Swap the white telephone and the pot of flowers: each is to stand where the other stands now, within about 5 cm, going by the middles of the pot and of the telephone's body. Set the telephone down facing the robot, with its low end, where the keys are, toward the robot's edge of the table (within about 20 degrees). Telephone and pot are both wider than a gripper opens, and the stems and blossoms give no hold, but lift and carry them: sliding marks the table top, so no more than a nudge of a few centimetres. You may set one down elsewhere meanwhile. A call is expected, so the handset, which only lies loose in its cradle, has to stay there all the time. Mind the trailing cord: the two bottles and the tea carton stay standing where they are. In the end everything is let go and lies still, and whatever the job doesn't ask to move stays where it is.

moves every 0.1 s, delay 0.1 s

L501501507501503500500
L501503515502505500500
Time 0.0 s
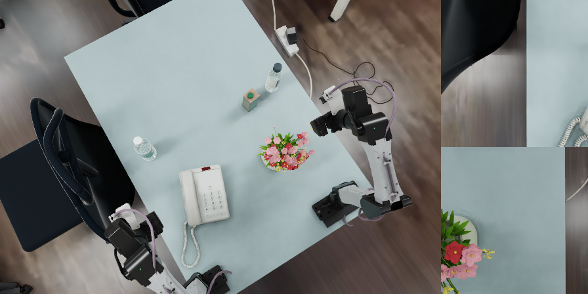C577 R587797346476588540585500553094 L434797258473587541585502552094

L504506529504510500500
L508509540505514499500
L510507533504513498500
L513508533504513497500
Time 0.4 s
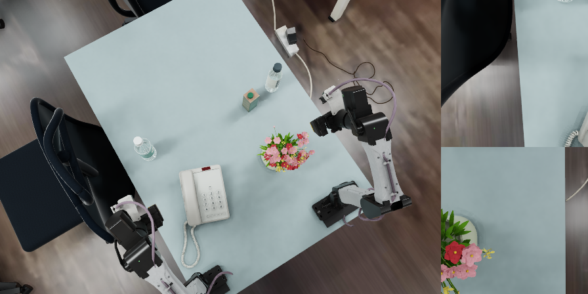C577 R588797346476588540585500553094 L434799266475586545589502545094

L515506537506515498500
L516507540506515498500
L520510540506516497500
L522510540506517497500
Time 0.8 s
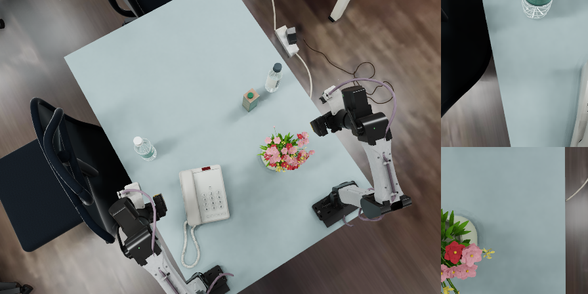C577 R588797346476588540585500553094 L437802277482583552595500532094

L523509538506516497500
L526510537506517497500
L529511537505517497500
L529510535505517497500
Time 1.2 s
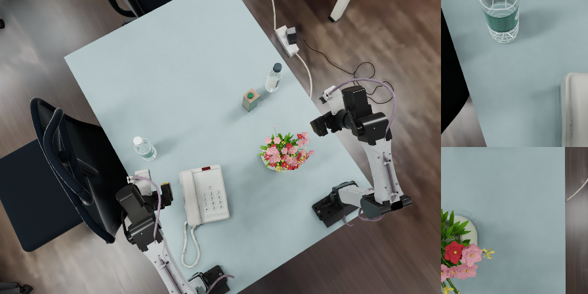C577 R588797346476588540585500553094 L443805289491580559599498517094

L531510534505517497500
L533511534506517497500
L533510532506517496500
L535512530505517496500
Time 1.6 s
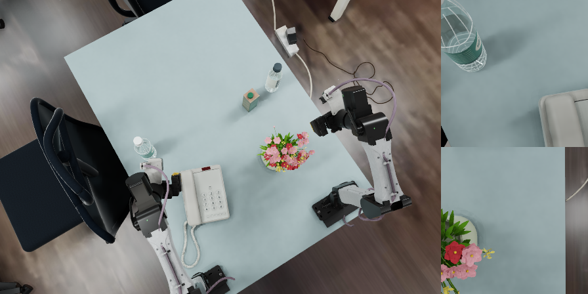C577 R588797346476588540585500553094 L452808300502576564600497500094

L537514529505517496500
L538514527505517496500
L539516524504517496500
L540518523504517496500
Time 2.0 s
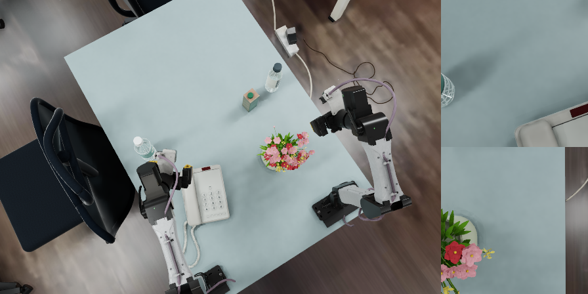C577 R588797346476588540585500553094 L461813309514573567599496484094

L541519522505517497500
L543521519505517496500
L543522516504517496500
L544523514504517496500
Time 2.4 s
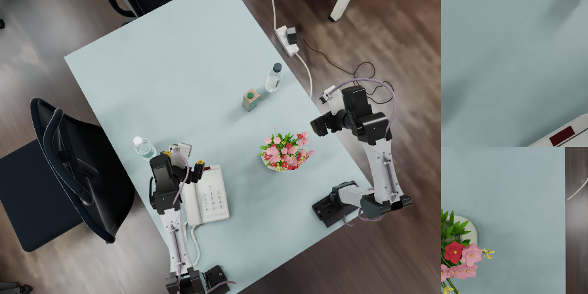C577 R588797346476588540585500553094 L473819317526568568595496469094

L532516509502513496500
L533517506502513496500
L536517506504513497500
L544522507504516496500
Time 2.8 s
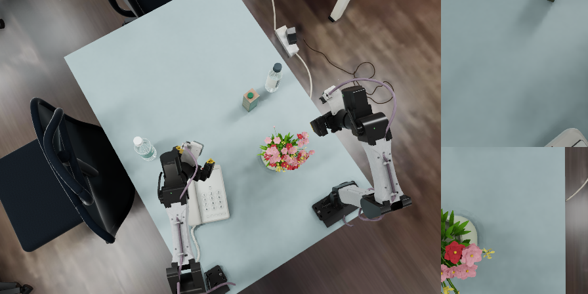C577 R588797346476588540585500553094 L482825320535565567590496457094

L535518503502513496500
L534518500502513496500
L537517500504514497500
L545521499504516496500
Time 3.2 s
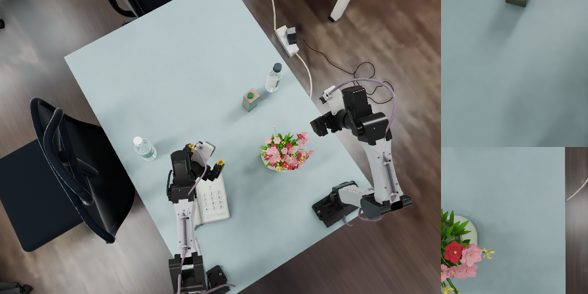C577 R588797346476588540585500553094 L492831322544562565584497446094

L535518497501513496500
L534519494501513496500
L537516494504513496500
L545520492504516496500
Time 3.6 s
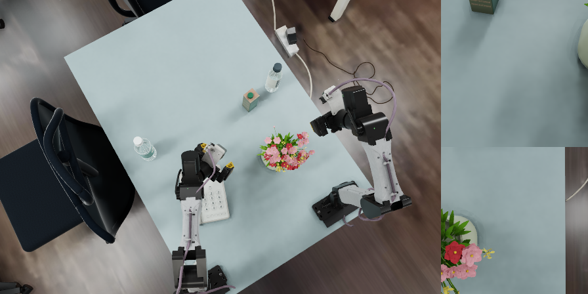C577 R588797346476588540585500553094 L502836322553558562577498437094

L535518491501513497500
L533518489501513497500
L533515489503513496500
L537516487503514496500
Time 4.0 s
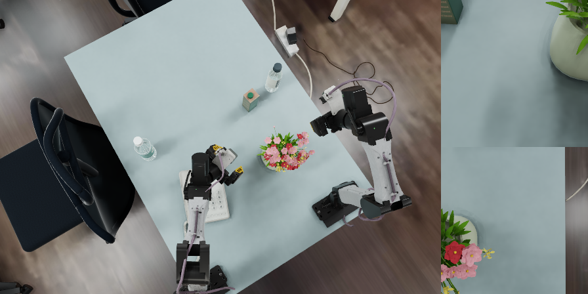C577 R588797346476588540585500553094 L512842319560555558569499428094

L533516487501513496500
L527513488501511497500
L523509489501510497500
L521508489501509497500
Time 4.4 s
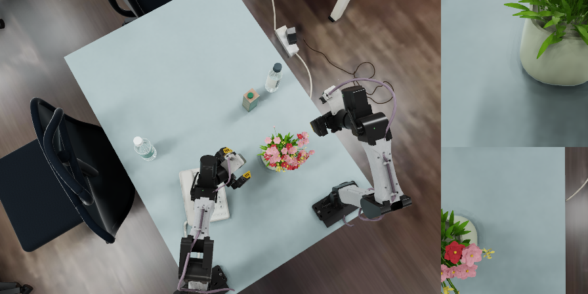C577 R588797346476588540585500553094 L520846316567552553562500421094

L519508490501508497500
L517507491500507497500
L516506492500507497500
L514504493500506498500
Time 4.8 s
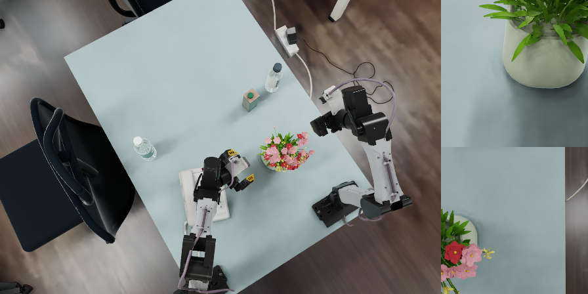C577 R588797346476588540585500553094 L524848314570551550558501418094

L513505493500506498500
L513505492500506498500
L513505492500506498500
L511504493500505498500
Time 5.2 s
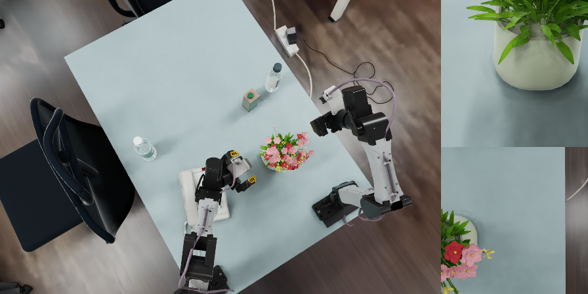C577 R588797346476588540585500553094 L526849313572550548555501417094

L510502495500504498500
L508502496500503498500
L508502496500503498500
L507502496499503498500
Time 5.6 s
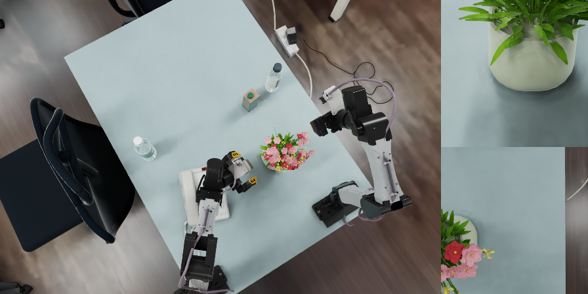C577 R588797346476588540585500553094 L527850313572550548554502416094

L507502496499503498500
L506501497499503498500
L504500498
L502499499
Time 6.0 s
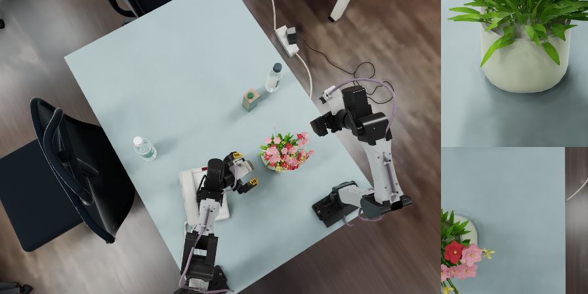C577 R588797346476588540585500553094 L528850312574549546553501415094

hold
hold
hold
hold
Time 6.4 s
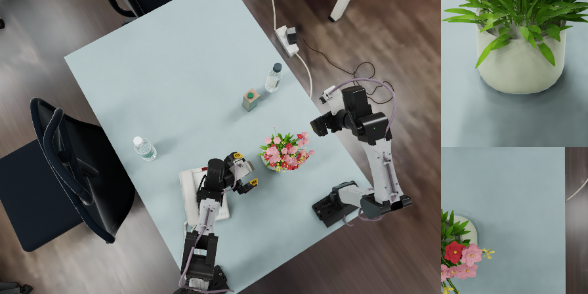C577 R588797346476588540585500553094 L529850311575549545552500414094

L505502504
L510505507
L519511512
L525512518
L529511525501497501500
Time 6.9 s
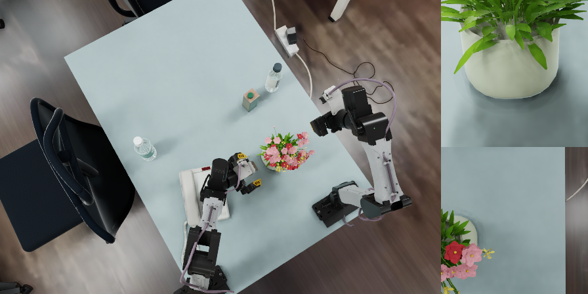C577 R588797346476588540585500553094 L533854312576548543549499413094

L530510527501496501500
L519504523501495501500
L516501523501494501500
L515498524502495500500
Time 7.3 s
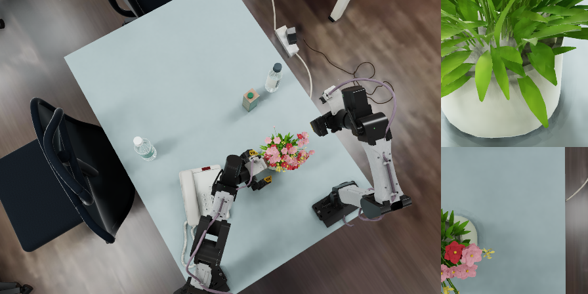C577 R588797346476588540585500553094 L544859316577549541548498412094

L516497524502495500500
L514498520501496501500
L511496519501496501500
L509495518502496501500
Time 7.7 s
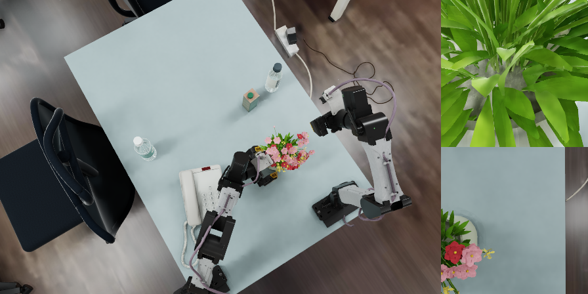C577 R588797346476588540585500553094 L549861320576549542549499413094

L508495515501496500500
L506497511501497500500
L506496510
L507496511
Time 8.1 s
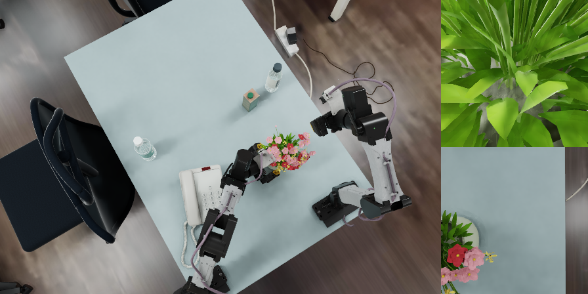C577 R588797346476588540585500553094 L551861323576549544550499414094

L509495511
L509495510
L507495509
L504495508
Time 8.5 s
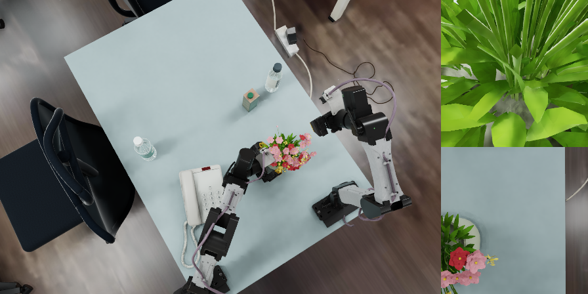C577 R588797346476588540585500553094 L553861324576548544550500414094

L502496507
L502496507
L502496507
L501496506
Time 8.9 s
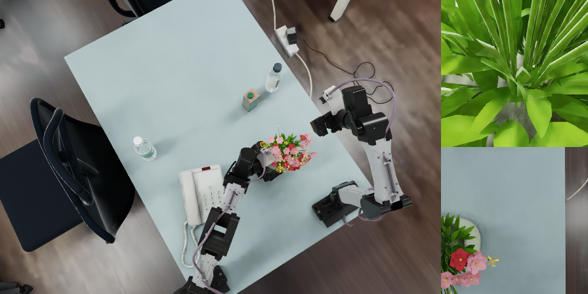C577 R588797346476588540585500553094 L554860325576548544551499414094

L500497505
L499497504
L498498503
L498499502
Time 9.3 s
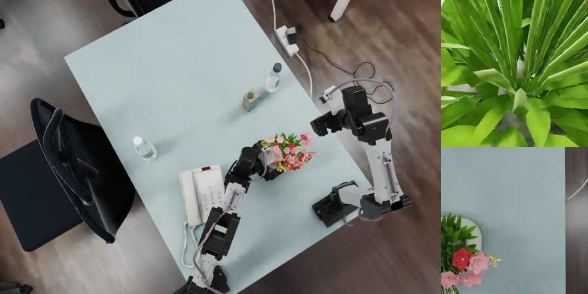C577 R588797346476588540585500553094 L555860325575548545551500414094

L498500502
L498500501
L498500501
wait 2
L499499501500500500492
L499499500500500500492
L499498501500500500483
L499496500500500500483
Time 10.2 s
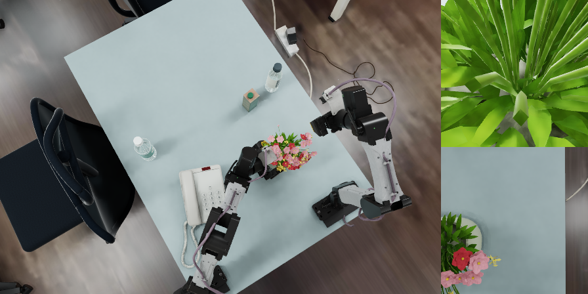C577 R588797346476588540585500553094 L555860326575549545552500414086

L499488500500500500483
L500480500500500500492
L500473500501500500492
L500466499502500500492
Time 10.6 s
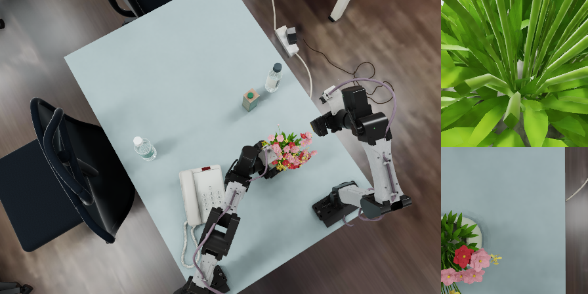C577 R588797346476588540585500553094 L555859326574550544552499414084

L499465499503500499490
L500464500505500498490
L501465502506501497490
L502465502506501497490
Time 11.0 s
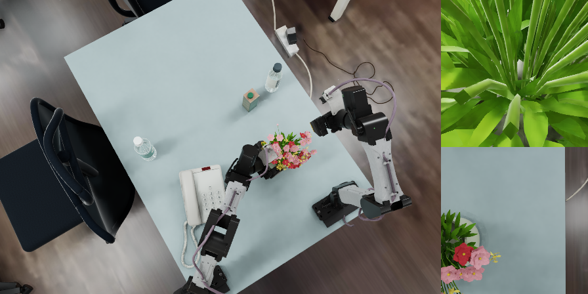C577 R588797346476588540585500553094 L554859325573553543553497415084

L502465502506501497490
L502465501507501497490
L502466502507501497490
L502466501507501497490
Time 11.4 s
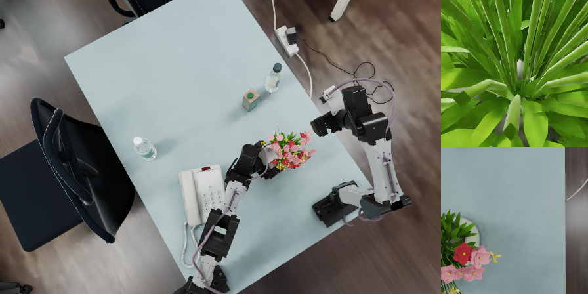C577 R588797346476588540585500553094 L554859325572554543553497415084

L502467501506502497490
L503472501505502497490
L503482500504502498490
L503493500502502498490
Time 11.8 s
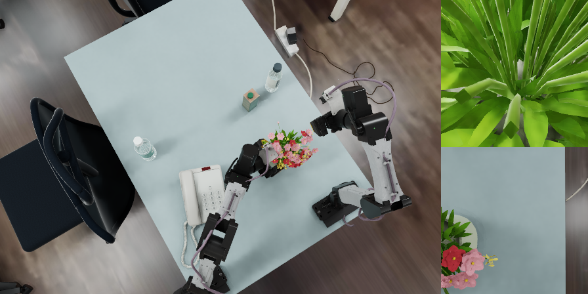C577 R588797346476588540585500553094 L554851326573551546553500415084

L502499499
L502500499
hold
hold
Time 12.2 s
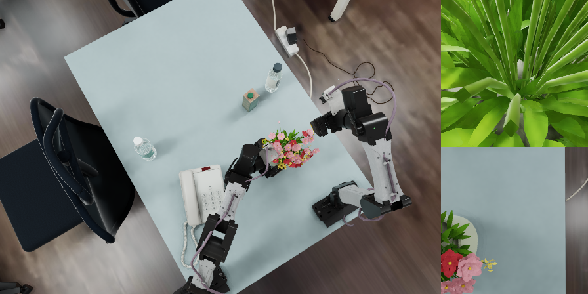C577 R588797346476588540585500553094 L554850326574549545552500415084

L500502500
L500503500
L500503500
L500502500
L500503500
L500503500
L492502503499498501490
L485501506499497501490
L473499510500494501490
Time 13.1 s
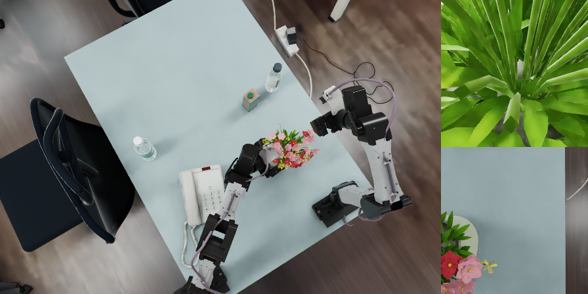C577 R588797346476588540585500553094 L554850326575549545552500415084

L462497515500492500490
L466497512500492500490
L465495510499492500490
L464494509499492501490
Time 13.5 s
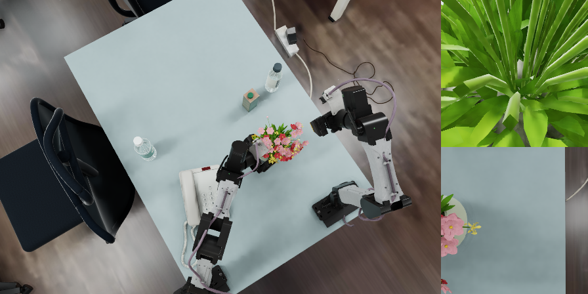C577 R588797346476588540585500553094 L544850331571549551559500419084

L464493508499492501490
L460493510500491500490
L457492511500491500490
L459493510500491500490
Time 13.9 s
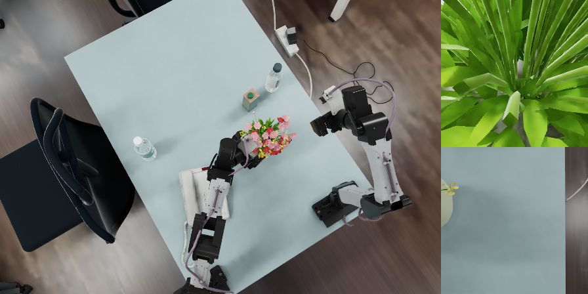C577 R588797346476588540585500553094 L533848336566549557565500424084

L460493511500491500490
L460494512500491500490
L462493512500491500490
L461494515500490500490
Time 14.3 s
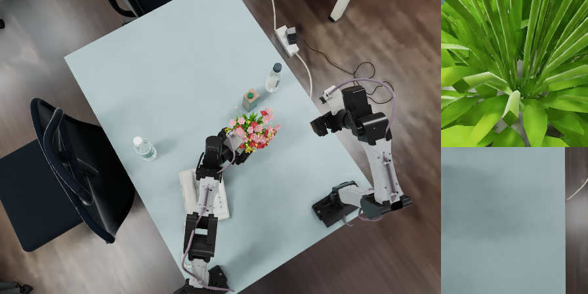C577 R588797346476588540585500553094 L520848340560549563572500431084

L460495518500489500490
L462497518500489500490
L459504519499488500490
L457512520497486500490
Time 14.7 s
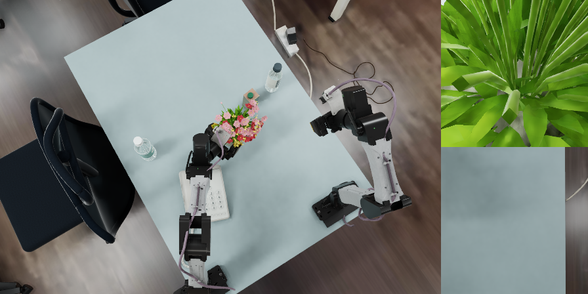C577 R588797346476588540585500553094 L508845345555547569578502438084

L459516520496486500490
L457523521495486500490
L457528520494486500490
L462528517494487500490
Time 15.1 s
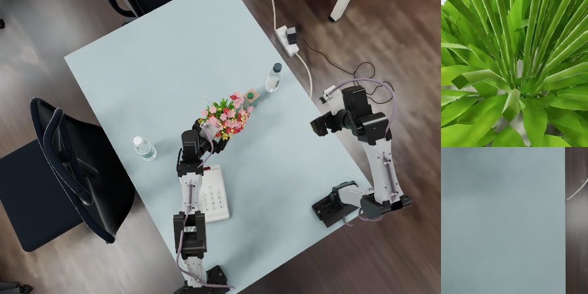C577 R588797346476588540585500553094 L496843351546546576585503447084

L466530514495488500490
L472531512495490499490
L478529510496492499490
L483531508495493499490
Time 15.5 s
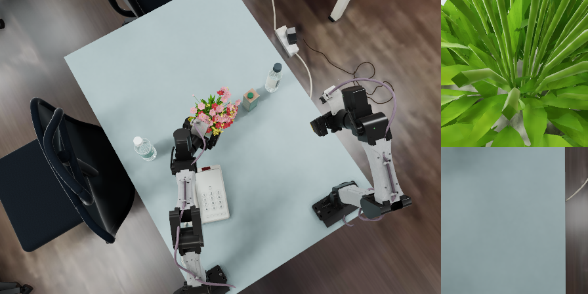C577 R588797346476588540585500553094 L487847355540546579589502454084

L488531506496494499490
L490530505496495500490
L491528503496495500490
L492529501495496500490
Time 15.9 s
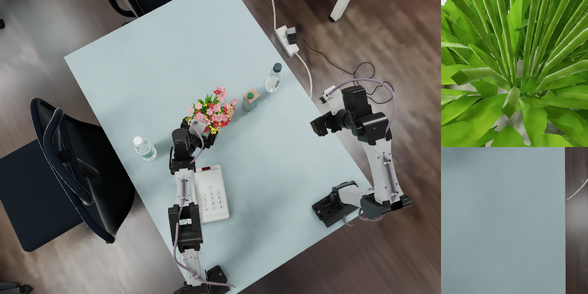C577 R588797346476588540585500553094 L485851357538546580590502456084

L492530501495496499490
L492533500495496499490
L493533499494496499490
L493533498494496499490
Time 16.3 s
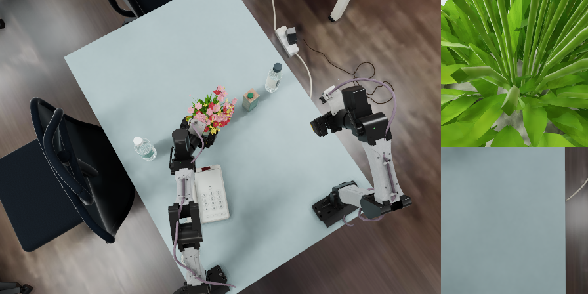C577 R588797346476588540585500553094 L485852358538545581590503456084

L493532497494496499490
L493531497493496499490
L493532496493496499490
L493532496493496499490
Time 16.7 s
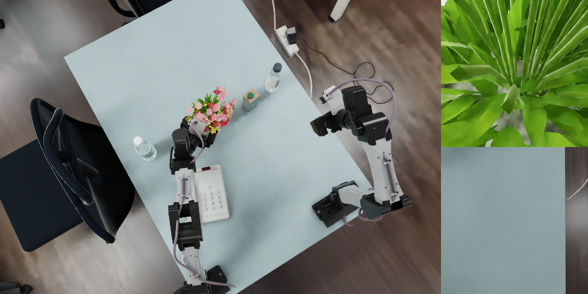C577 R588797346476588540585500553094 L485852358538544581590504456084

L493532496492496499490
L493531496492496499490
L494527496494496499490
L496517497496497500490
L498508497
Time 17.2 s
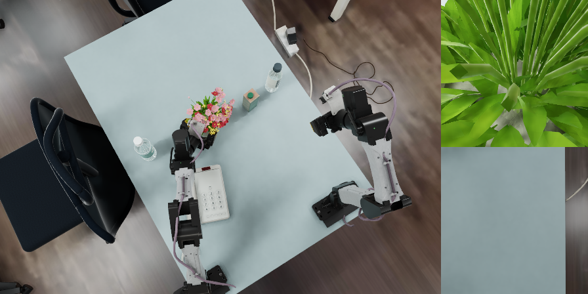C577 R588797346476588540585500553094 L483859358536548580591501459083

L500504498
L500504498
L500503498
L500503498
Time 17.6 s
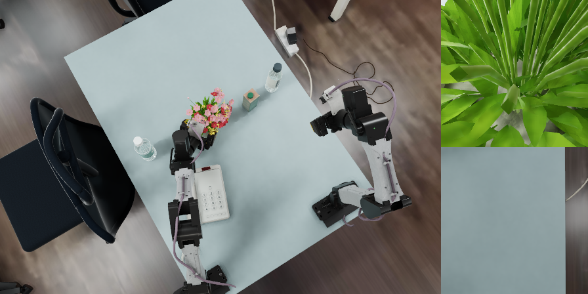C577 R588797346476588540585500553094 L483859358536548580591500459083

L500503499
L500503498
L501502499
L501502499
L500502499
L500502499
L500502499
L500502499
L500502499
L500502499
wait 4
R497502498500499500474 L500501499499500500514
R494504497500497501474 L500501499499500500511
R488508493500495501487 L500499499500500500507
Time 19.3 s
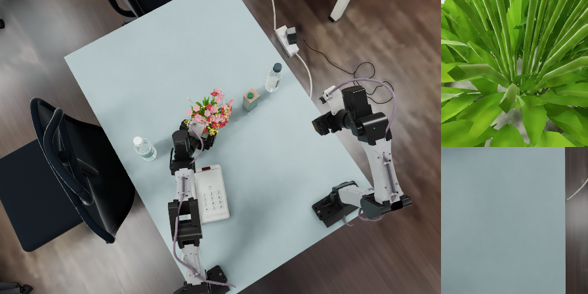C577 R587797346475589539585500553075 L483860357535549580591500460089

R484510489501493502500 L501494502
R480511485502491503500 L501489501
R478510483502490503500 L500483501
R477512482501489504500 L498476497
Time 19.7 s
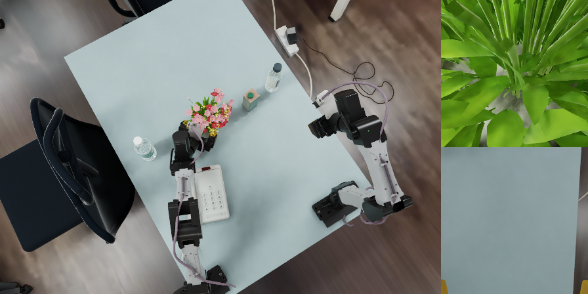C577 R582801344472588538580500559069 L482861356534551579592500460093

R476513482500489504500 L497467493
R476514482500489504500 L492458484504501499500
R475513481500489504500 L488448479506502499500
R477513482500490504500 L484444474507501498500
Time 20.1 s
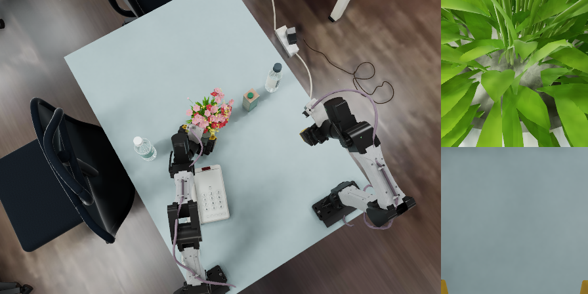C577 R575806339466587535572500569069 L481861351533555577592498461093

R479512482500491504500 L485446471507501497500
R484509486500493504500 L491456476507502497500
R483509485500493504500 L494463477504501493500
R480511484500492504500 L495466476501499489500
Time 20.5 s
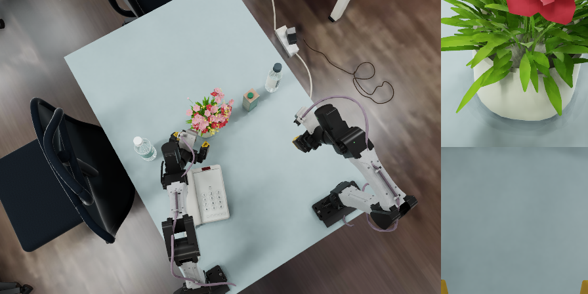C577 R569810335460586533565501576069 L474852341532554578593498464093

R477513481499490504500 L495466476498496485500
R477514481499490504500 L495463479498493481500
R477514481499490504500 L496463482497491479500
R477514481499490504500 L497466482495490477500
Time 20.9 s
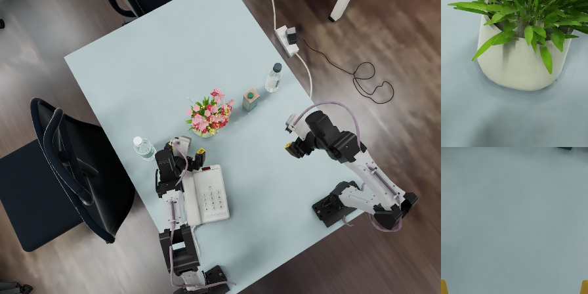C577 R561815331455584529556502583069 L471848333532556576594485471093

R478514481499490504500 L497467483495489476500
R478514480499490504500 L497467483495489476500
R478514480499489504500 L497468483495489476500
R478513480499489504500 L497468483495489476500
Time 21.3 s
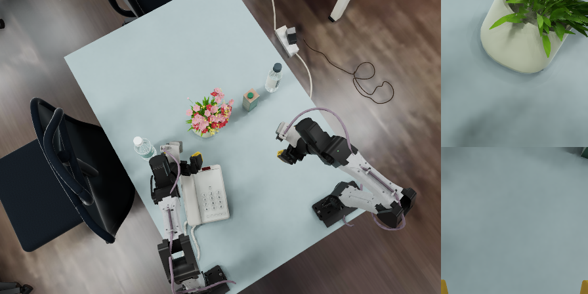C577 R554820326450583524546502589069 L469845326533558574592464487093

R478514480499489503500 L497468483495489476500
R478516480499489502500 L497468482495489476500
R478518481499489502500 L497468483495489477500
R478520481499489501500 L497469483495489477500
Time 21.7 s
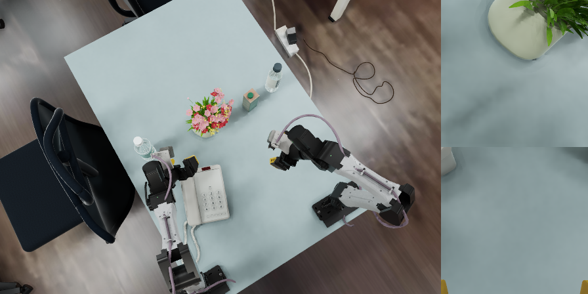C577 R546823321444580520536502593069 L466841319535560572584446505093

R478520481499488501500 L498470483495489477500
R478520480499488501500 L497470482495489477500
R478520480499487501500 L497472482495489477500
R479521480499487501500 L497474483495488477500
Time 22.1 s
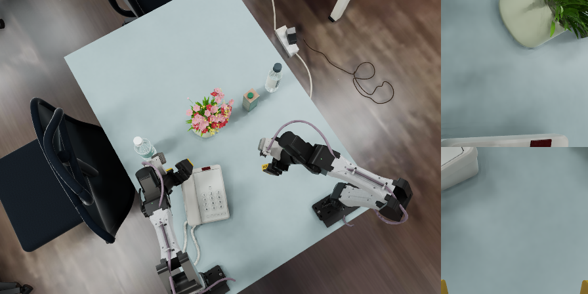C577 R538828316440578514526502597069 L463838312537561570570432523093

R479521480499487501500 L498480483495488477500
R479521479499487501500 L498484482494489476500
R479520479499486500500 L498489482494489476500
R479520479499486500500 L497491483495489477500
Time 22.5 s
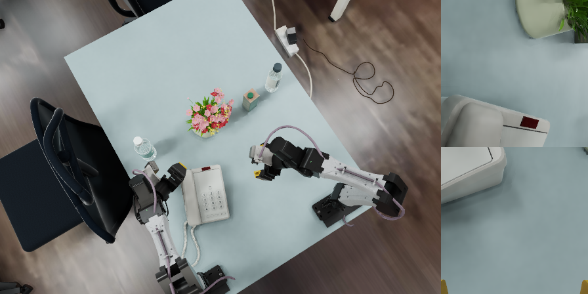C577 R531833312436577507514502599069 L460838306540562568550424540093

R479520479500486501500 L498492482495489477500
R480521479500486501500 L498491482495489477500
R481521478500486501500 L497491483495489477500
R481521479500487500500 L497491484495489478500
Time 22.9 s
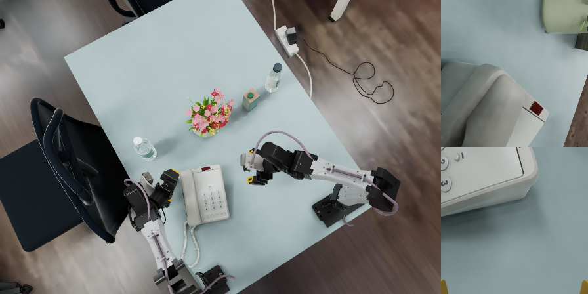C577 R523838307434575501502501600069 L458842299543561566528421555093

R488516483499490500500 L499488491498492484500
R490514485499491500500 L500487493499493486500
R489511486500491501500 L500487494500494487500
R489513485500491500500 L499488492500494487500
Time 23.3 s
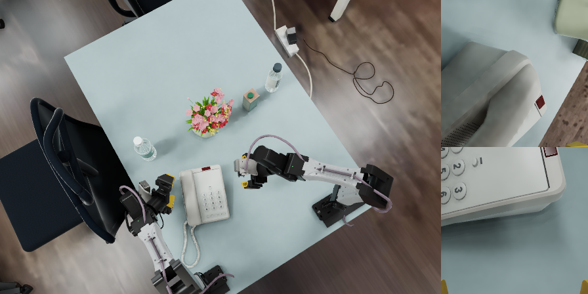C577 R518842304433574495494501600069 L456844294545561565510424564093

R492512487499492500500 L499487495501495489500
R493508489499493500500 L500486497502496490500
R493507490499493501500 L500486498502497491500
R492507489500493501500 L500487497502497491500
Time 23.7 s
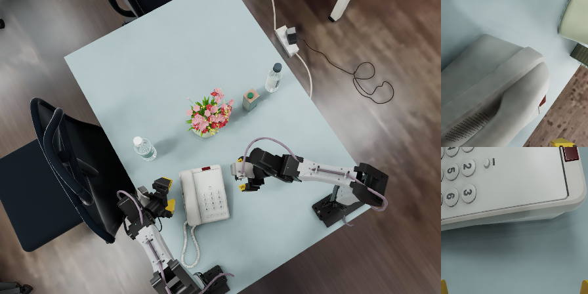C577 R516845301434575492489501599069 L455845291547560565500427568093

R492506489500493501500 L500488498502496491500
R494504491500494501500 L500488500503497492500
R494503492499495501500 L501487500503498493500
R493502492499495501500 L500487501503498494500
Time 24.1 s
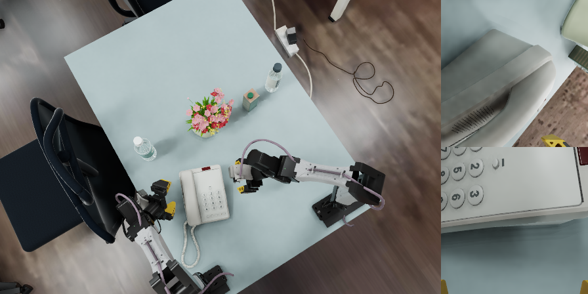C577 R514847300434575490485500599069 L455846289548559565494428570093

R494502493499496501500 L500487501503498495500
R494500494500496502500 L501487502504499495500
R495497495500497502500 L501487503504499496500
R496498495500497501500 L501486503504499496500
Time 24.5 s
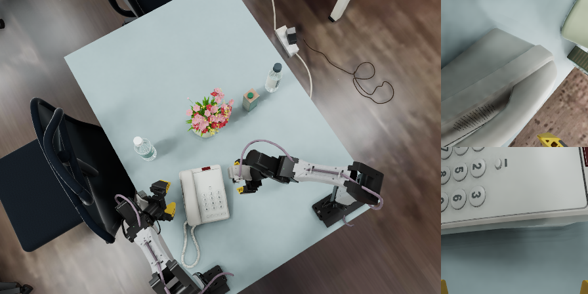C577 R514847299434575489484501599069 L455846289548559565492429570093

R496499495500497501500 L501486503504499496500
R496499495500497501500 L501486503504500496500
R497499496 L501487503504500497500
R497498498 L500489503503500499500
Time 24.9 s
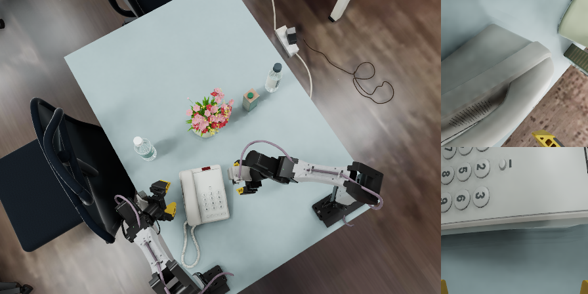C577 R513848298435575488483501598069 L455845289549557566489429570093

R497497499 L499491504
R497497499 L498494503
R497497500 L498496503
R498497501 L498497503
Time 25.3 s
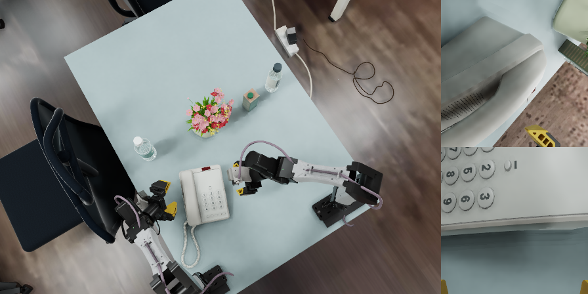C577 R513848298434574487481501598069 L456843289550555567487428569093

R499498501 L497497503
L498498502
hold
hold
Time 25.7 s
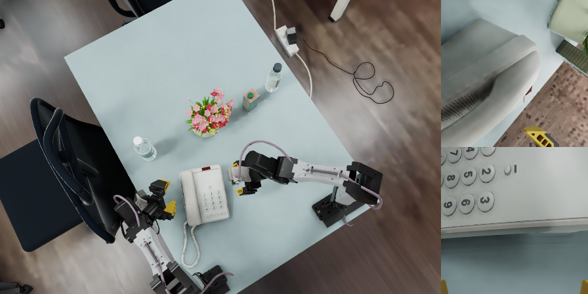C577 R513847298434574487481501598069 L455842289550555567488428568093

hold
R499503500 L500505499500500501492
R498506499 L501509499500500501492
R498513496 L502519497500500500483
R499520494 L505529493498500499483
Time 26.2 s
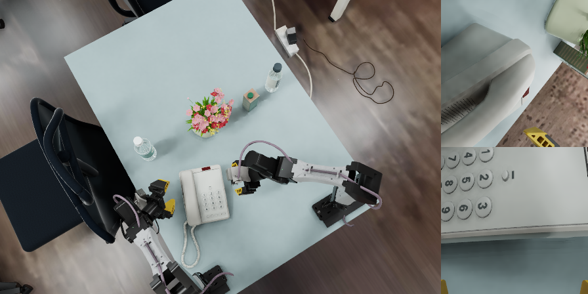C577 R511847298432573487481499598069 L454842291548554569490425566082

R501528493499501497500 L508539490496500497483
R505536493498501495500 L509544490495500496483
R509542494498502494500 L509548490494500495483
R511542496498503493500 L511550490493500494483
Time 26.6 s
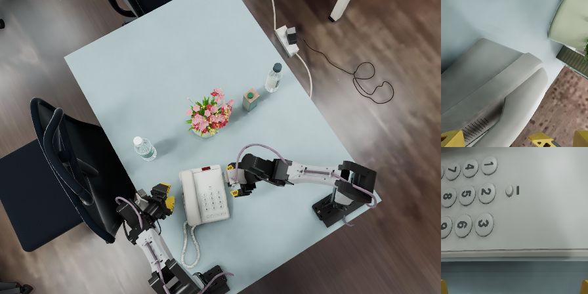C577 R507851296430570486479498598069 L454848291547553571492423563055

R511539497498503493500 L512546490493500494483
R509536498498503494500 L513543491493500494483
R507531498499503494500 L515536491493500494483
R505528497499503494500 L519531492493500495483
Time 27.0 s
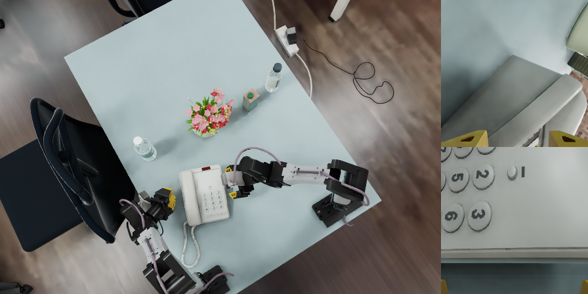C577 R506859296430570486478498598069 L454858290547553571492423563028

R503522497499503494500 L522525493493500495488
R500517498499504495500 L523522493493500495495
R496511499499504496500 L521520493492499495500
R492505500499504498500 L520518493493499496500
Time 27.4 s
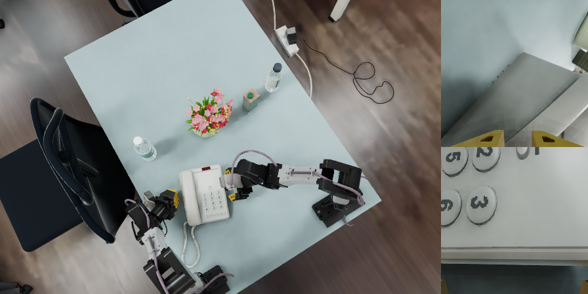C577 R506864294433573485478500597069 L459860291548552570491423563014

R494502502500504499500 L515516493493499496500
R496503502500504498500 L514514492494499497500
R494503501500503498500 L514513493495499498500
R493503501500503499500 L514513493495499498500
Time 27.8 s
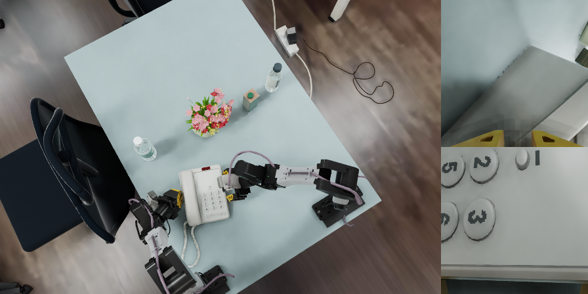C577 R504864294434573485479500598068 L461862291549552570490424564014

R491503500 L514511493495500498500
R489503500 L516511493495500498500
R488503500 L517511493495501498500
R488503500 L518511493495502498500
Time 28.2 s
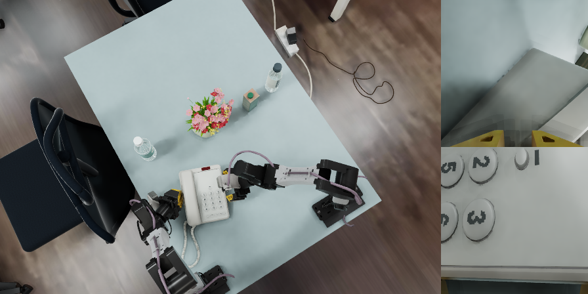C577 R504864294434574485479501598068 L461862291546553571489424564014

R489503500 L518511493496503497500
R489503500 L518510493496503497500
R489503500 L518510492496503497500
R489503500 L518510492496503497500
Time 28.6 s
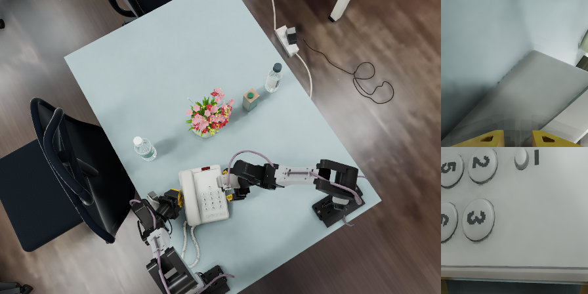C577 R504864294434574485479501598068 L461862291545554571488425565014

R489503500 L518510492496503497500
R489503500 L518510493496504496500
R489503500 L517510493497504495500
R489503500 L517510493497504495500
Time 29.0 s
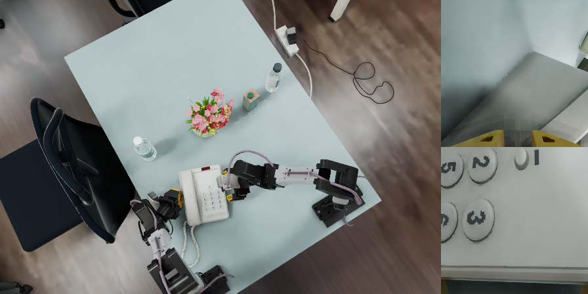C577 R504864294434574485479501598068 L461862291544555571489425565014

R489503500 L517510493497504495500
R489503500 L517510493496504495500
R489503500 L517510493496504495500
R489503500 L517510493496504495500
R489503500 L517510493496504495500
R489503500 L517510493496504495500
R489503500 L517510493497504495500
R500500500500500500500 L500500500500500500500
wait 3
R500500500 L500501499
R502500500 L498501498
R503501501 L497503496499501499500
R505501501 L495505495498502498500
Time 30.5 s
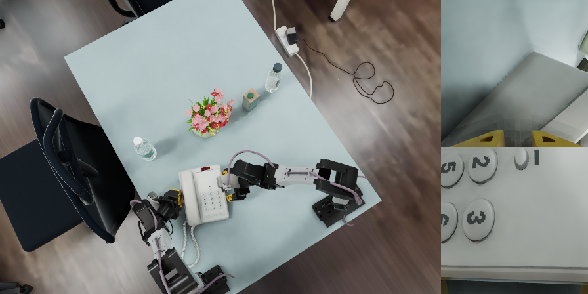C577 R504864294434574485479501598068 L461862291544555571489425565014

R506501501 L494504495499502498500
R507502502500502500500 L494506494500503498500
R508503502 L494508494499503497500
R508503502 L494507495499502497500
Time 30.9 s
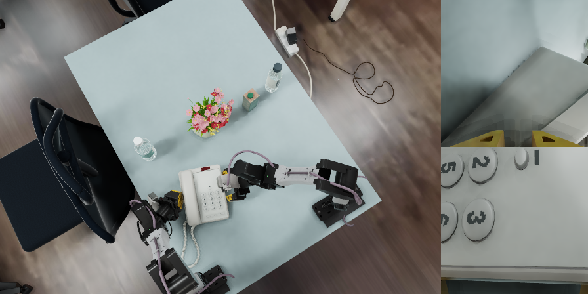C577 R504864294434574485479501598068 L461863290546556569489426567014

R509503503501503500500 L493506497
R509504503 L493506497
R509504503 L493506498
R509504503501503499500 L493506498
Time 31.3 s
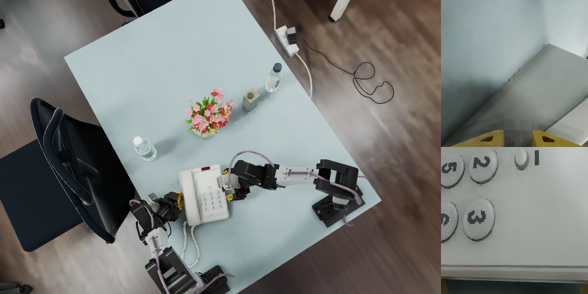C577 R504864294433573485479501598068 L462863289548555568489427567014

R509504503501503498500 L493506498
R509504503501503498500 L493506498
R509503503501503498500 L493506498
R508503503 L494504499
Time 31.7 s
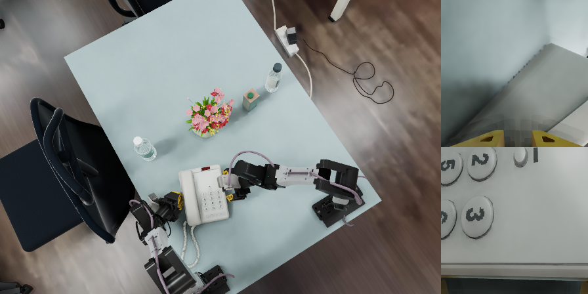C577 R504865294433573486480500598068 L462864288549555567489427568014

R505499502 L494501500
R502497502 L494498502
R501497501 L496498502
L497499502
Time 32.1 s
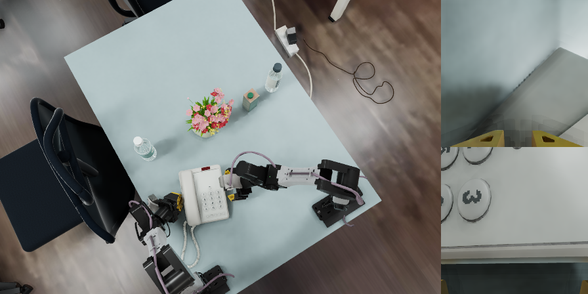C577 R505865294434574488481500598068 L461865288550555567488428568014

L498499501
hold
hold
hold
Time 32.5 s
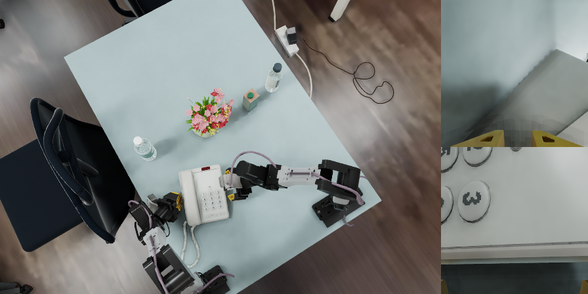C577 R506865294434574488481500598068 L461865288549555567488427568014

R499500499 L501500500
R498500499 L502500501
R495500499 L504500501
R493500499 L507501501
R490500499 L509501500
R487499498 L513502498
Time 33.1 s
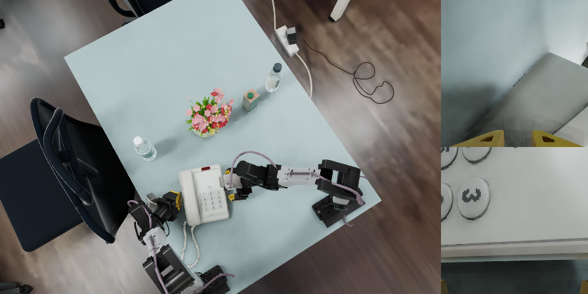C577 R506865294434574488482500598068 L460864289548554569489426566014

R484499498 L515503497497500498500
R482500498 L516504496497500498500
R484503498 L514503497497500499500
R486505497 L514503496497500499500
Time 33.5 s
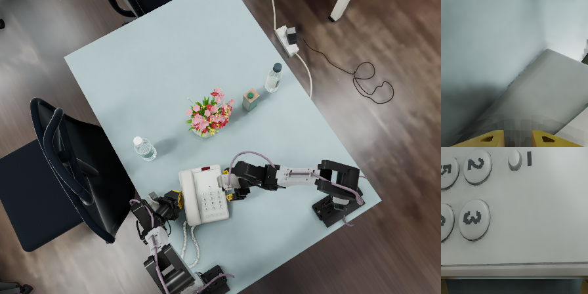C577 R504864294433573488482500598068 L461864290549554569489426566014

R486505497 L515502496
R485505497 L515501495
R486505497 L515501495
R486505497 L515501495
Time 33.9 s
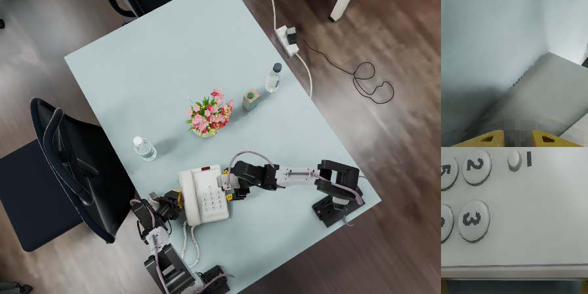C577 R504864294434574488482500598068 L461865290548554569488426566014

R486505497 L515501495
R486505497 L515501495
R486505497 L514501495498502498500
R486505497 L514501495499503497500
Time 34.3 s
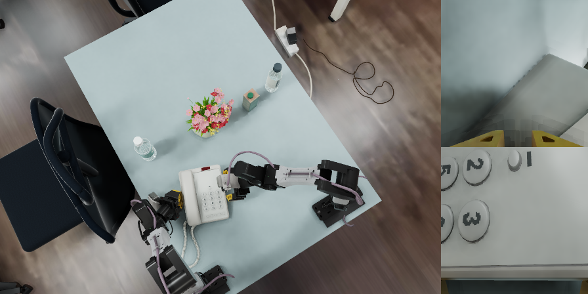C577 R504864294434574488482500598068 L461865290545556569489427567014

R486505497 L514501495500503496500
R486505497 L514501496500504496500
R486505497 L513500496499504495500
R486505497 L513500497500504496500
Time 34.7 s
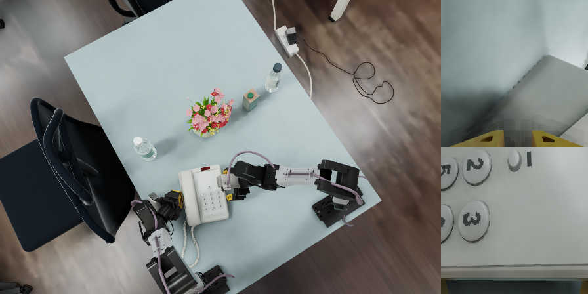C577 R504864294434574488482500598068 L461865290544557570489426567014

R486505497 L513500497500504496500
R486505497 L513500496500504496500
R486505497 L513500497500504496500
R486505497 L513500497500504496500
R486505497 L513500497500504495500
R486505497 L513500496500504495500
R486505497 L513500497500504496500
R486505497 L513500497500504496500
R486495497 L513493497500504496500
R486485497 L513486497500504495500
R484475497 L513479497500504495500
R482465497500499504500 L513472501503505495500
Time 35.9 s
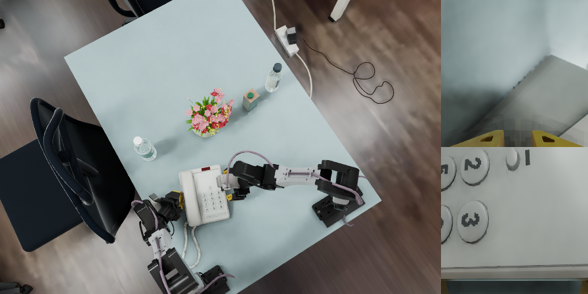C577 R504863294437577487482502598068 L462865289543559568488429569014

R479458498501499506500 L512466506506505497500
R476453499501499508500 L510462510508505498500
R473450500502498511500 L509462515509504498500
R472448500501496514500 L509463518510503499500
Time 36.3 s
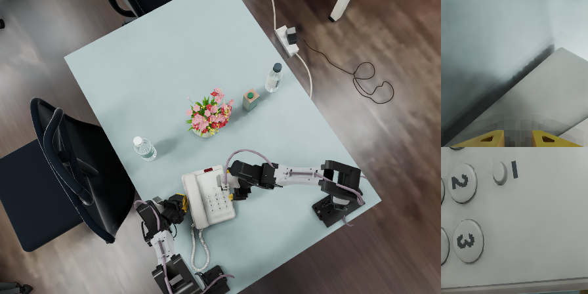C577 R506862294444582488485504599068 L466862286546562564487434574014

R478451502501495515500 L515466523510503499500
R482454504500493516500 L521468526510502498500
R492456508500491516500 L530471528509502497500
R501461507500487516500 L538474527507502494500
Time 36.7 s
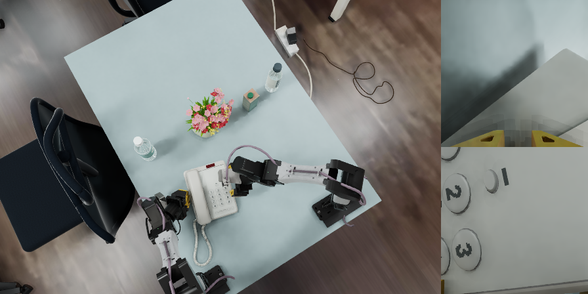C577 R508858300443582493491502600068 L469859291542562566489431572013

R511468503499484514500 L545477526506502493500
R514472500498481513500 L546478526505501493500
R505472493498480514500 L535479521504500493500
R504472493497480515500 L533479523505499494500
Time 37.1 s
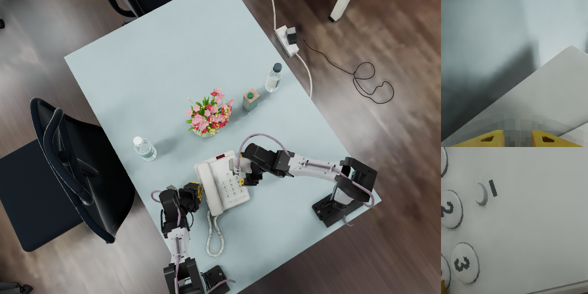C577 R519856309443582496493500600068 L481858297542561567488430571013

R507473493497479514500 L534479527505499495500
R504474491497480514500 L531480524505500496500
R505475493498480515500 L532482526505500496500
R508476495497479515500 L533480533506499496500
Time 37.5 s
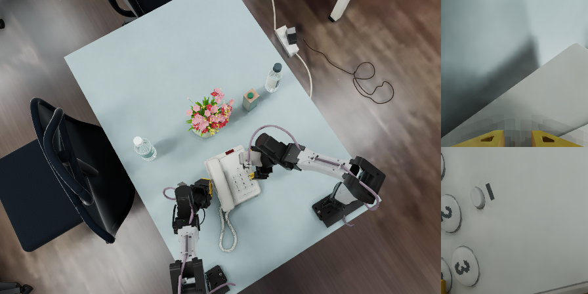C577 R527856314443582493490501599068 L490857301541561568486431571013

R504476493497480514500 L528479532507499497500
R504476497498481515500 L529476535507498497500
R508477499498481516500 L531473540509497498500
R504477497498482515500 L527471539510498498500
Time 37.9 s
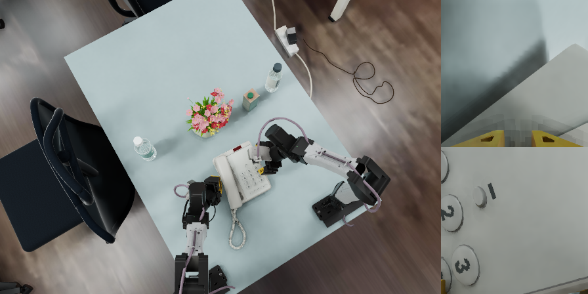C577 R536856319444582489485503599068 L500859304540563567484433573013

R506478499499482516500 L528470540510498497500
R508479501499482516500 L530470542510497497500
R504479501499483516500 L527469541510497497500
R504478504501483517500 L529468541510497497500
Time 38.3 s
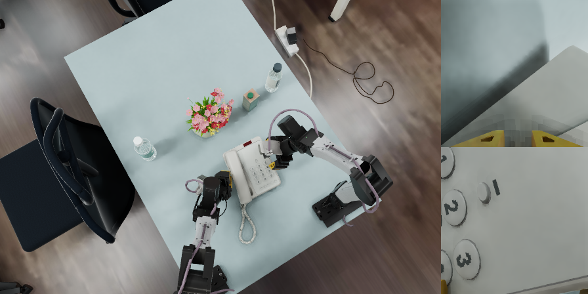C577 R547856323445582485482505598068 L509860309539564566484434573013

R506478507500483517500 L531468543511496497500
R501478507501485517500 L527468540511496497500
R499478513502485519500 L529469540510496497500
R502479517501485518500 L532468542510496497500
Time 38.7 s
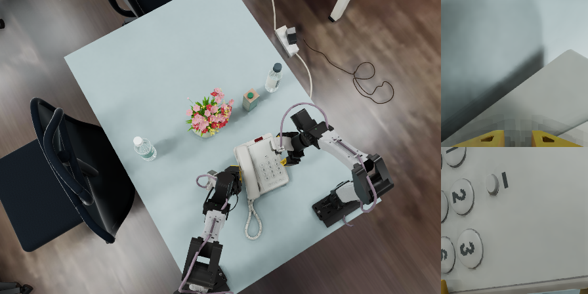C577 R557856326446582482478507597068 L518860313537564568483433572013

R499481515501487518500 L530468540511497497500
R499482518503487518500 L532468539511496497500
R501482518502487518500 L534469539510496496500
R502487520502488518500 L535472539510497496500
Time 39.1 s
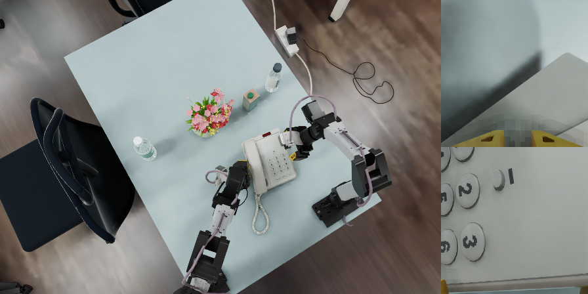C577 R565856331447582478474508596068 L526860319534564569482433571013

R499491519504489518500 L532475536510497496500
R493497514503489518500 L524483530510498496500
R489501510502491517500 L518490526509498496500
R486504508502492517500 L512494522509499496500
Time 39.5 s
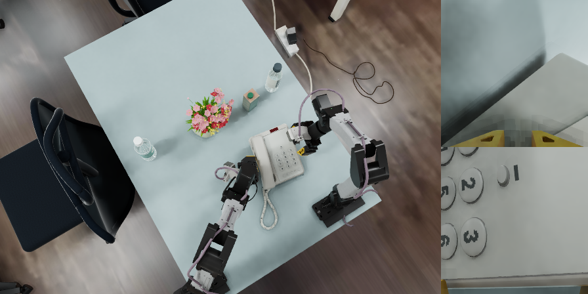C577 R573859336447581476469508595068 L533862323532563571480431570013

R485503507502494516500 L509494519508500496500
R485502504501495516500 L507494515508501496500
R484499500499496515500 L505495513506501497500
R485501498498497514500 L504498511505501497500
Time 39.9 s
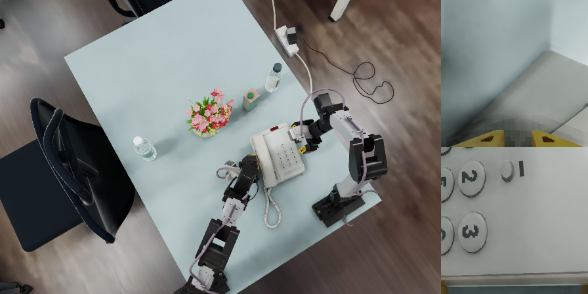C577 R574862338445580477466504594068 L534864325532560573478429567013

R486503498497497513500 L503501510504501498500
R487505499497497512500 L502503509503501498500
R488506498497497510500 L501506508503501498500
R489508498497497509500 L501508508
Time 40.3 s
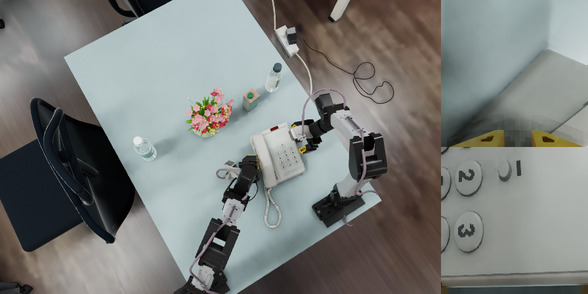C577 R573862339442578477465502594068 L534864325533558575478428565013

R490509497497497508500 L500511507
R490509496497497508500 L500511507
R490509496497497508500 L500511507
R490509496497497507500 L500510507
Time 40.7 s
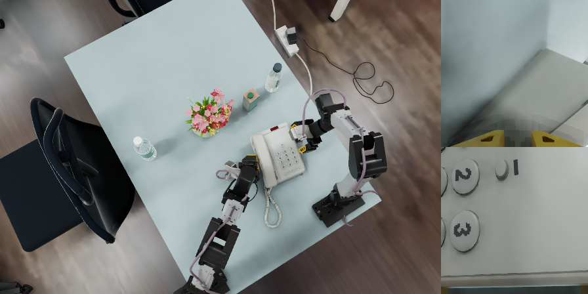C577 R573863339441577477465501594068 L534864325533556576477426564013

R490509496497497507500 L500510507
R490509496497497506500 L500510507
R490509496497497506500 L500510507
R490509496497497506500 L500510507
R490509496497497506500 L500510507
R490509496497497506500 L500510507
R490509496497497506500 L500510507
R490509496497497506500 L500510507
R490509496497497506500 L500510507
R490509496497497506500 L500510507
R490509496497497506500 L500510507
R493507497497497506500 L498509505
R495506498497497506500 L497507503
R500503501497497506500 L491504500
R506500504497497506500 L486501496
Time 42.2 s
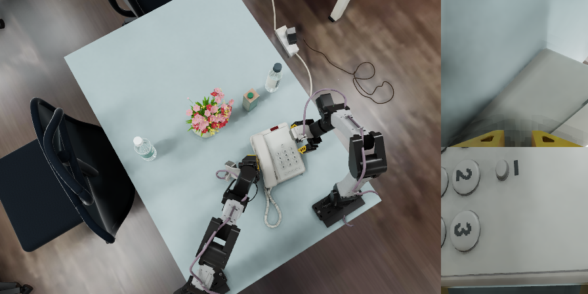C577 R573863339439576477465501594068 L534864325534556576477427564013

R512494507498497505500 L476494493
R516487515501498505500 L464481497502497501500
R516477520504498505500 L455470499505496502500
R515471519504498504500 L449463503507496503500
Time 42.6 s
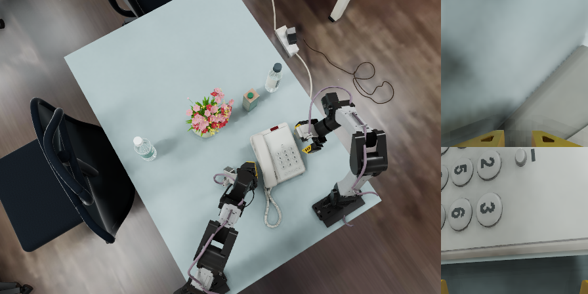C577 R578859338439574472464505593068 L532866318538559571480431569013

R512465517505498504500 L453465506508499506500
R510461516507499503500 L458470508509501509500
R507465515508499503500 L466477509509501510500
R506461514509500502500 L468482510510503512500
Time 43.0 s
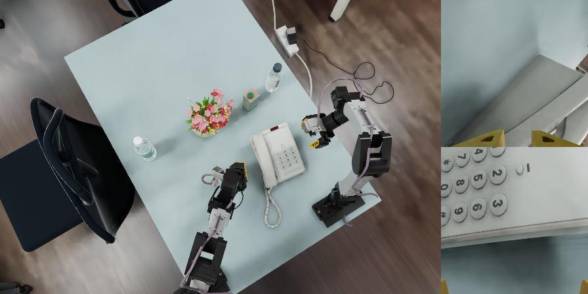C577 R582849341437573472465506593068 L522858317538558572483427567013

R506459512508501502500 L468484512511504515500
R505461511508501502500 L469485512511503515500
R505461511508501502500 L467483514512505518500
R505461510507501502500 L465482515514507520500
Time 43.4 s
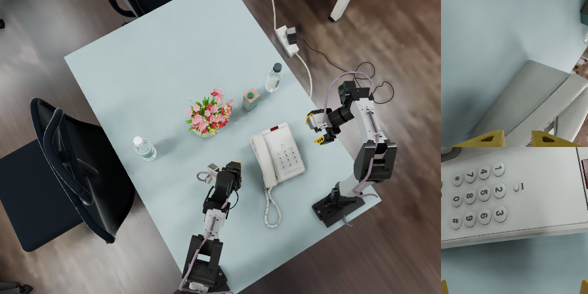C577 R584837342437574475466502594068 L518856317538557573496422563013

R505468510506501502500 L462480517516508522500
R503476510507500502500 L463478518517509523500
R502486508505500502500 L464476519518509524500
R501491508504500502500 L464475519518510524500
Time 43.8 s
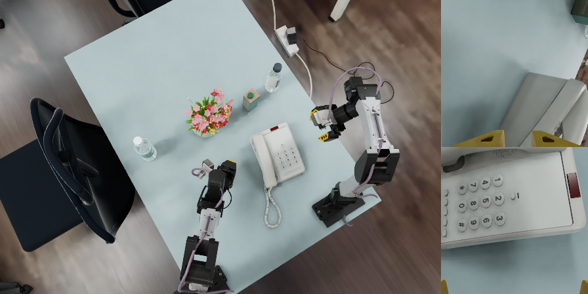C577 R585828342436574478467500595068 L511856318538556573517418554013

R501493507504500502500 L463474521518510524500
R501493507504499502500 L463472522519510524500
R501494507504499502500 L464471524520510525500
R501494507504499502500 L464473523520510525500
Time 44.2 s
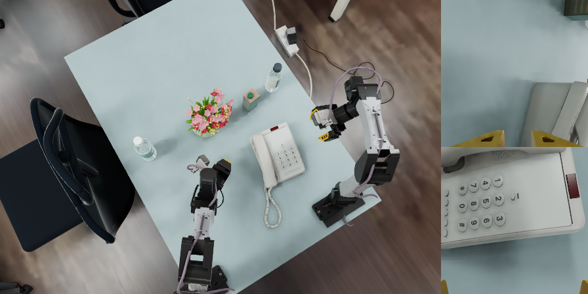C577 R585827342436574478467499595068 L505855320538556574540418541013

R500496506503500502500 L463476523520510525500
R499498504 L462479523519510525500
R498499502 L462481523519511525500
R498499502 L462485523519511525500
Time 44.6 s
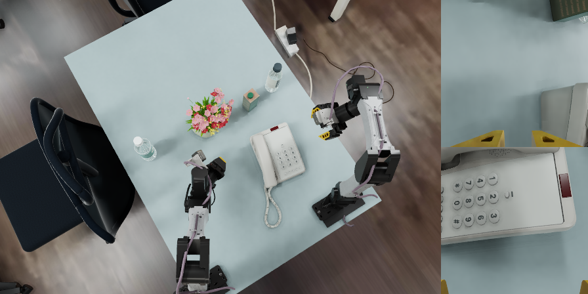C577 R586826344436574480467496594068 L499852322538552576560423522013

R499499502 L462490522518510525500
R499500501 L462494521516510526500
L462495520516510526500
L462493521516510526500
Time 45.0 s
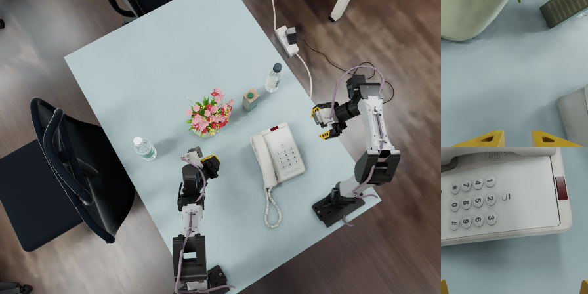C577 R585826344435574481467495594068 L493850325539549578576435502013

L462495520516510525500
L461496519516510525500
L461497518516510525500
L460496519516510526500
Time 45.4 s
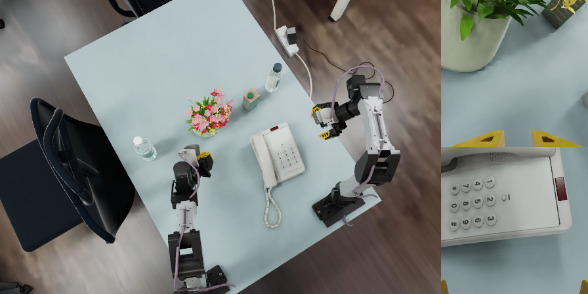C577 R585826344435574481467495594068 L487850327541546579586453483013

L461495519516510525500
L463495518514509524500
L467496515512506519500
L469496514511505517500
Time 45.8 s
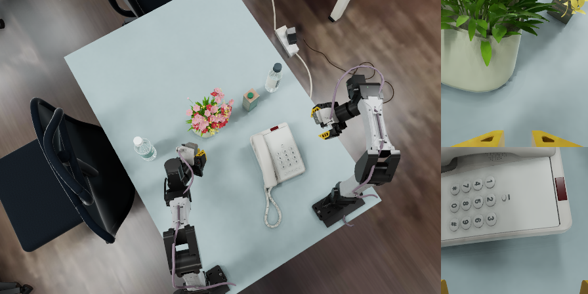C577 R585826344435574481467495594068 L482850330543545579590473466013

L469497514510503515500
L468497514509502514500
L469498513508501513500
L469498513508501512500
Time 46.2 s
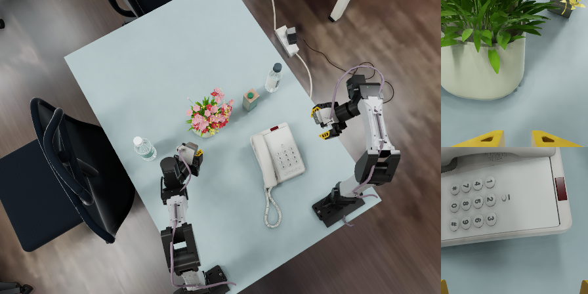C577 R585826344435574481467495594068 L479850331544544578589486458013

L469498513508501512500
L471498512506500510500
L473498511505498508500
L475497511504497506500
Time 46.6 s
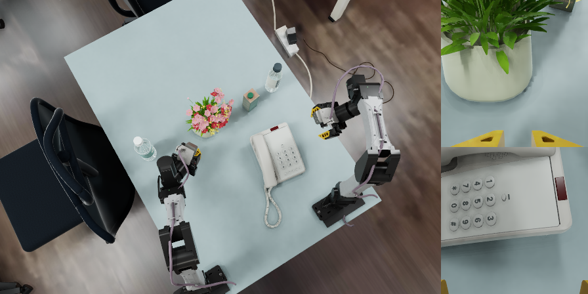C577 R585826344435574481467495594068 L477851331545543578588494452013

L475498511504496505500
L475498511503495504500
L475498510503495504500
L479498508502495503500
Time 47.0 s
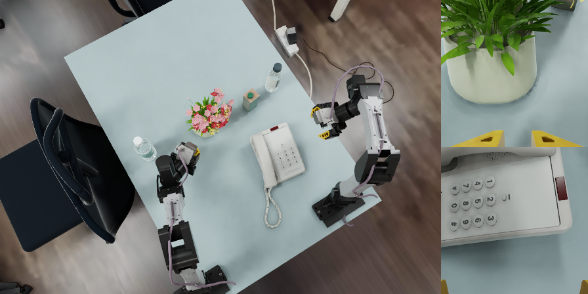C577 R585826344435574481467495594068 L476850332544543579588497452013

L487499505502497502500
L493500504
L496501502
L497500501
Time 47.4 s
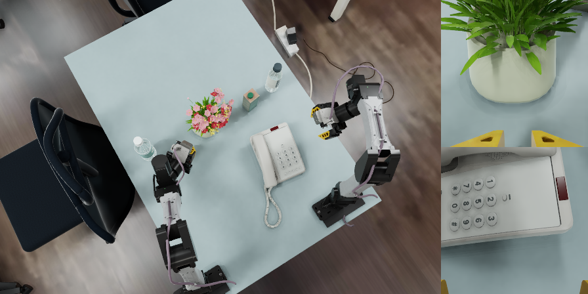C577 R585826344435574481467496594068 L472850334542542580589499454013

L498499501
hold
hold
hold
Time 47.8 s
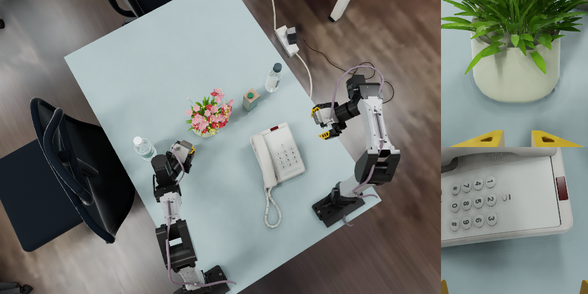C577 R585826344435574481467496594068 L471850334541542581589500455013

hold
L501500500500500500540
L501500500500500500540
L502502503499500500540
L503503505499500500540
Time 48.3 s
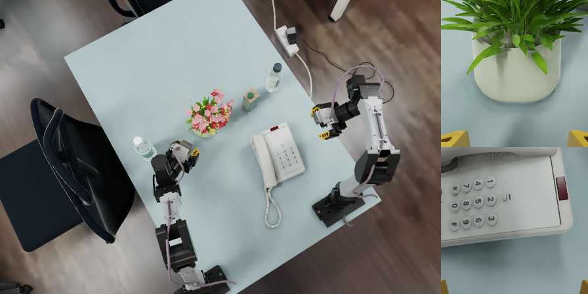C577 R585826344435574481467496594068 L471850334541542581589500455058

L507508513499500500530
L510513518499500500510
L515518526
L521519530
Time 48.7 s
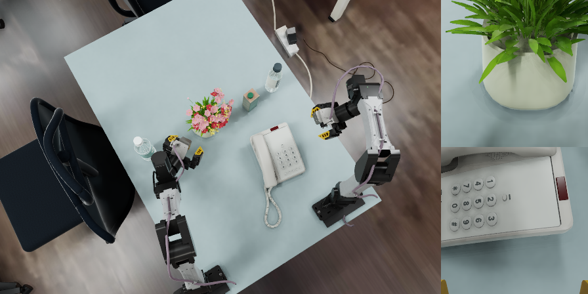C577 R585826344435574481467496594068 L470852339539542582590502456093

L522517531
L521514530
L515509520
L514506518
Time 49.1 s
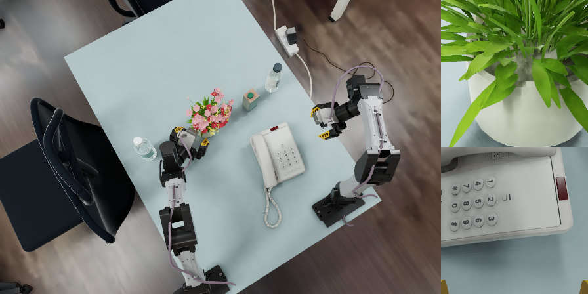C577 R585826344435574481467496594068 L476858349540543581589502455093

L514504517
L515505516
L516507512497500498500
L514507510497500498500
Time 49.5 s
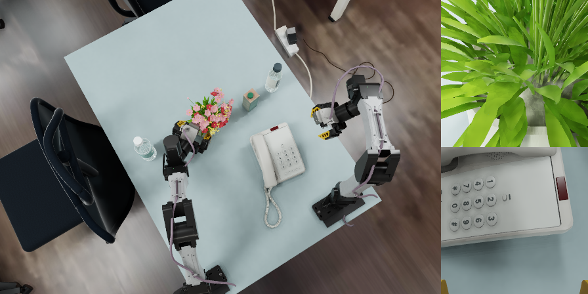C577 R585826344435574481467496594068 L478858355540541582589503455093

L513506509497500498500
L511506508497499498500
L511505507497499498500
L511505507497499498500
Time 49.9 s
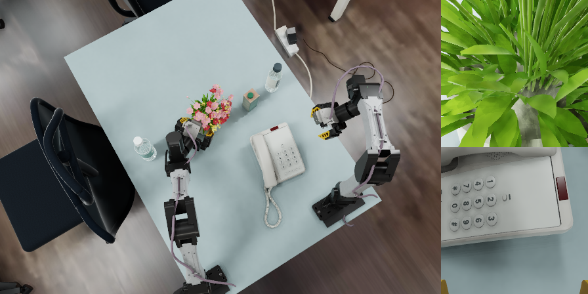C577 R585826344435574481467496594068 L480858358541541581589502454093

L510505506
L509506505
L509506503
L508506502
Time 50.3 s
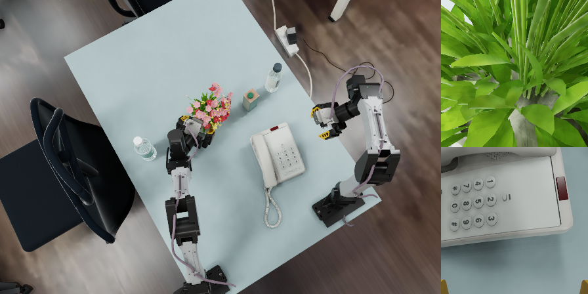C577 R585826344435574481467496594068 L481858360541541581589501455093

L507505501
L507505500
L507505500
L507505500
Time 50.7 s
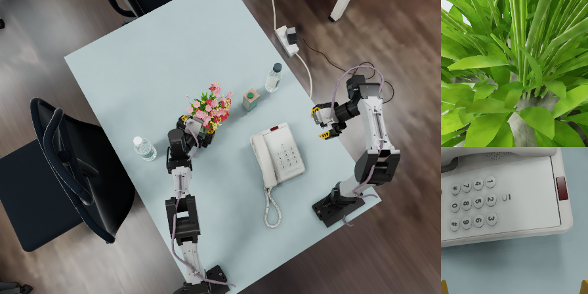C577 R585826344435574481467496594068 L482858360541542581589501455093

L506505500
L504504499
L502502499
hold
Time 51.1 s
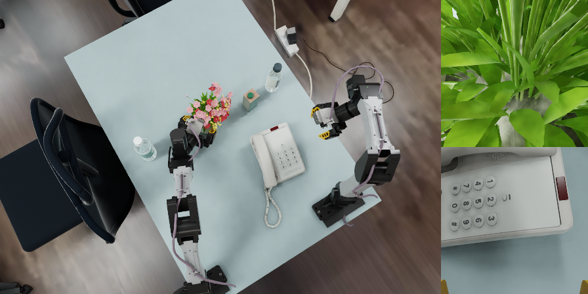C577 R585826344435574481467496594068 L483860361540543581590500456093

hold
L501500499500501500492
L501500500500501500492
L501498500501501500483
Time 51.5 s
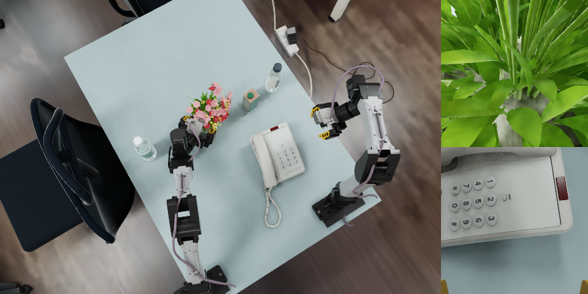C577 R585826344435574481467496594068 L483860361540543581590500456088

L501496500501501500483
L501489500500501500485
L501482499500501500492
L501472500
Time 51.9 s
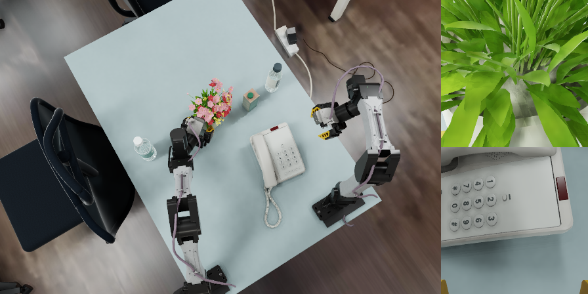C577 R585826344435574481467496594068 L483860360540545580590499456067

L500462501504501501500
L500459502505501501500
L500456503507501501500
L500456504508501501500
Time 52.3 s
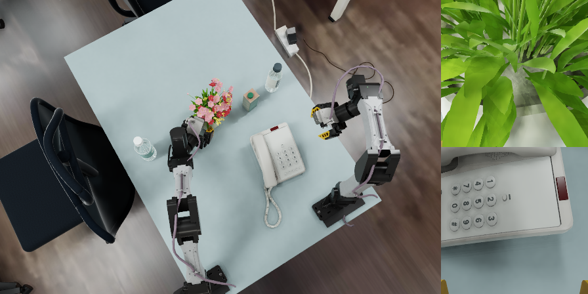C577 R585826344435574481467496594068 L483861359540549578590496456066

L500458504508501501500
L500460503508501501500
L500462502508501501500
L500462502508501501500
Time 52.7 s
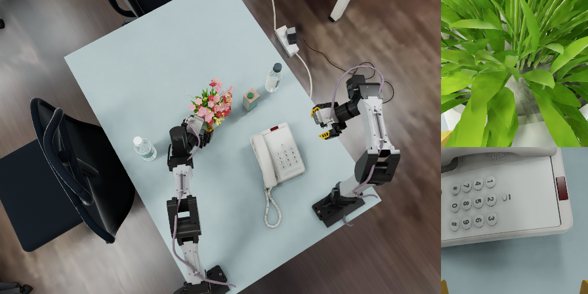C577 R585826344435574481467496594068 L483860360540548578590496456066

L500462502508501501500
L501466502507501501500
L501478501505501501500
L501493500
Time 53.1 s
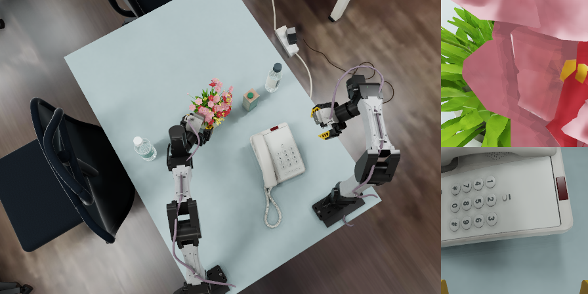C577 R585826344435574481467496594068 L483851361540544581590499456066

L500503499
L500505499
L500505499
L500505499
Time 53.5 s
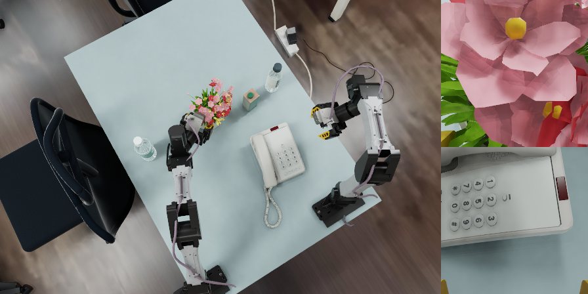C577 R585826344435574481467496594068 L483849361540542581590500456066

L500505499
L500505499
L500505499
L500505499
L500505499
L500505499
L498505495498498500528
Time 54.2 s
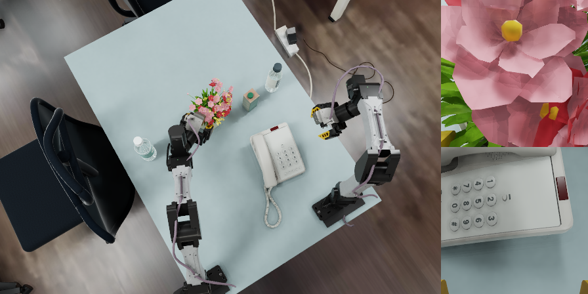C577 R585826344435574481467496594068 L483849361540542581589501455066

L497506490498497500528
L494506480497494500514
L490498474497491501500
L487489474498489502500
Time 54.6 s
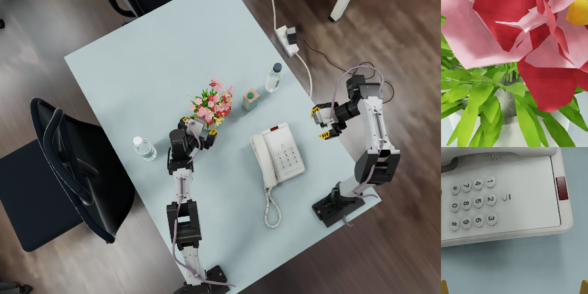C577 R585826344435574481467496594068 L483855356540546580590499456093

L486484478500489502500
L485487481500489501500
L487493486499491500500
L488496488498491500500
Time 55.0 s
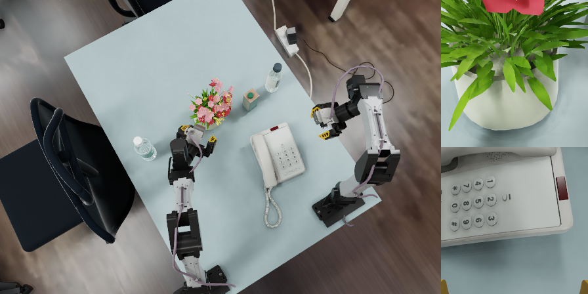C577 R585826344435574481467496594068 L482852348534547582592500462093

L489496489499492500500
L490494490499492500500
L490492491500493500500
L490492492500493500500
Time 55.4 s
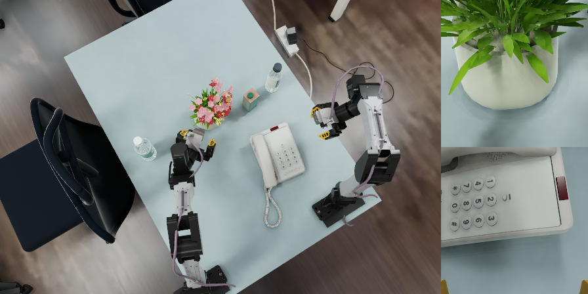C577 R585826344435574481467496594068 L481853345530549582594500465093

L491493494500494500500
L491493495500494500500
L490493494500494500500
L491493495500494500500
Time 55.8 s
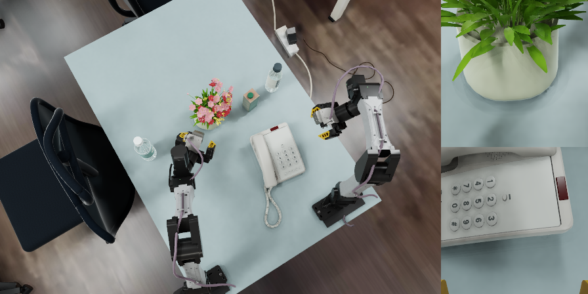C577 R585826344435574481467496594068 L480853342528550582594500467093

L491493498501495500500
L492493499501495500500
L492494499500495500500
L492494499500495500500
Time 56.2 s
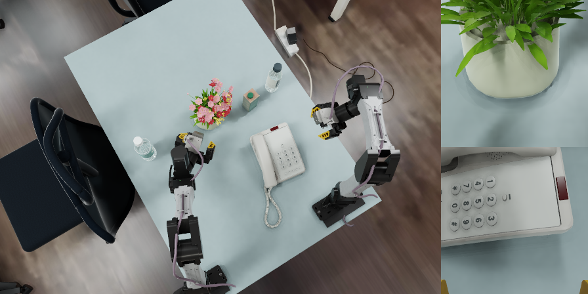C577 R585826344435574481467496594068 L480853342527550583595501468093

L493493499500496500500
L494495499500497499500
L495498499
L496502498
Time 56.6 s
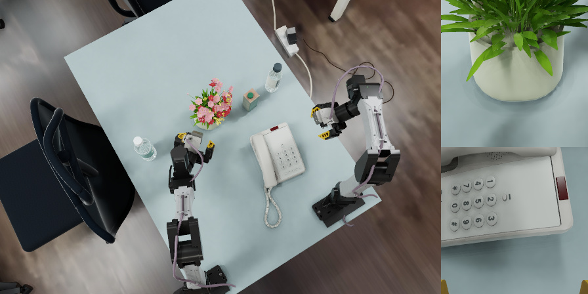C577 R585826344435574481467496594068 L479851342525549584596501471093

L498502499
hold
hold
hold
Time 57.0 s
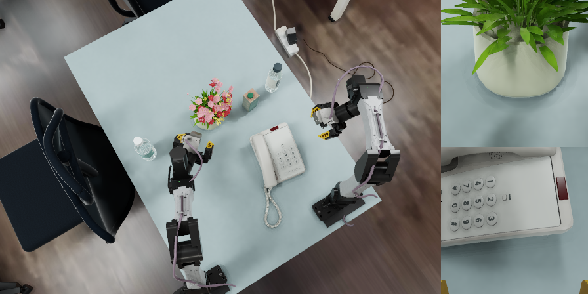C577 R585826344435574481467496594068 L478851342525549583596500472093

hold
L502501505
L503502510
L507504520500499501500
L510506530
L513514538500498500500
L518525538
L518530535496499499500
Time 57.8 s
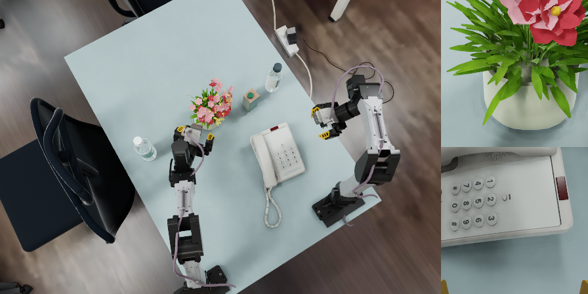C577 R585826344435574481467496594068 L479848350523547586596502474093

L515526532497499500500
L511520523
L510519521
L510520520
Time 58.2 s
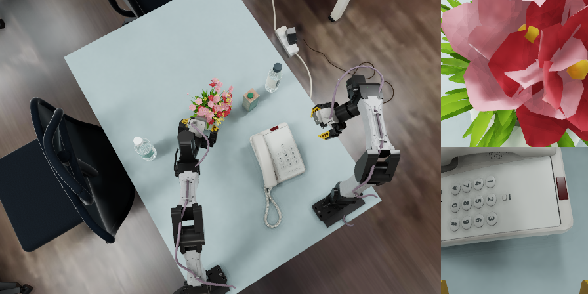C577 R585826344435574481467496594068 L482852358522548585597501475093

L510521517
L511522514
L511521514
L510520513
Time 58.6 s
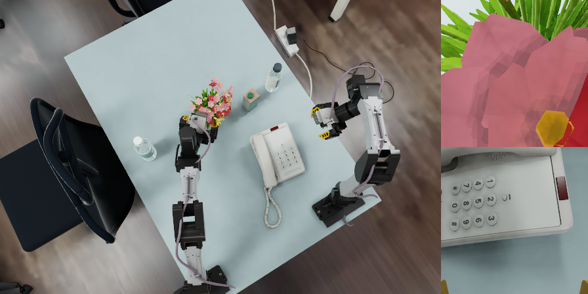C577 R585826344435574481467496594068 L483853362521548585597501475093

L510520512
L510521512
L509521511
L509522511
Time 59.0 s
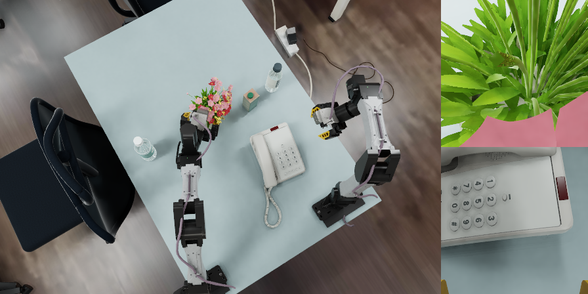C577 R585826344435574481467496594068 L484852365521547585597501475093

L509523511
L508523510
L508523508
L507523506497500500500
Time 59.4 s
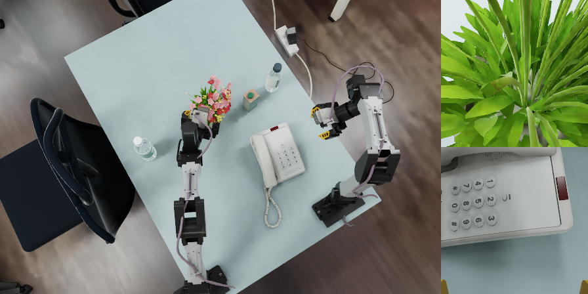C577 R585826344435574481467496594068 L484853367522547586597501475093

L507522505
L506522505
L506522505
L505521503497501500500
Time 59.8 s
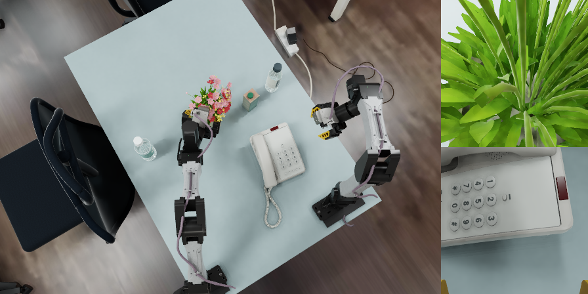C577 R585826344435574481467496594068 L485854368522547585597501475093

L503514501
L501503501
L501497501
L501497501
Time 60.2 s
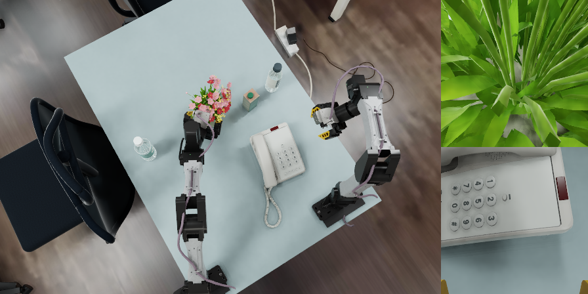C577 R585826344435574481467496594068 L486859368522550584597500475093

L501498501
hold
hold
hold
hold
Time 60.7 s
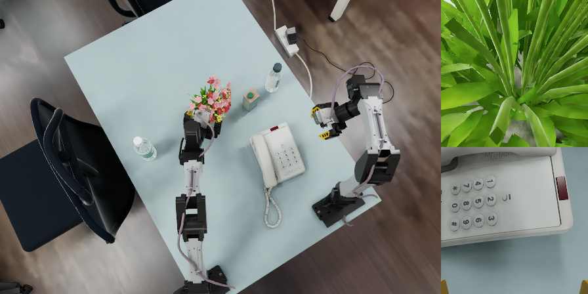C577 R585826344435574481467496594068 L486858368522549584597501475093

L500500500500500500492
L500500500500500500492
L499500500500500500483
L499500500500500500486
L500500500500500500490
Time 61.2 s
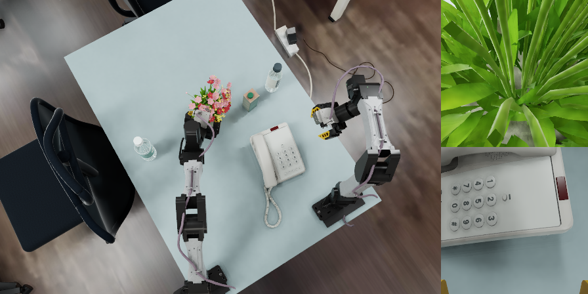C577 R585826344435574481467496594068 L486858368522549584597501475084

L500500500500500500491
L500500500500500500492
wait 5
L499496500
L500492500
L500484500
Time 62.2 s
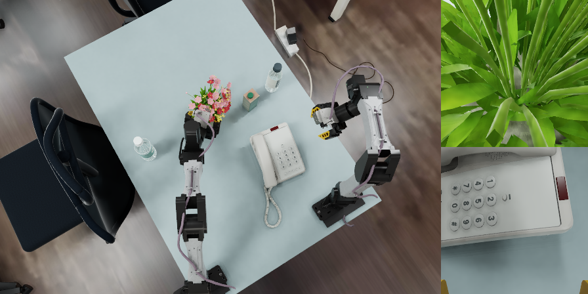C577 R585826344435574481467496594068 L486858368522550584597501475084

L499477500
L500471500
L500466500
L500465500504500500490
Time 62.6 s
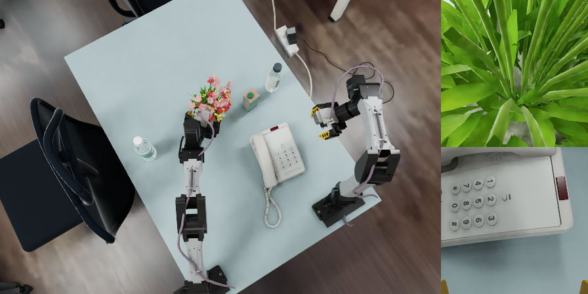C577 R585826344435574481467496594068 L486858368522552582597500475084

L500464500504500501490
L500464500505500501490
L500465500505500501490
L500465500506500501490
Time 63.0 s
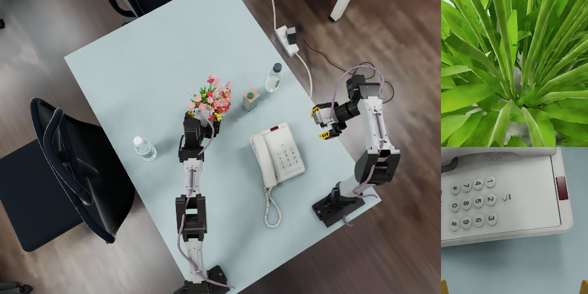C577 R585826344435574481467496594068 L486858368522554582597499475084

L500465500506500500490
L500465500506500501490
L500465500506500501490
L499466501506500501490
L500468501506500500490
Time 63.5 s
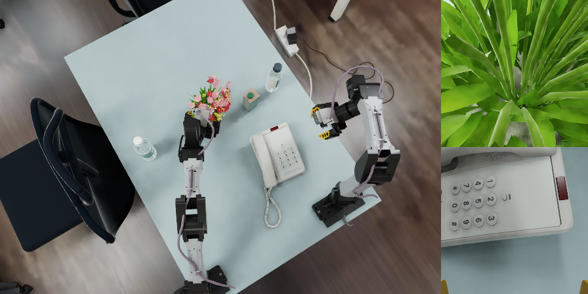C577 R585826344435574481467496594068 L486857368521554581597499475083

L500474501505500500490
L500485500503500500490
L500498500
L500507500
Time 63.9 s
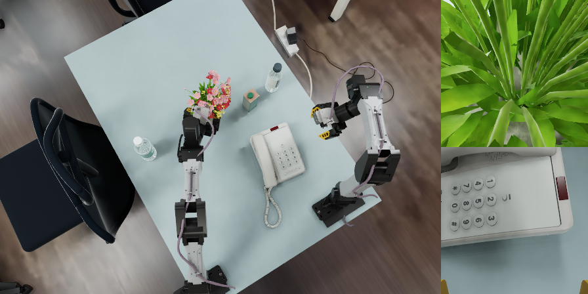C577 R585826344435574481467496594068 L486847368521549584597501475083

L500508500
L500508500
L500508500
L500508500
L500508500
L500508499
L500507499
L500507500
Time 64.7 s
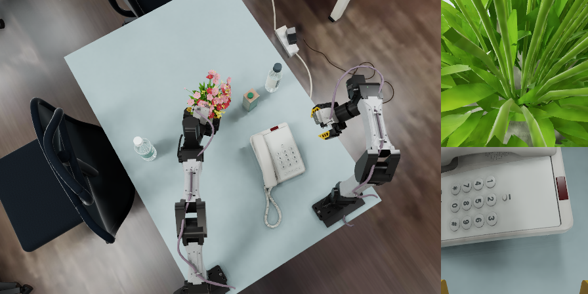C577 R585826344435574481467496594068 L486847368521549585597501475083

L500505500
L501505500
L500505500
L500505500
L500505500
L500505500
L500504500
L500504500
L500504500
L500503500
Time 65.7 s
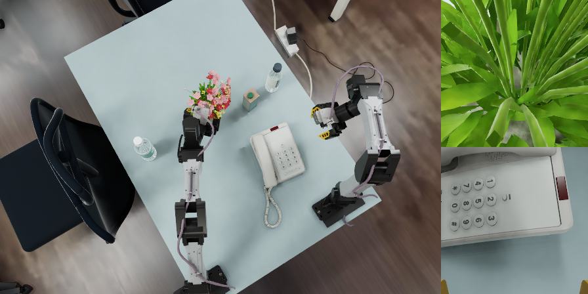C577 R585826344435574481467496594068 L486848368521550584597501475083

hold
hold
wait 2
L500499493
L500499486500501500490
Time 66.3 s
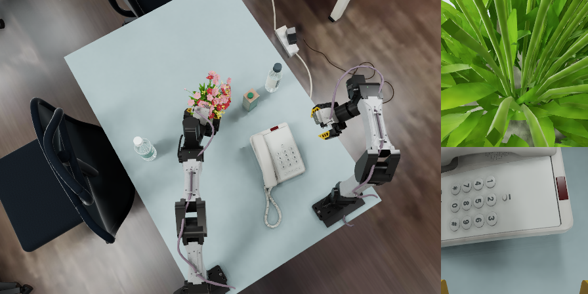C577 R585826344435574481467496594068 L486849368521550584597501475083

L499498471500502500490
L499486462502503500490
L499467470506503500490
L500464468506504500490
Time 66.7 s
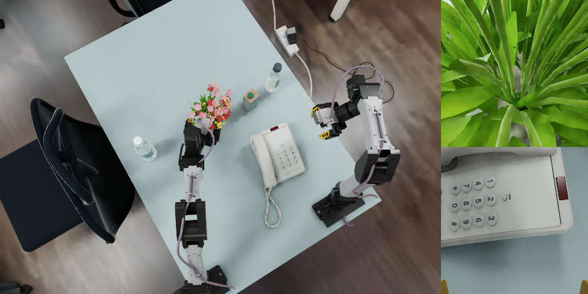C577 R585826344435574481467496594068 L486858359522554581597499475083

L498466466507504501490
L496468462506504501490
L496467462507505501490
L496466461507505501490
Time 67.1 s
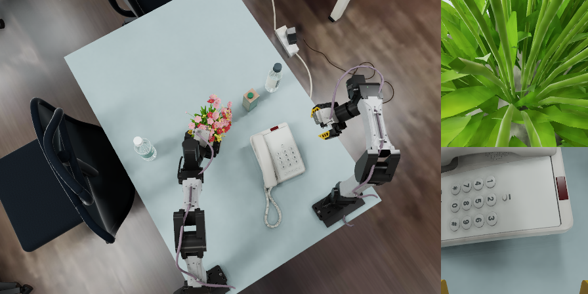C577 R585826344435574481467496594068 L486857346524555580596498473083

L498468462507505501490
L499470461507505501490
L499472460507505501490
L499475460506505501490
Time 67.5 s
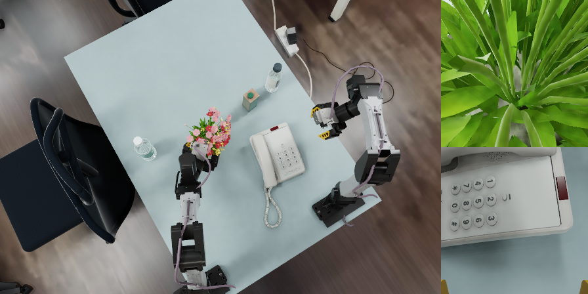C577 R585826344435574481467496594068 L485855333526554580595498470083

L498476460506506501490
L499477459507506501490
L499478461507506501490
L500479460506506501490
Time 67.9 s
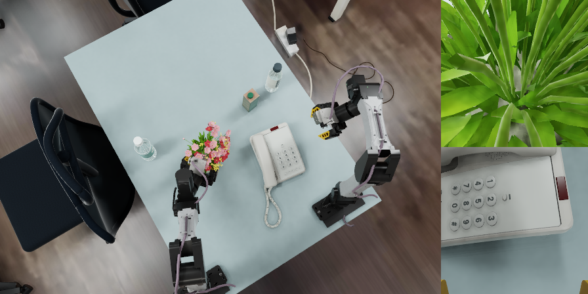C577 R585826344435574481467496594068 L484854319528554580595498468083

L501480459506506501490
L501482460506506501490
L501484459505506501490
L501487457504506501490
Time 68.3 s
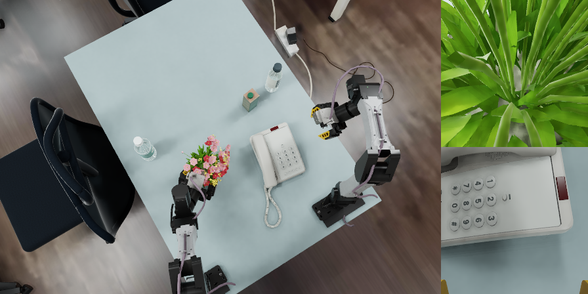C577 R585826344435574481467496594068 L483852305530552580594498466083

L502489459504506501490
L503491459505507501490
L504493461505507501490
L504494468504507501490
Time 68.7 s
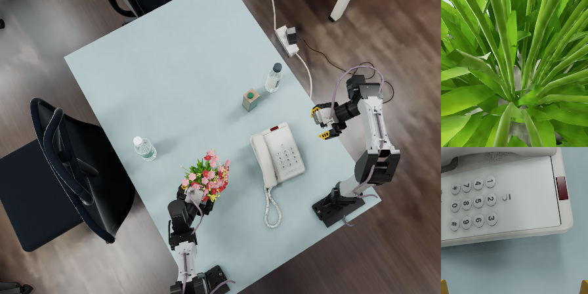C577 R585826344435574481467496594068 L482851292531552579593498464083

L505499476505507500490
L505502481505506500490
L505503485504505500490
L505503491503505500490
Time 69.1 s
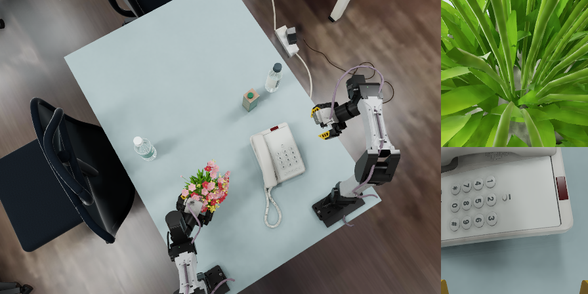C577 R585826344435574481467496594068 L482854284534552579592498462083

L504501496504504501490
L504504497504504500490
L504508495501503500490
L504510494500503499490
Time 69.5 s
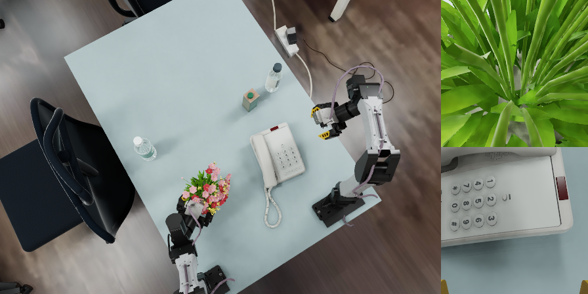C577 R585826344435574481467496594068 L482855283534549580592501461083

L503508495500503499490
L503508496501503499490
L503506496500503499490
L504505496500503499490
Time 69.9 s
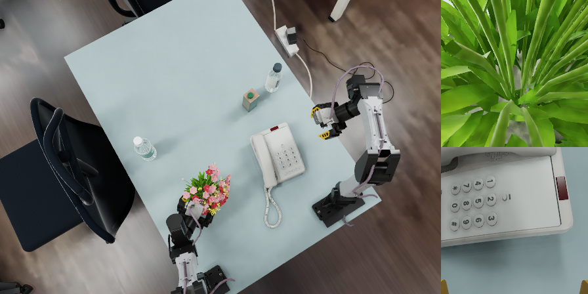C577 R585826344435574481467496594068 L482858283534549580592501461083

L504504496501503499490
L504503496501503500490
L504503495500503499490
L504503495
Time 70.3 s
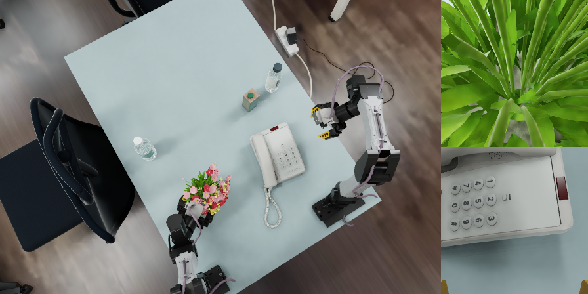C577 R585826344435574481467496594068 L482858283534549580592501460083

L504503495
L504503495
L503503495
L502503496
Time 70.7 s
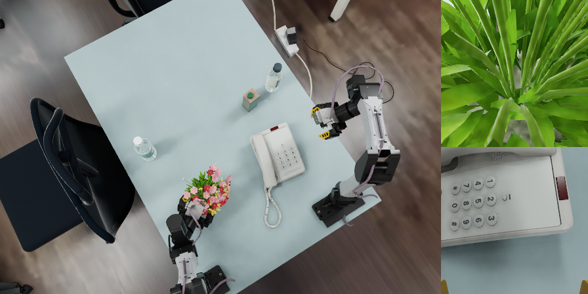C577 R585826344435574481467496594068 L483858283535548580591501459083

L502503497
L501503498
L501503498
L500503498
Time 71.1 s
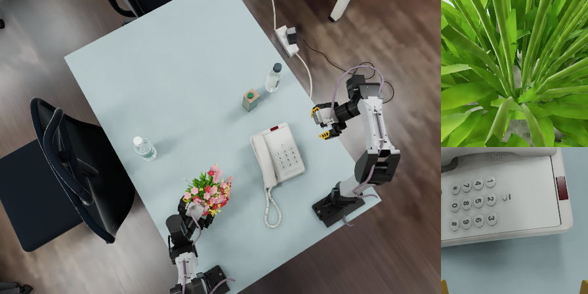C577 R585826344435574481467496594068 L483858282537548580591501458083

L500502498
L500502499
L500502499
L500502499
L500502499
L500502499
L500502499
L500502499
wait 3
L499501500499499500514
L499501500499499500512
L498499500499499500508
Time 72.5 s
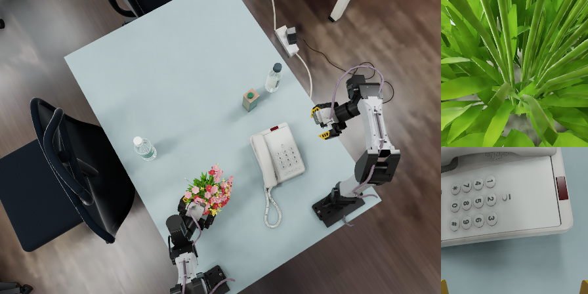C577 R585826344435574481467496594068 L483859282537548579591500458089

L498495503
L498489503
L498483504503500501500
L496475503505501502500
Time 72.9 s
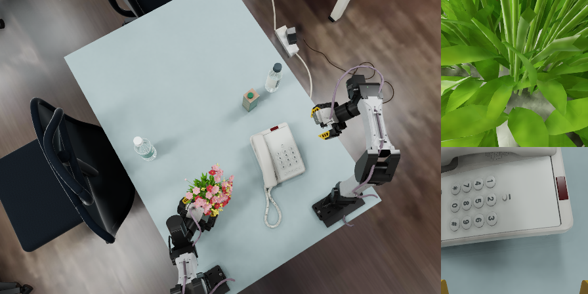C577 R585826344435574481467496594068 L484861280537552577591497459093

L493468503507501503500
L488463499509501503500
L485459495511502505500
L482459488511504506500
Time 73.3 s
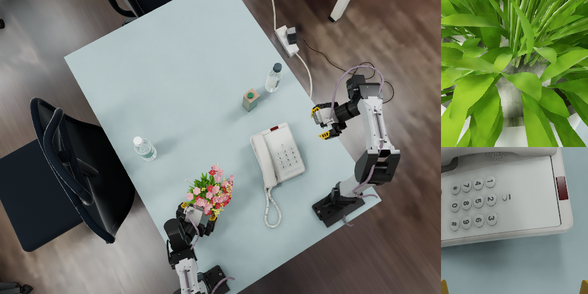C577 R585826344435574481467496594068 L482859274536555575592492462093

L480461482512505507500
L485464491513507508500
L487465492515508509500
L487467490513508508500
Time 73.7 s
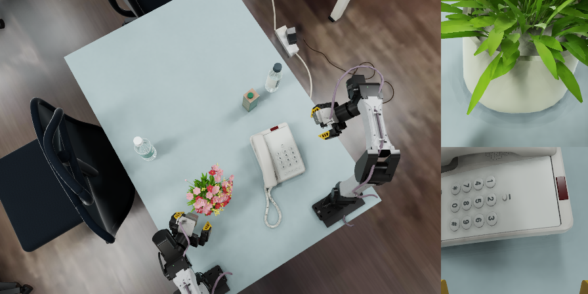C577 R585826344435574481467496594068 L477856265535556575593489464093

L486468488513507508500
L488469495515508510500
L489469498515508511500
L490471499514507511500
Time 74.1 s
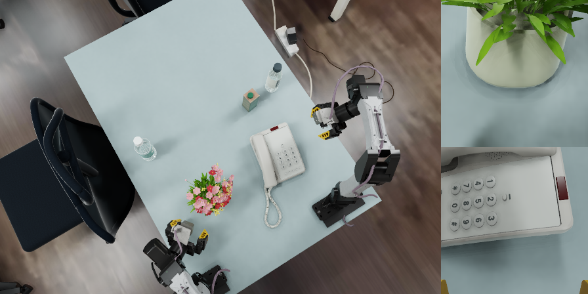C577 R585826344435574481467496594068 L475853258537555574592487463093

L489472500514506511500
L489474501513505510500
L489475502512505510500
L489477502511505509500
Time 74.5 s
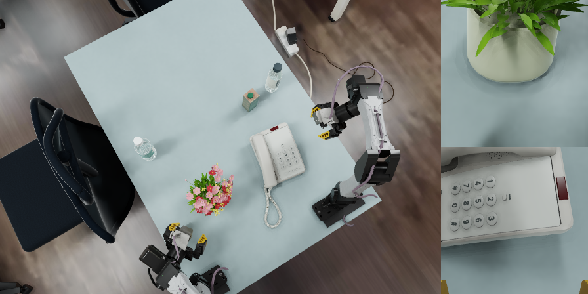C577 R585826344435574481467496594068 L474851255538553576592490461093

L489477502511504509500
L489478502511503508500
L490480504510503508500
L490481507510503509500
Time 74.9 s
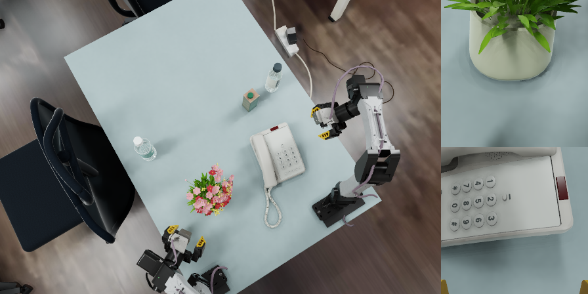C577 R585826344435574481467496594068 L473849253538552577591491461093

L491482508509503508500
L492483507508502507500
L492483507507502506500
L491483507507502506500
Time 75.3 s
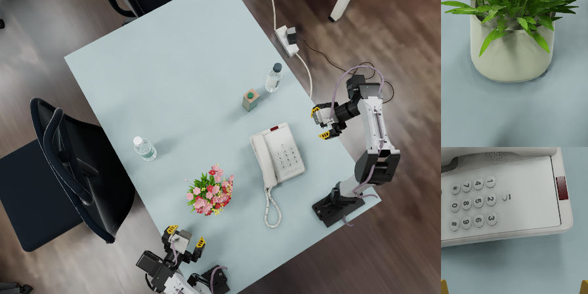C577 R585826344435574481467496594068 L472848253538551577591494459093

L494486506506501505500
L497493503503501502500
L499496501
L499497501
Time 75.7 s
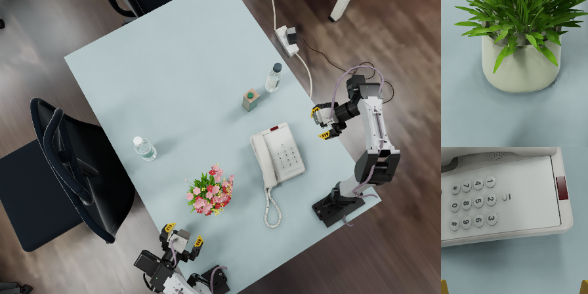C577 R585826344435574481467496594068 L471845255537548579591500458093

hold
hold
hold
R498501498499502499511
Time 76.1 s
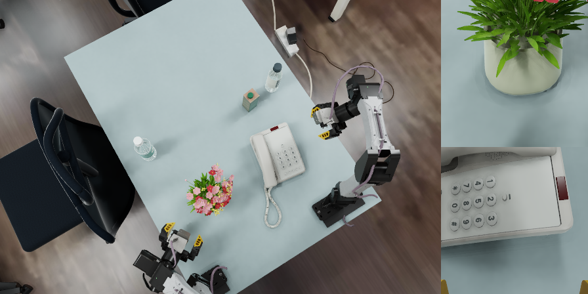C577 R585826344435574481467496594068 L470844255537548580590501457093

R495502495499505497511
R491505489497510495506
R487504482496515493500
R484503476495519492500
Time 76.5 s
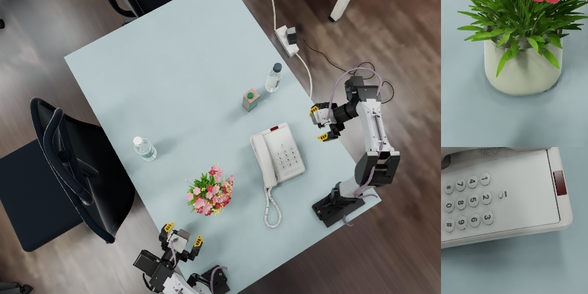C577 R584828343436575484472497596078 L470844255537548580590501457093

R483504474493523491500
R483507473491525490500
R484509474489527490500
R486510475489529490500
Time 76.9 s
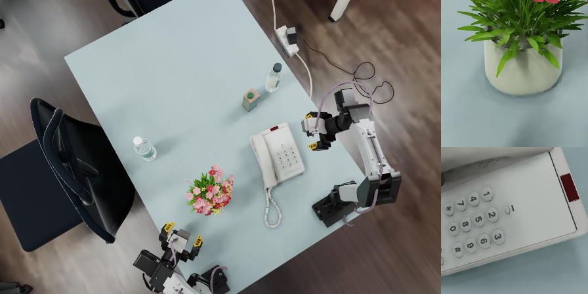C577 R577830336440580495489499599078 L470844255537548580590501457093

R487511476489530490500
R487511476490530490500
R488512477490531489500
R489512479491532489500
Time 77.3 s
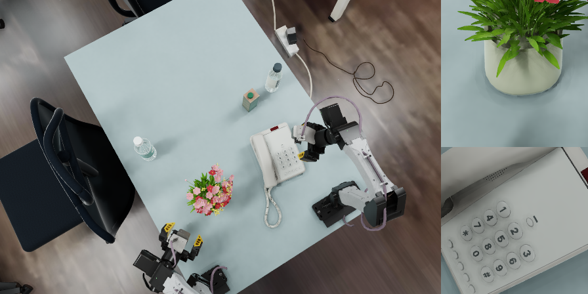C577 R570833328447585502512506599078 L470844255537548580591501458093

R490513481492533489500
R490512483493533489500
R491512484494533489500
R491511486495534490500
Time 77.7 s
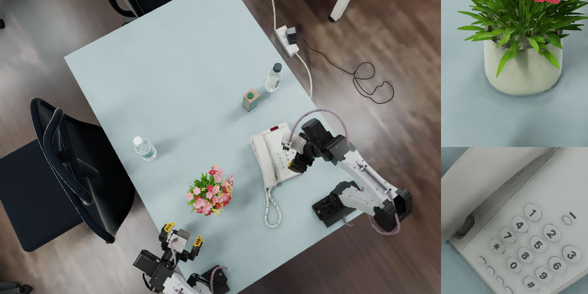C577 R564837320458590506536511593078 L470844255537548580591500458093

R491511486497534490500
R490511487497534490500
R489512488497534490500
R487510489498533490500
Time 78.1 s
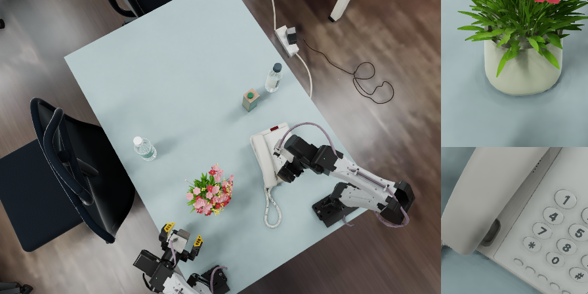C577 R559841312470595509558511580078 L470844255537548580591500458093

R486505490500532492500
R487498497503525496500
R488496499503523498500
R488495499503520498500
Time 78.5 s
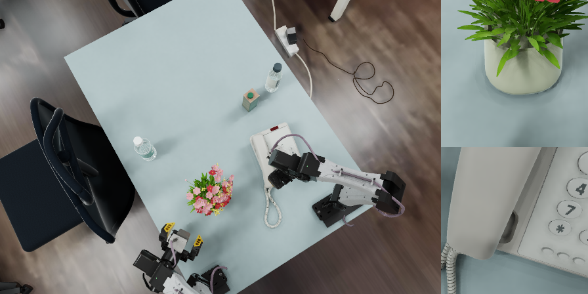C577 R556846306484598510577506563078 L470844255537548580591500458093

R487496497503518498500
R489496499503514499500
R490495500503512499500
R490495500503511499500
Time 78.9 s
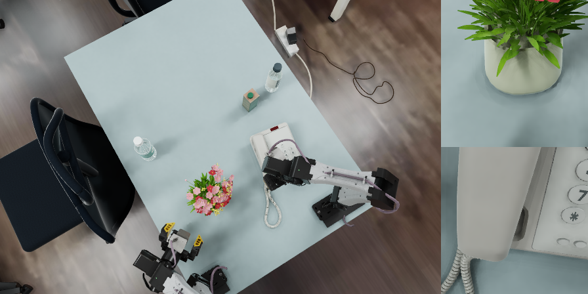C577 R554847303490599511586503551078 L470844255537548580591500458093

R489495500503510500500
R490495500504509500500
R492494501504507500500
R492494502504506500500
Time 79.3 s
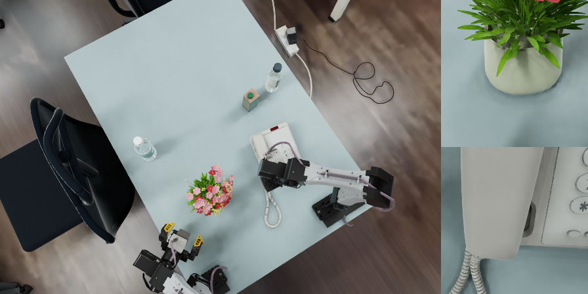C577 R552848301494599510590501544078 L470844255537548580591500458093

R492495502504506500500
R493494503504504501500
R494494504504503501500
R495493505504502501500
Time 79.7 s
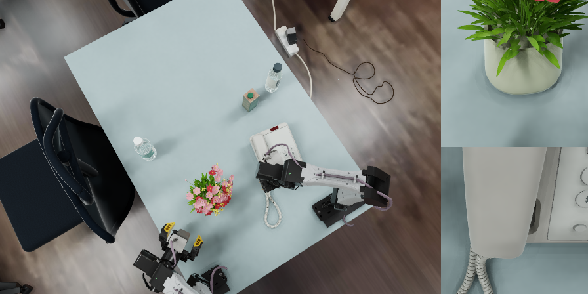C577 R551848301495599510592500540078 L470844255537548580591500458093

R495493505504501501500
R494493505504501502500
R495493505504500502500
R496495504504500501500
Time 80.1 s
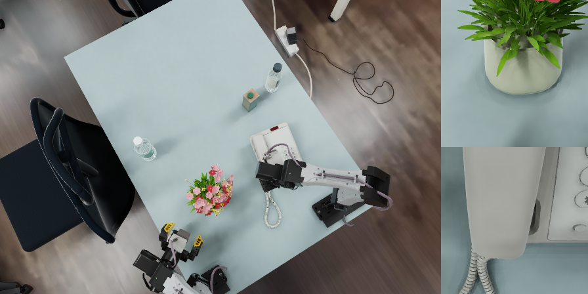C577 R551847301495599511592500539078 L470844255537548580591500458093

R498497503
R499498502
hold
hold
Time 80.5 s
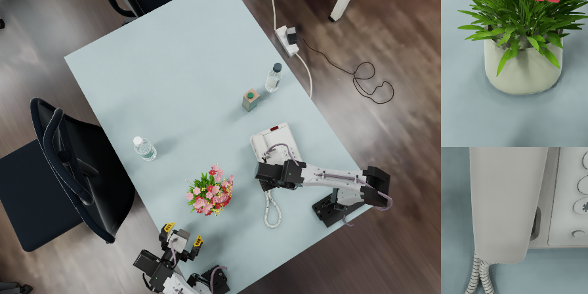C577 R550846302495599514592499539078 L470844255537548580591500458093

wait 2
R499505499
R498509499
R497519499
R498527498
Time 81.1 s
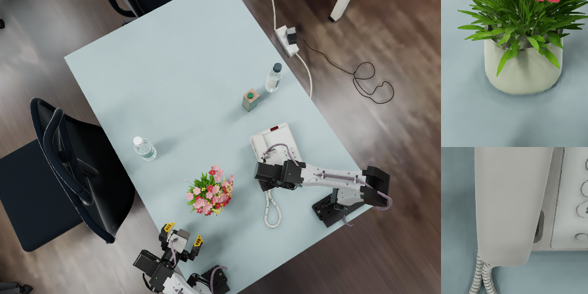C577 R548847302493599515592501539078 L470844255537548580591500458093

R504535497499500497500
R507537496499500496500
R509534497499500496500
R510531497499500496500
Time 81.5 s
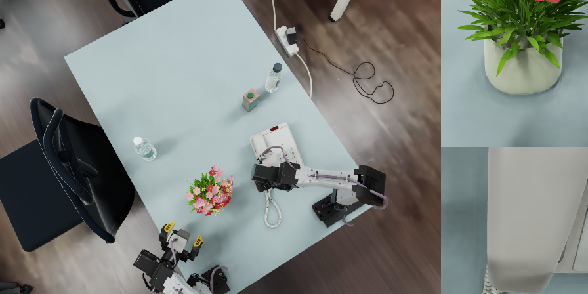C577 R546855302491598515592502539078 L470844255537548580591500458093

R511525498499500496500
R512521499499500496500
R513516500499500497500
R514513501499500497500
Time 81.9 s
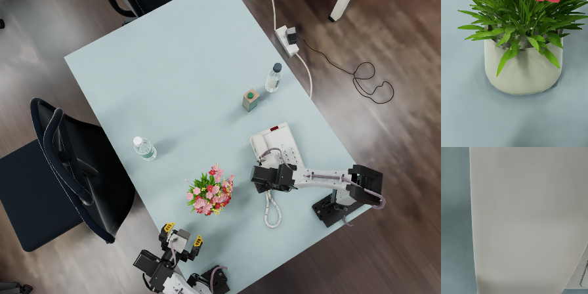C577 R547860302492599515592501539078 L470844255537548580591500458093

R515510502
R515508502
R515507503
R516505504
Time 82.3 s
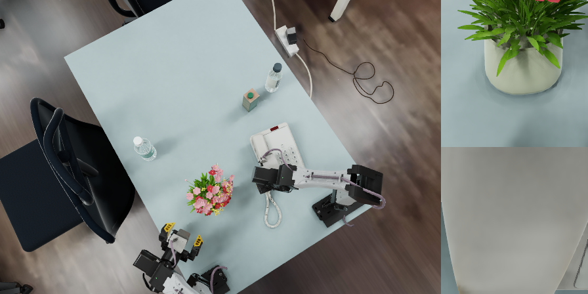C577 R549862301495599514592499539078 L470844255537548580591500458093

R515502505
R514501505
R513502504
R513503503
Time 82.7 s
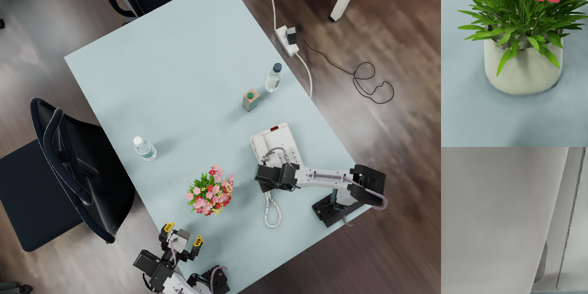C577 R551862303495599515592499539078 L470844255537548580591500458093

R512503503
R512503502
R510504501
R510504501
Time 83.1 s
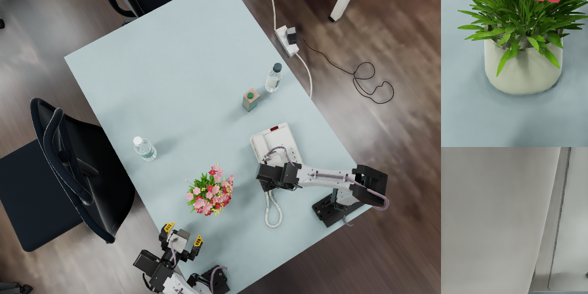C577 R552862303495599515592499539079 L470844255537548580591500458093

R509504501
R509504501
R507503500
R505502500
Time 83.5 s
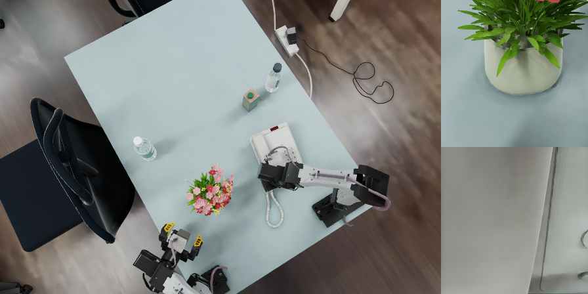C577 R554863304495599515592499539079 L470844255537548580591500458093

R502501499
hold
hold
hold
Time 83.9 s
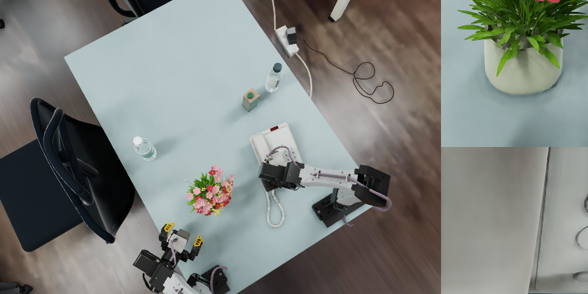C577 R554863304495599514592499540079 L470844255537548580591500458093

R500500499
R498500499
R496499498
R493498497
R491494496
R489490496
R486481497
R484475497
R483466499502501504500
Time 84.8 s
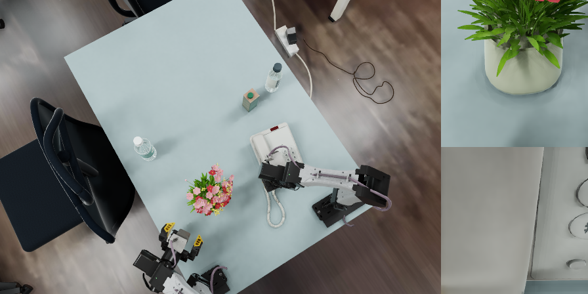C577 R555860303497599514592497540079 L470844255537548580591500458093

R484460499503501505500
R485450501506501507500
R484442503509502508500
R485438505511502509500
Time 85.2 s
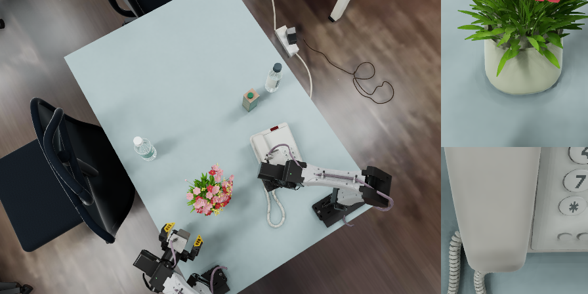C577 R554849302498599515591496541079 L470844255537548580591500458093

R486438506512502510500
R489444506511502509500
R490450506510502508500
R491463505508502507500
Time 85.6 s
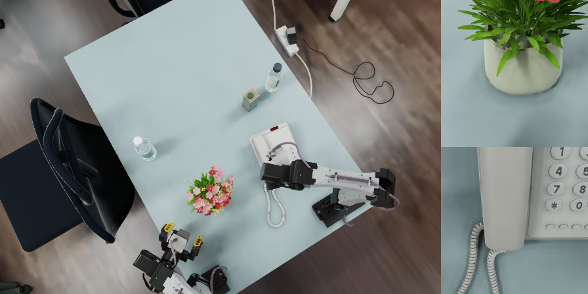C577 R553833303493597523591497541079 L470844255537548580591500458093

R491473504507502506500
R493482502505502505500
R493486501504502504500
R493487501503502504500
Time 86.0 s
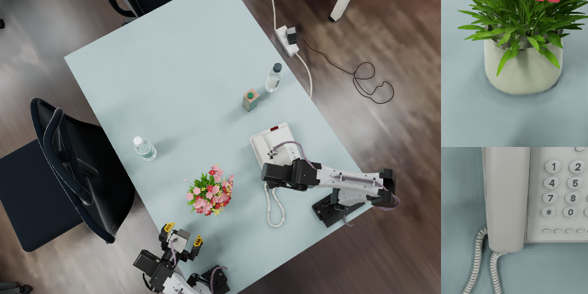C577 R552827304491596527591497540079 L470844255537548580591500458093

R493488501503501504500
R493489501503501504500
R493489501503501504500
R495491501502501503500
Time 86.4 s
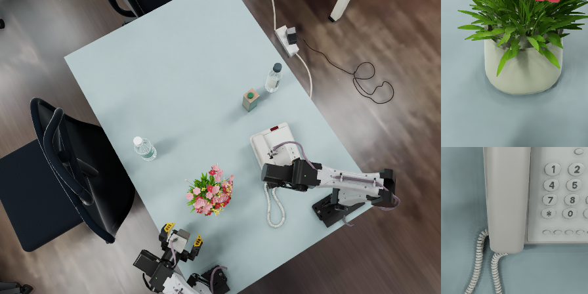C577 R552826304490595528592498540079 L470844255537548580591500458093

R497495500
R499498500
hold
hold
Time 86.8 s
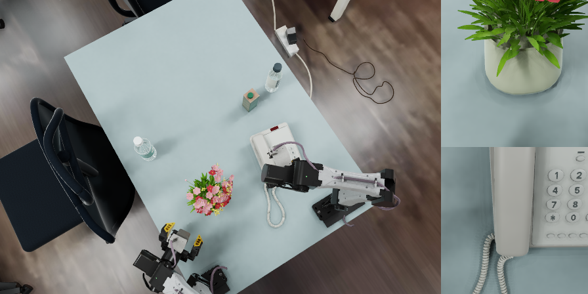C577 R551824304488595530592499539079 L470844255537548580591500458093

hold
hold
hold
hold
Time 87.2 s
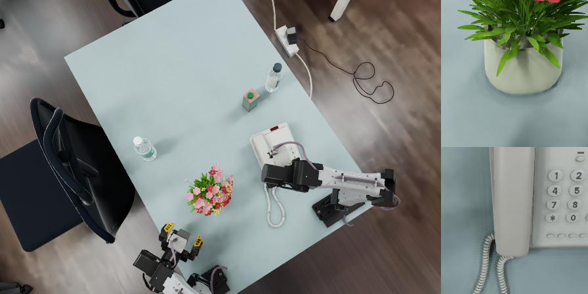C577 R551824304488595530592499539079 L470844255537548580591500458093

hold
hold
hold
hold
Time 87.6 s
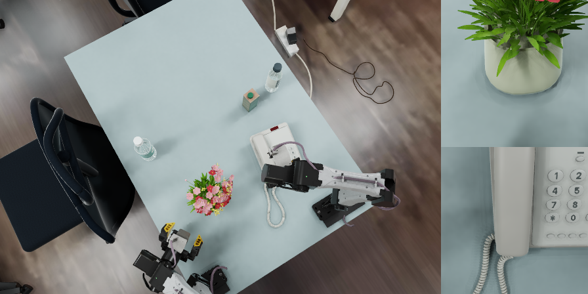C577 R551824304488595530592499539079 L470844255537548580591500458093

hold
hold
hold
hold
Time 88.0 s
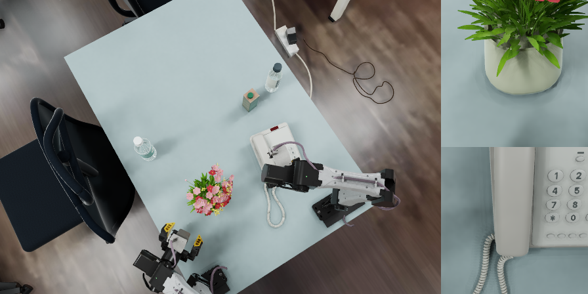C577 R551824304488595530592499539079 L470844255537548580591500458093

done
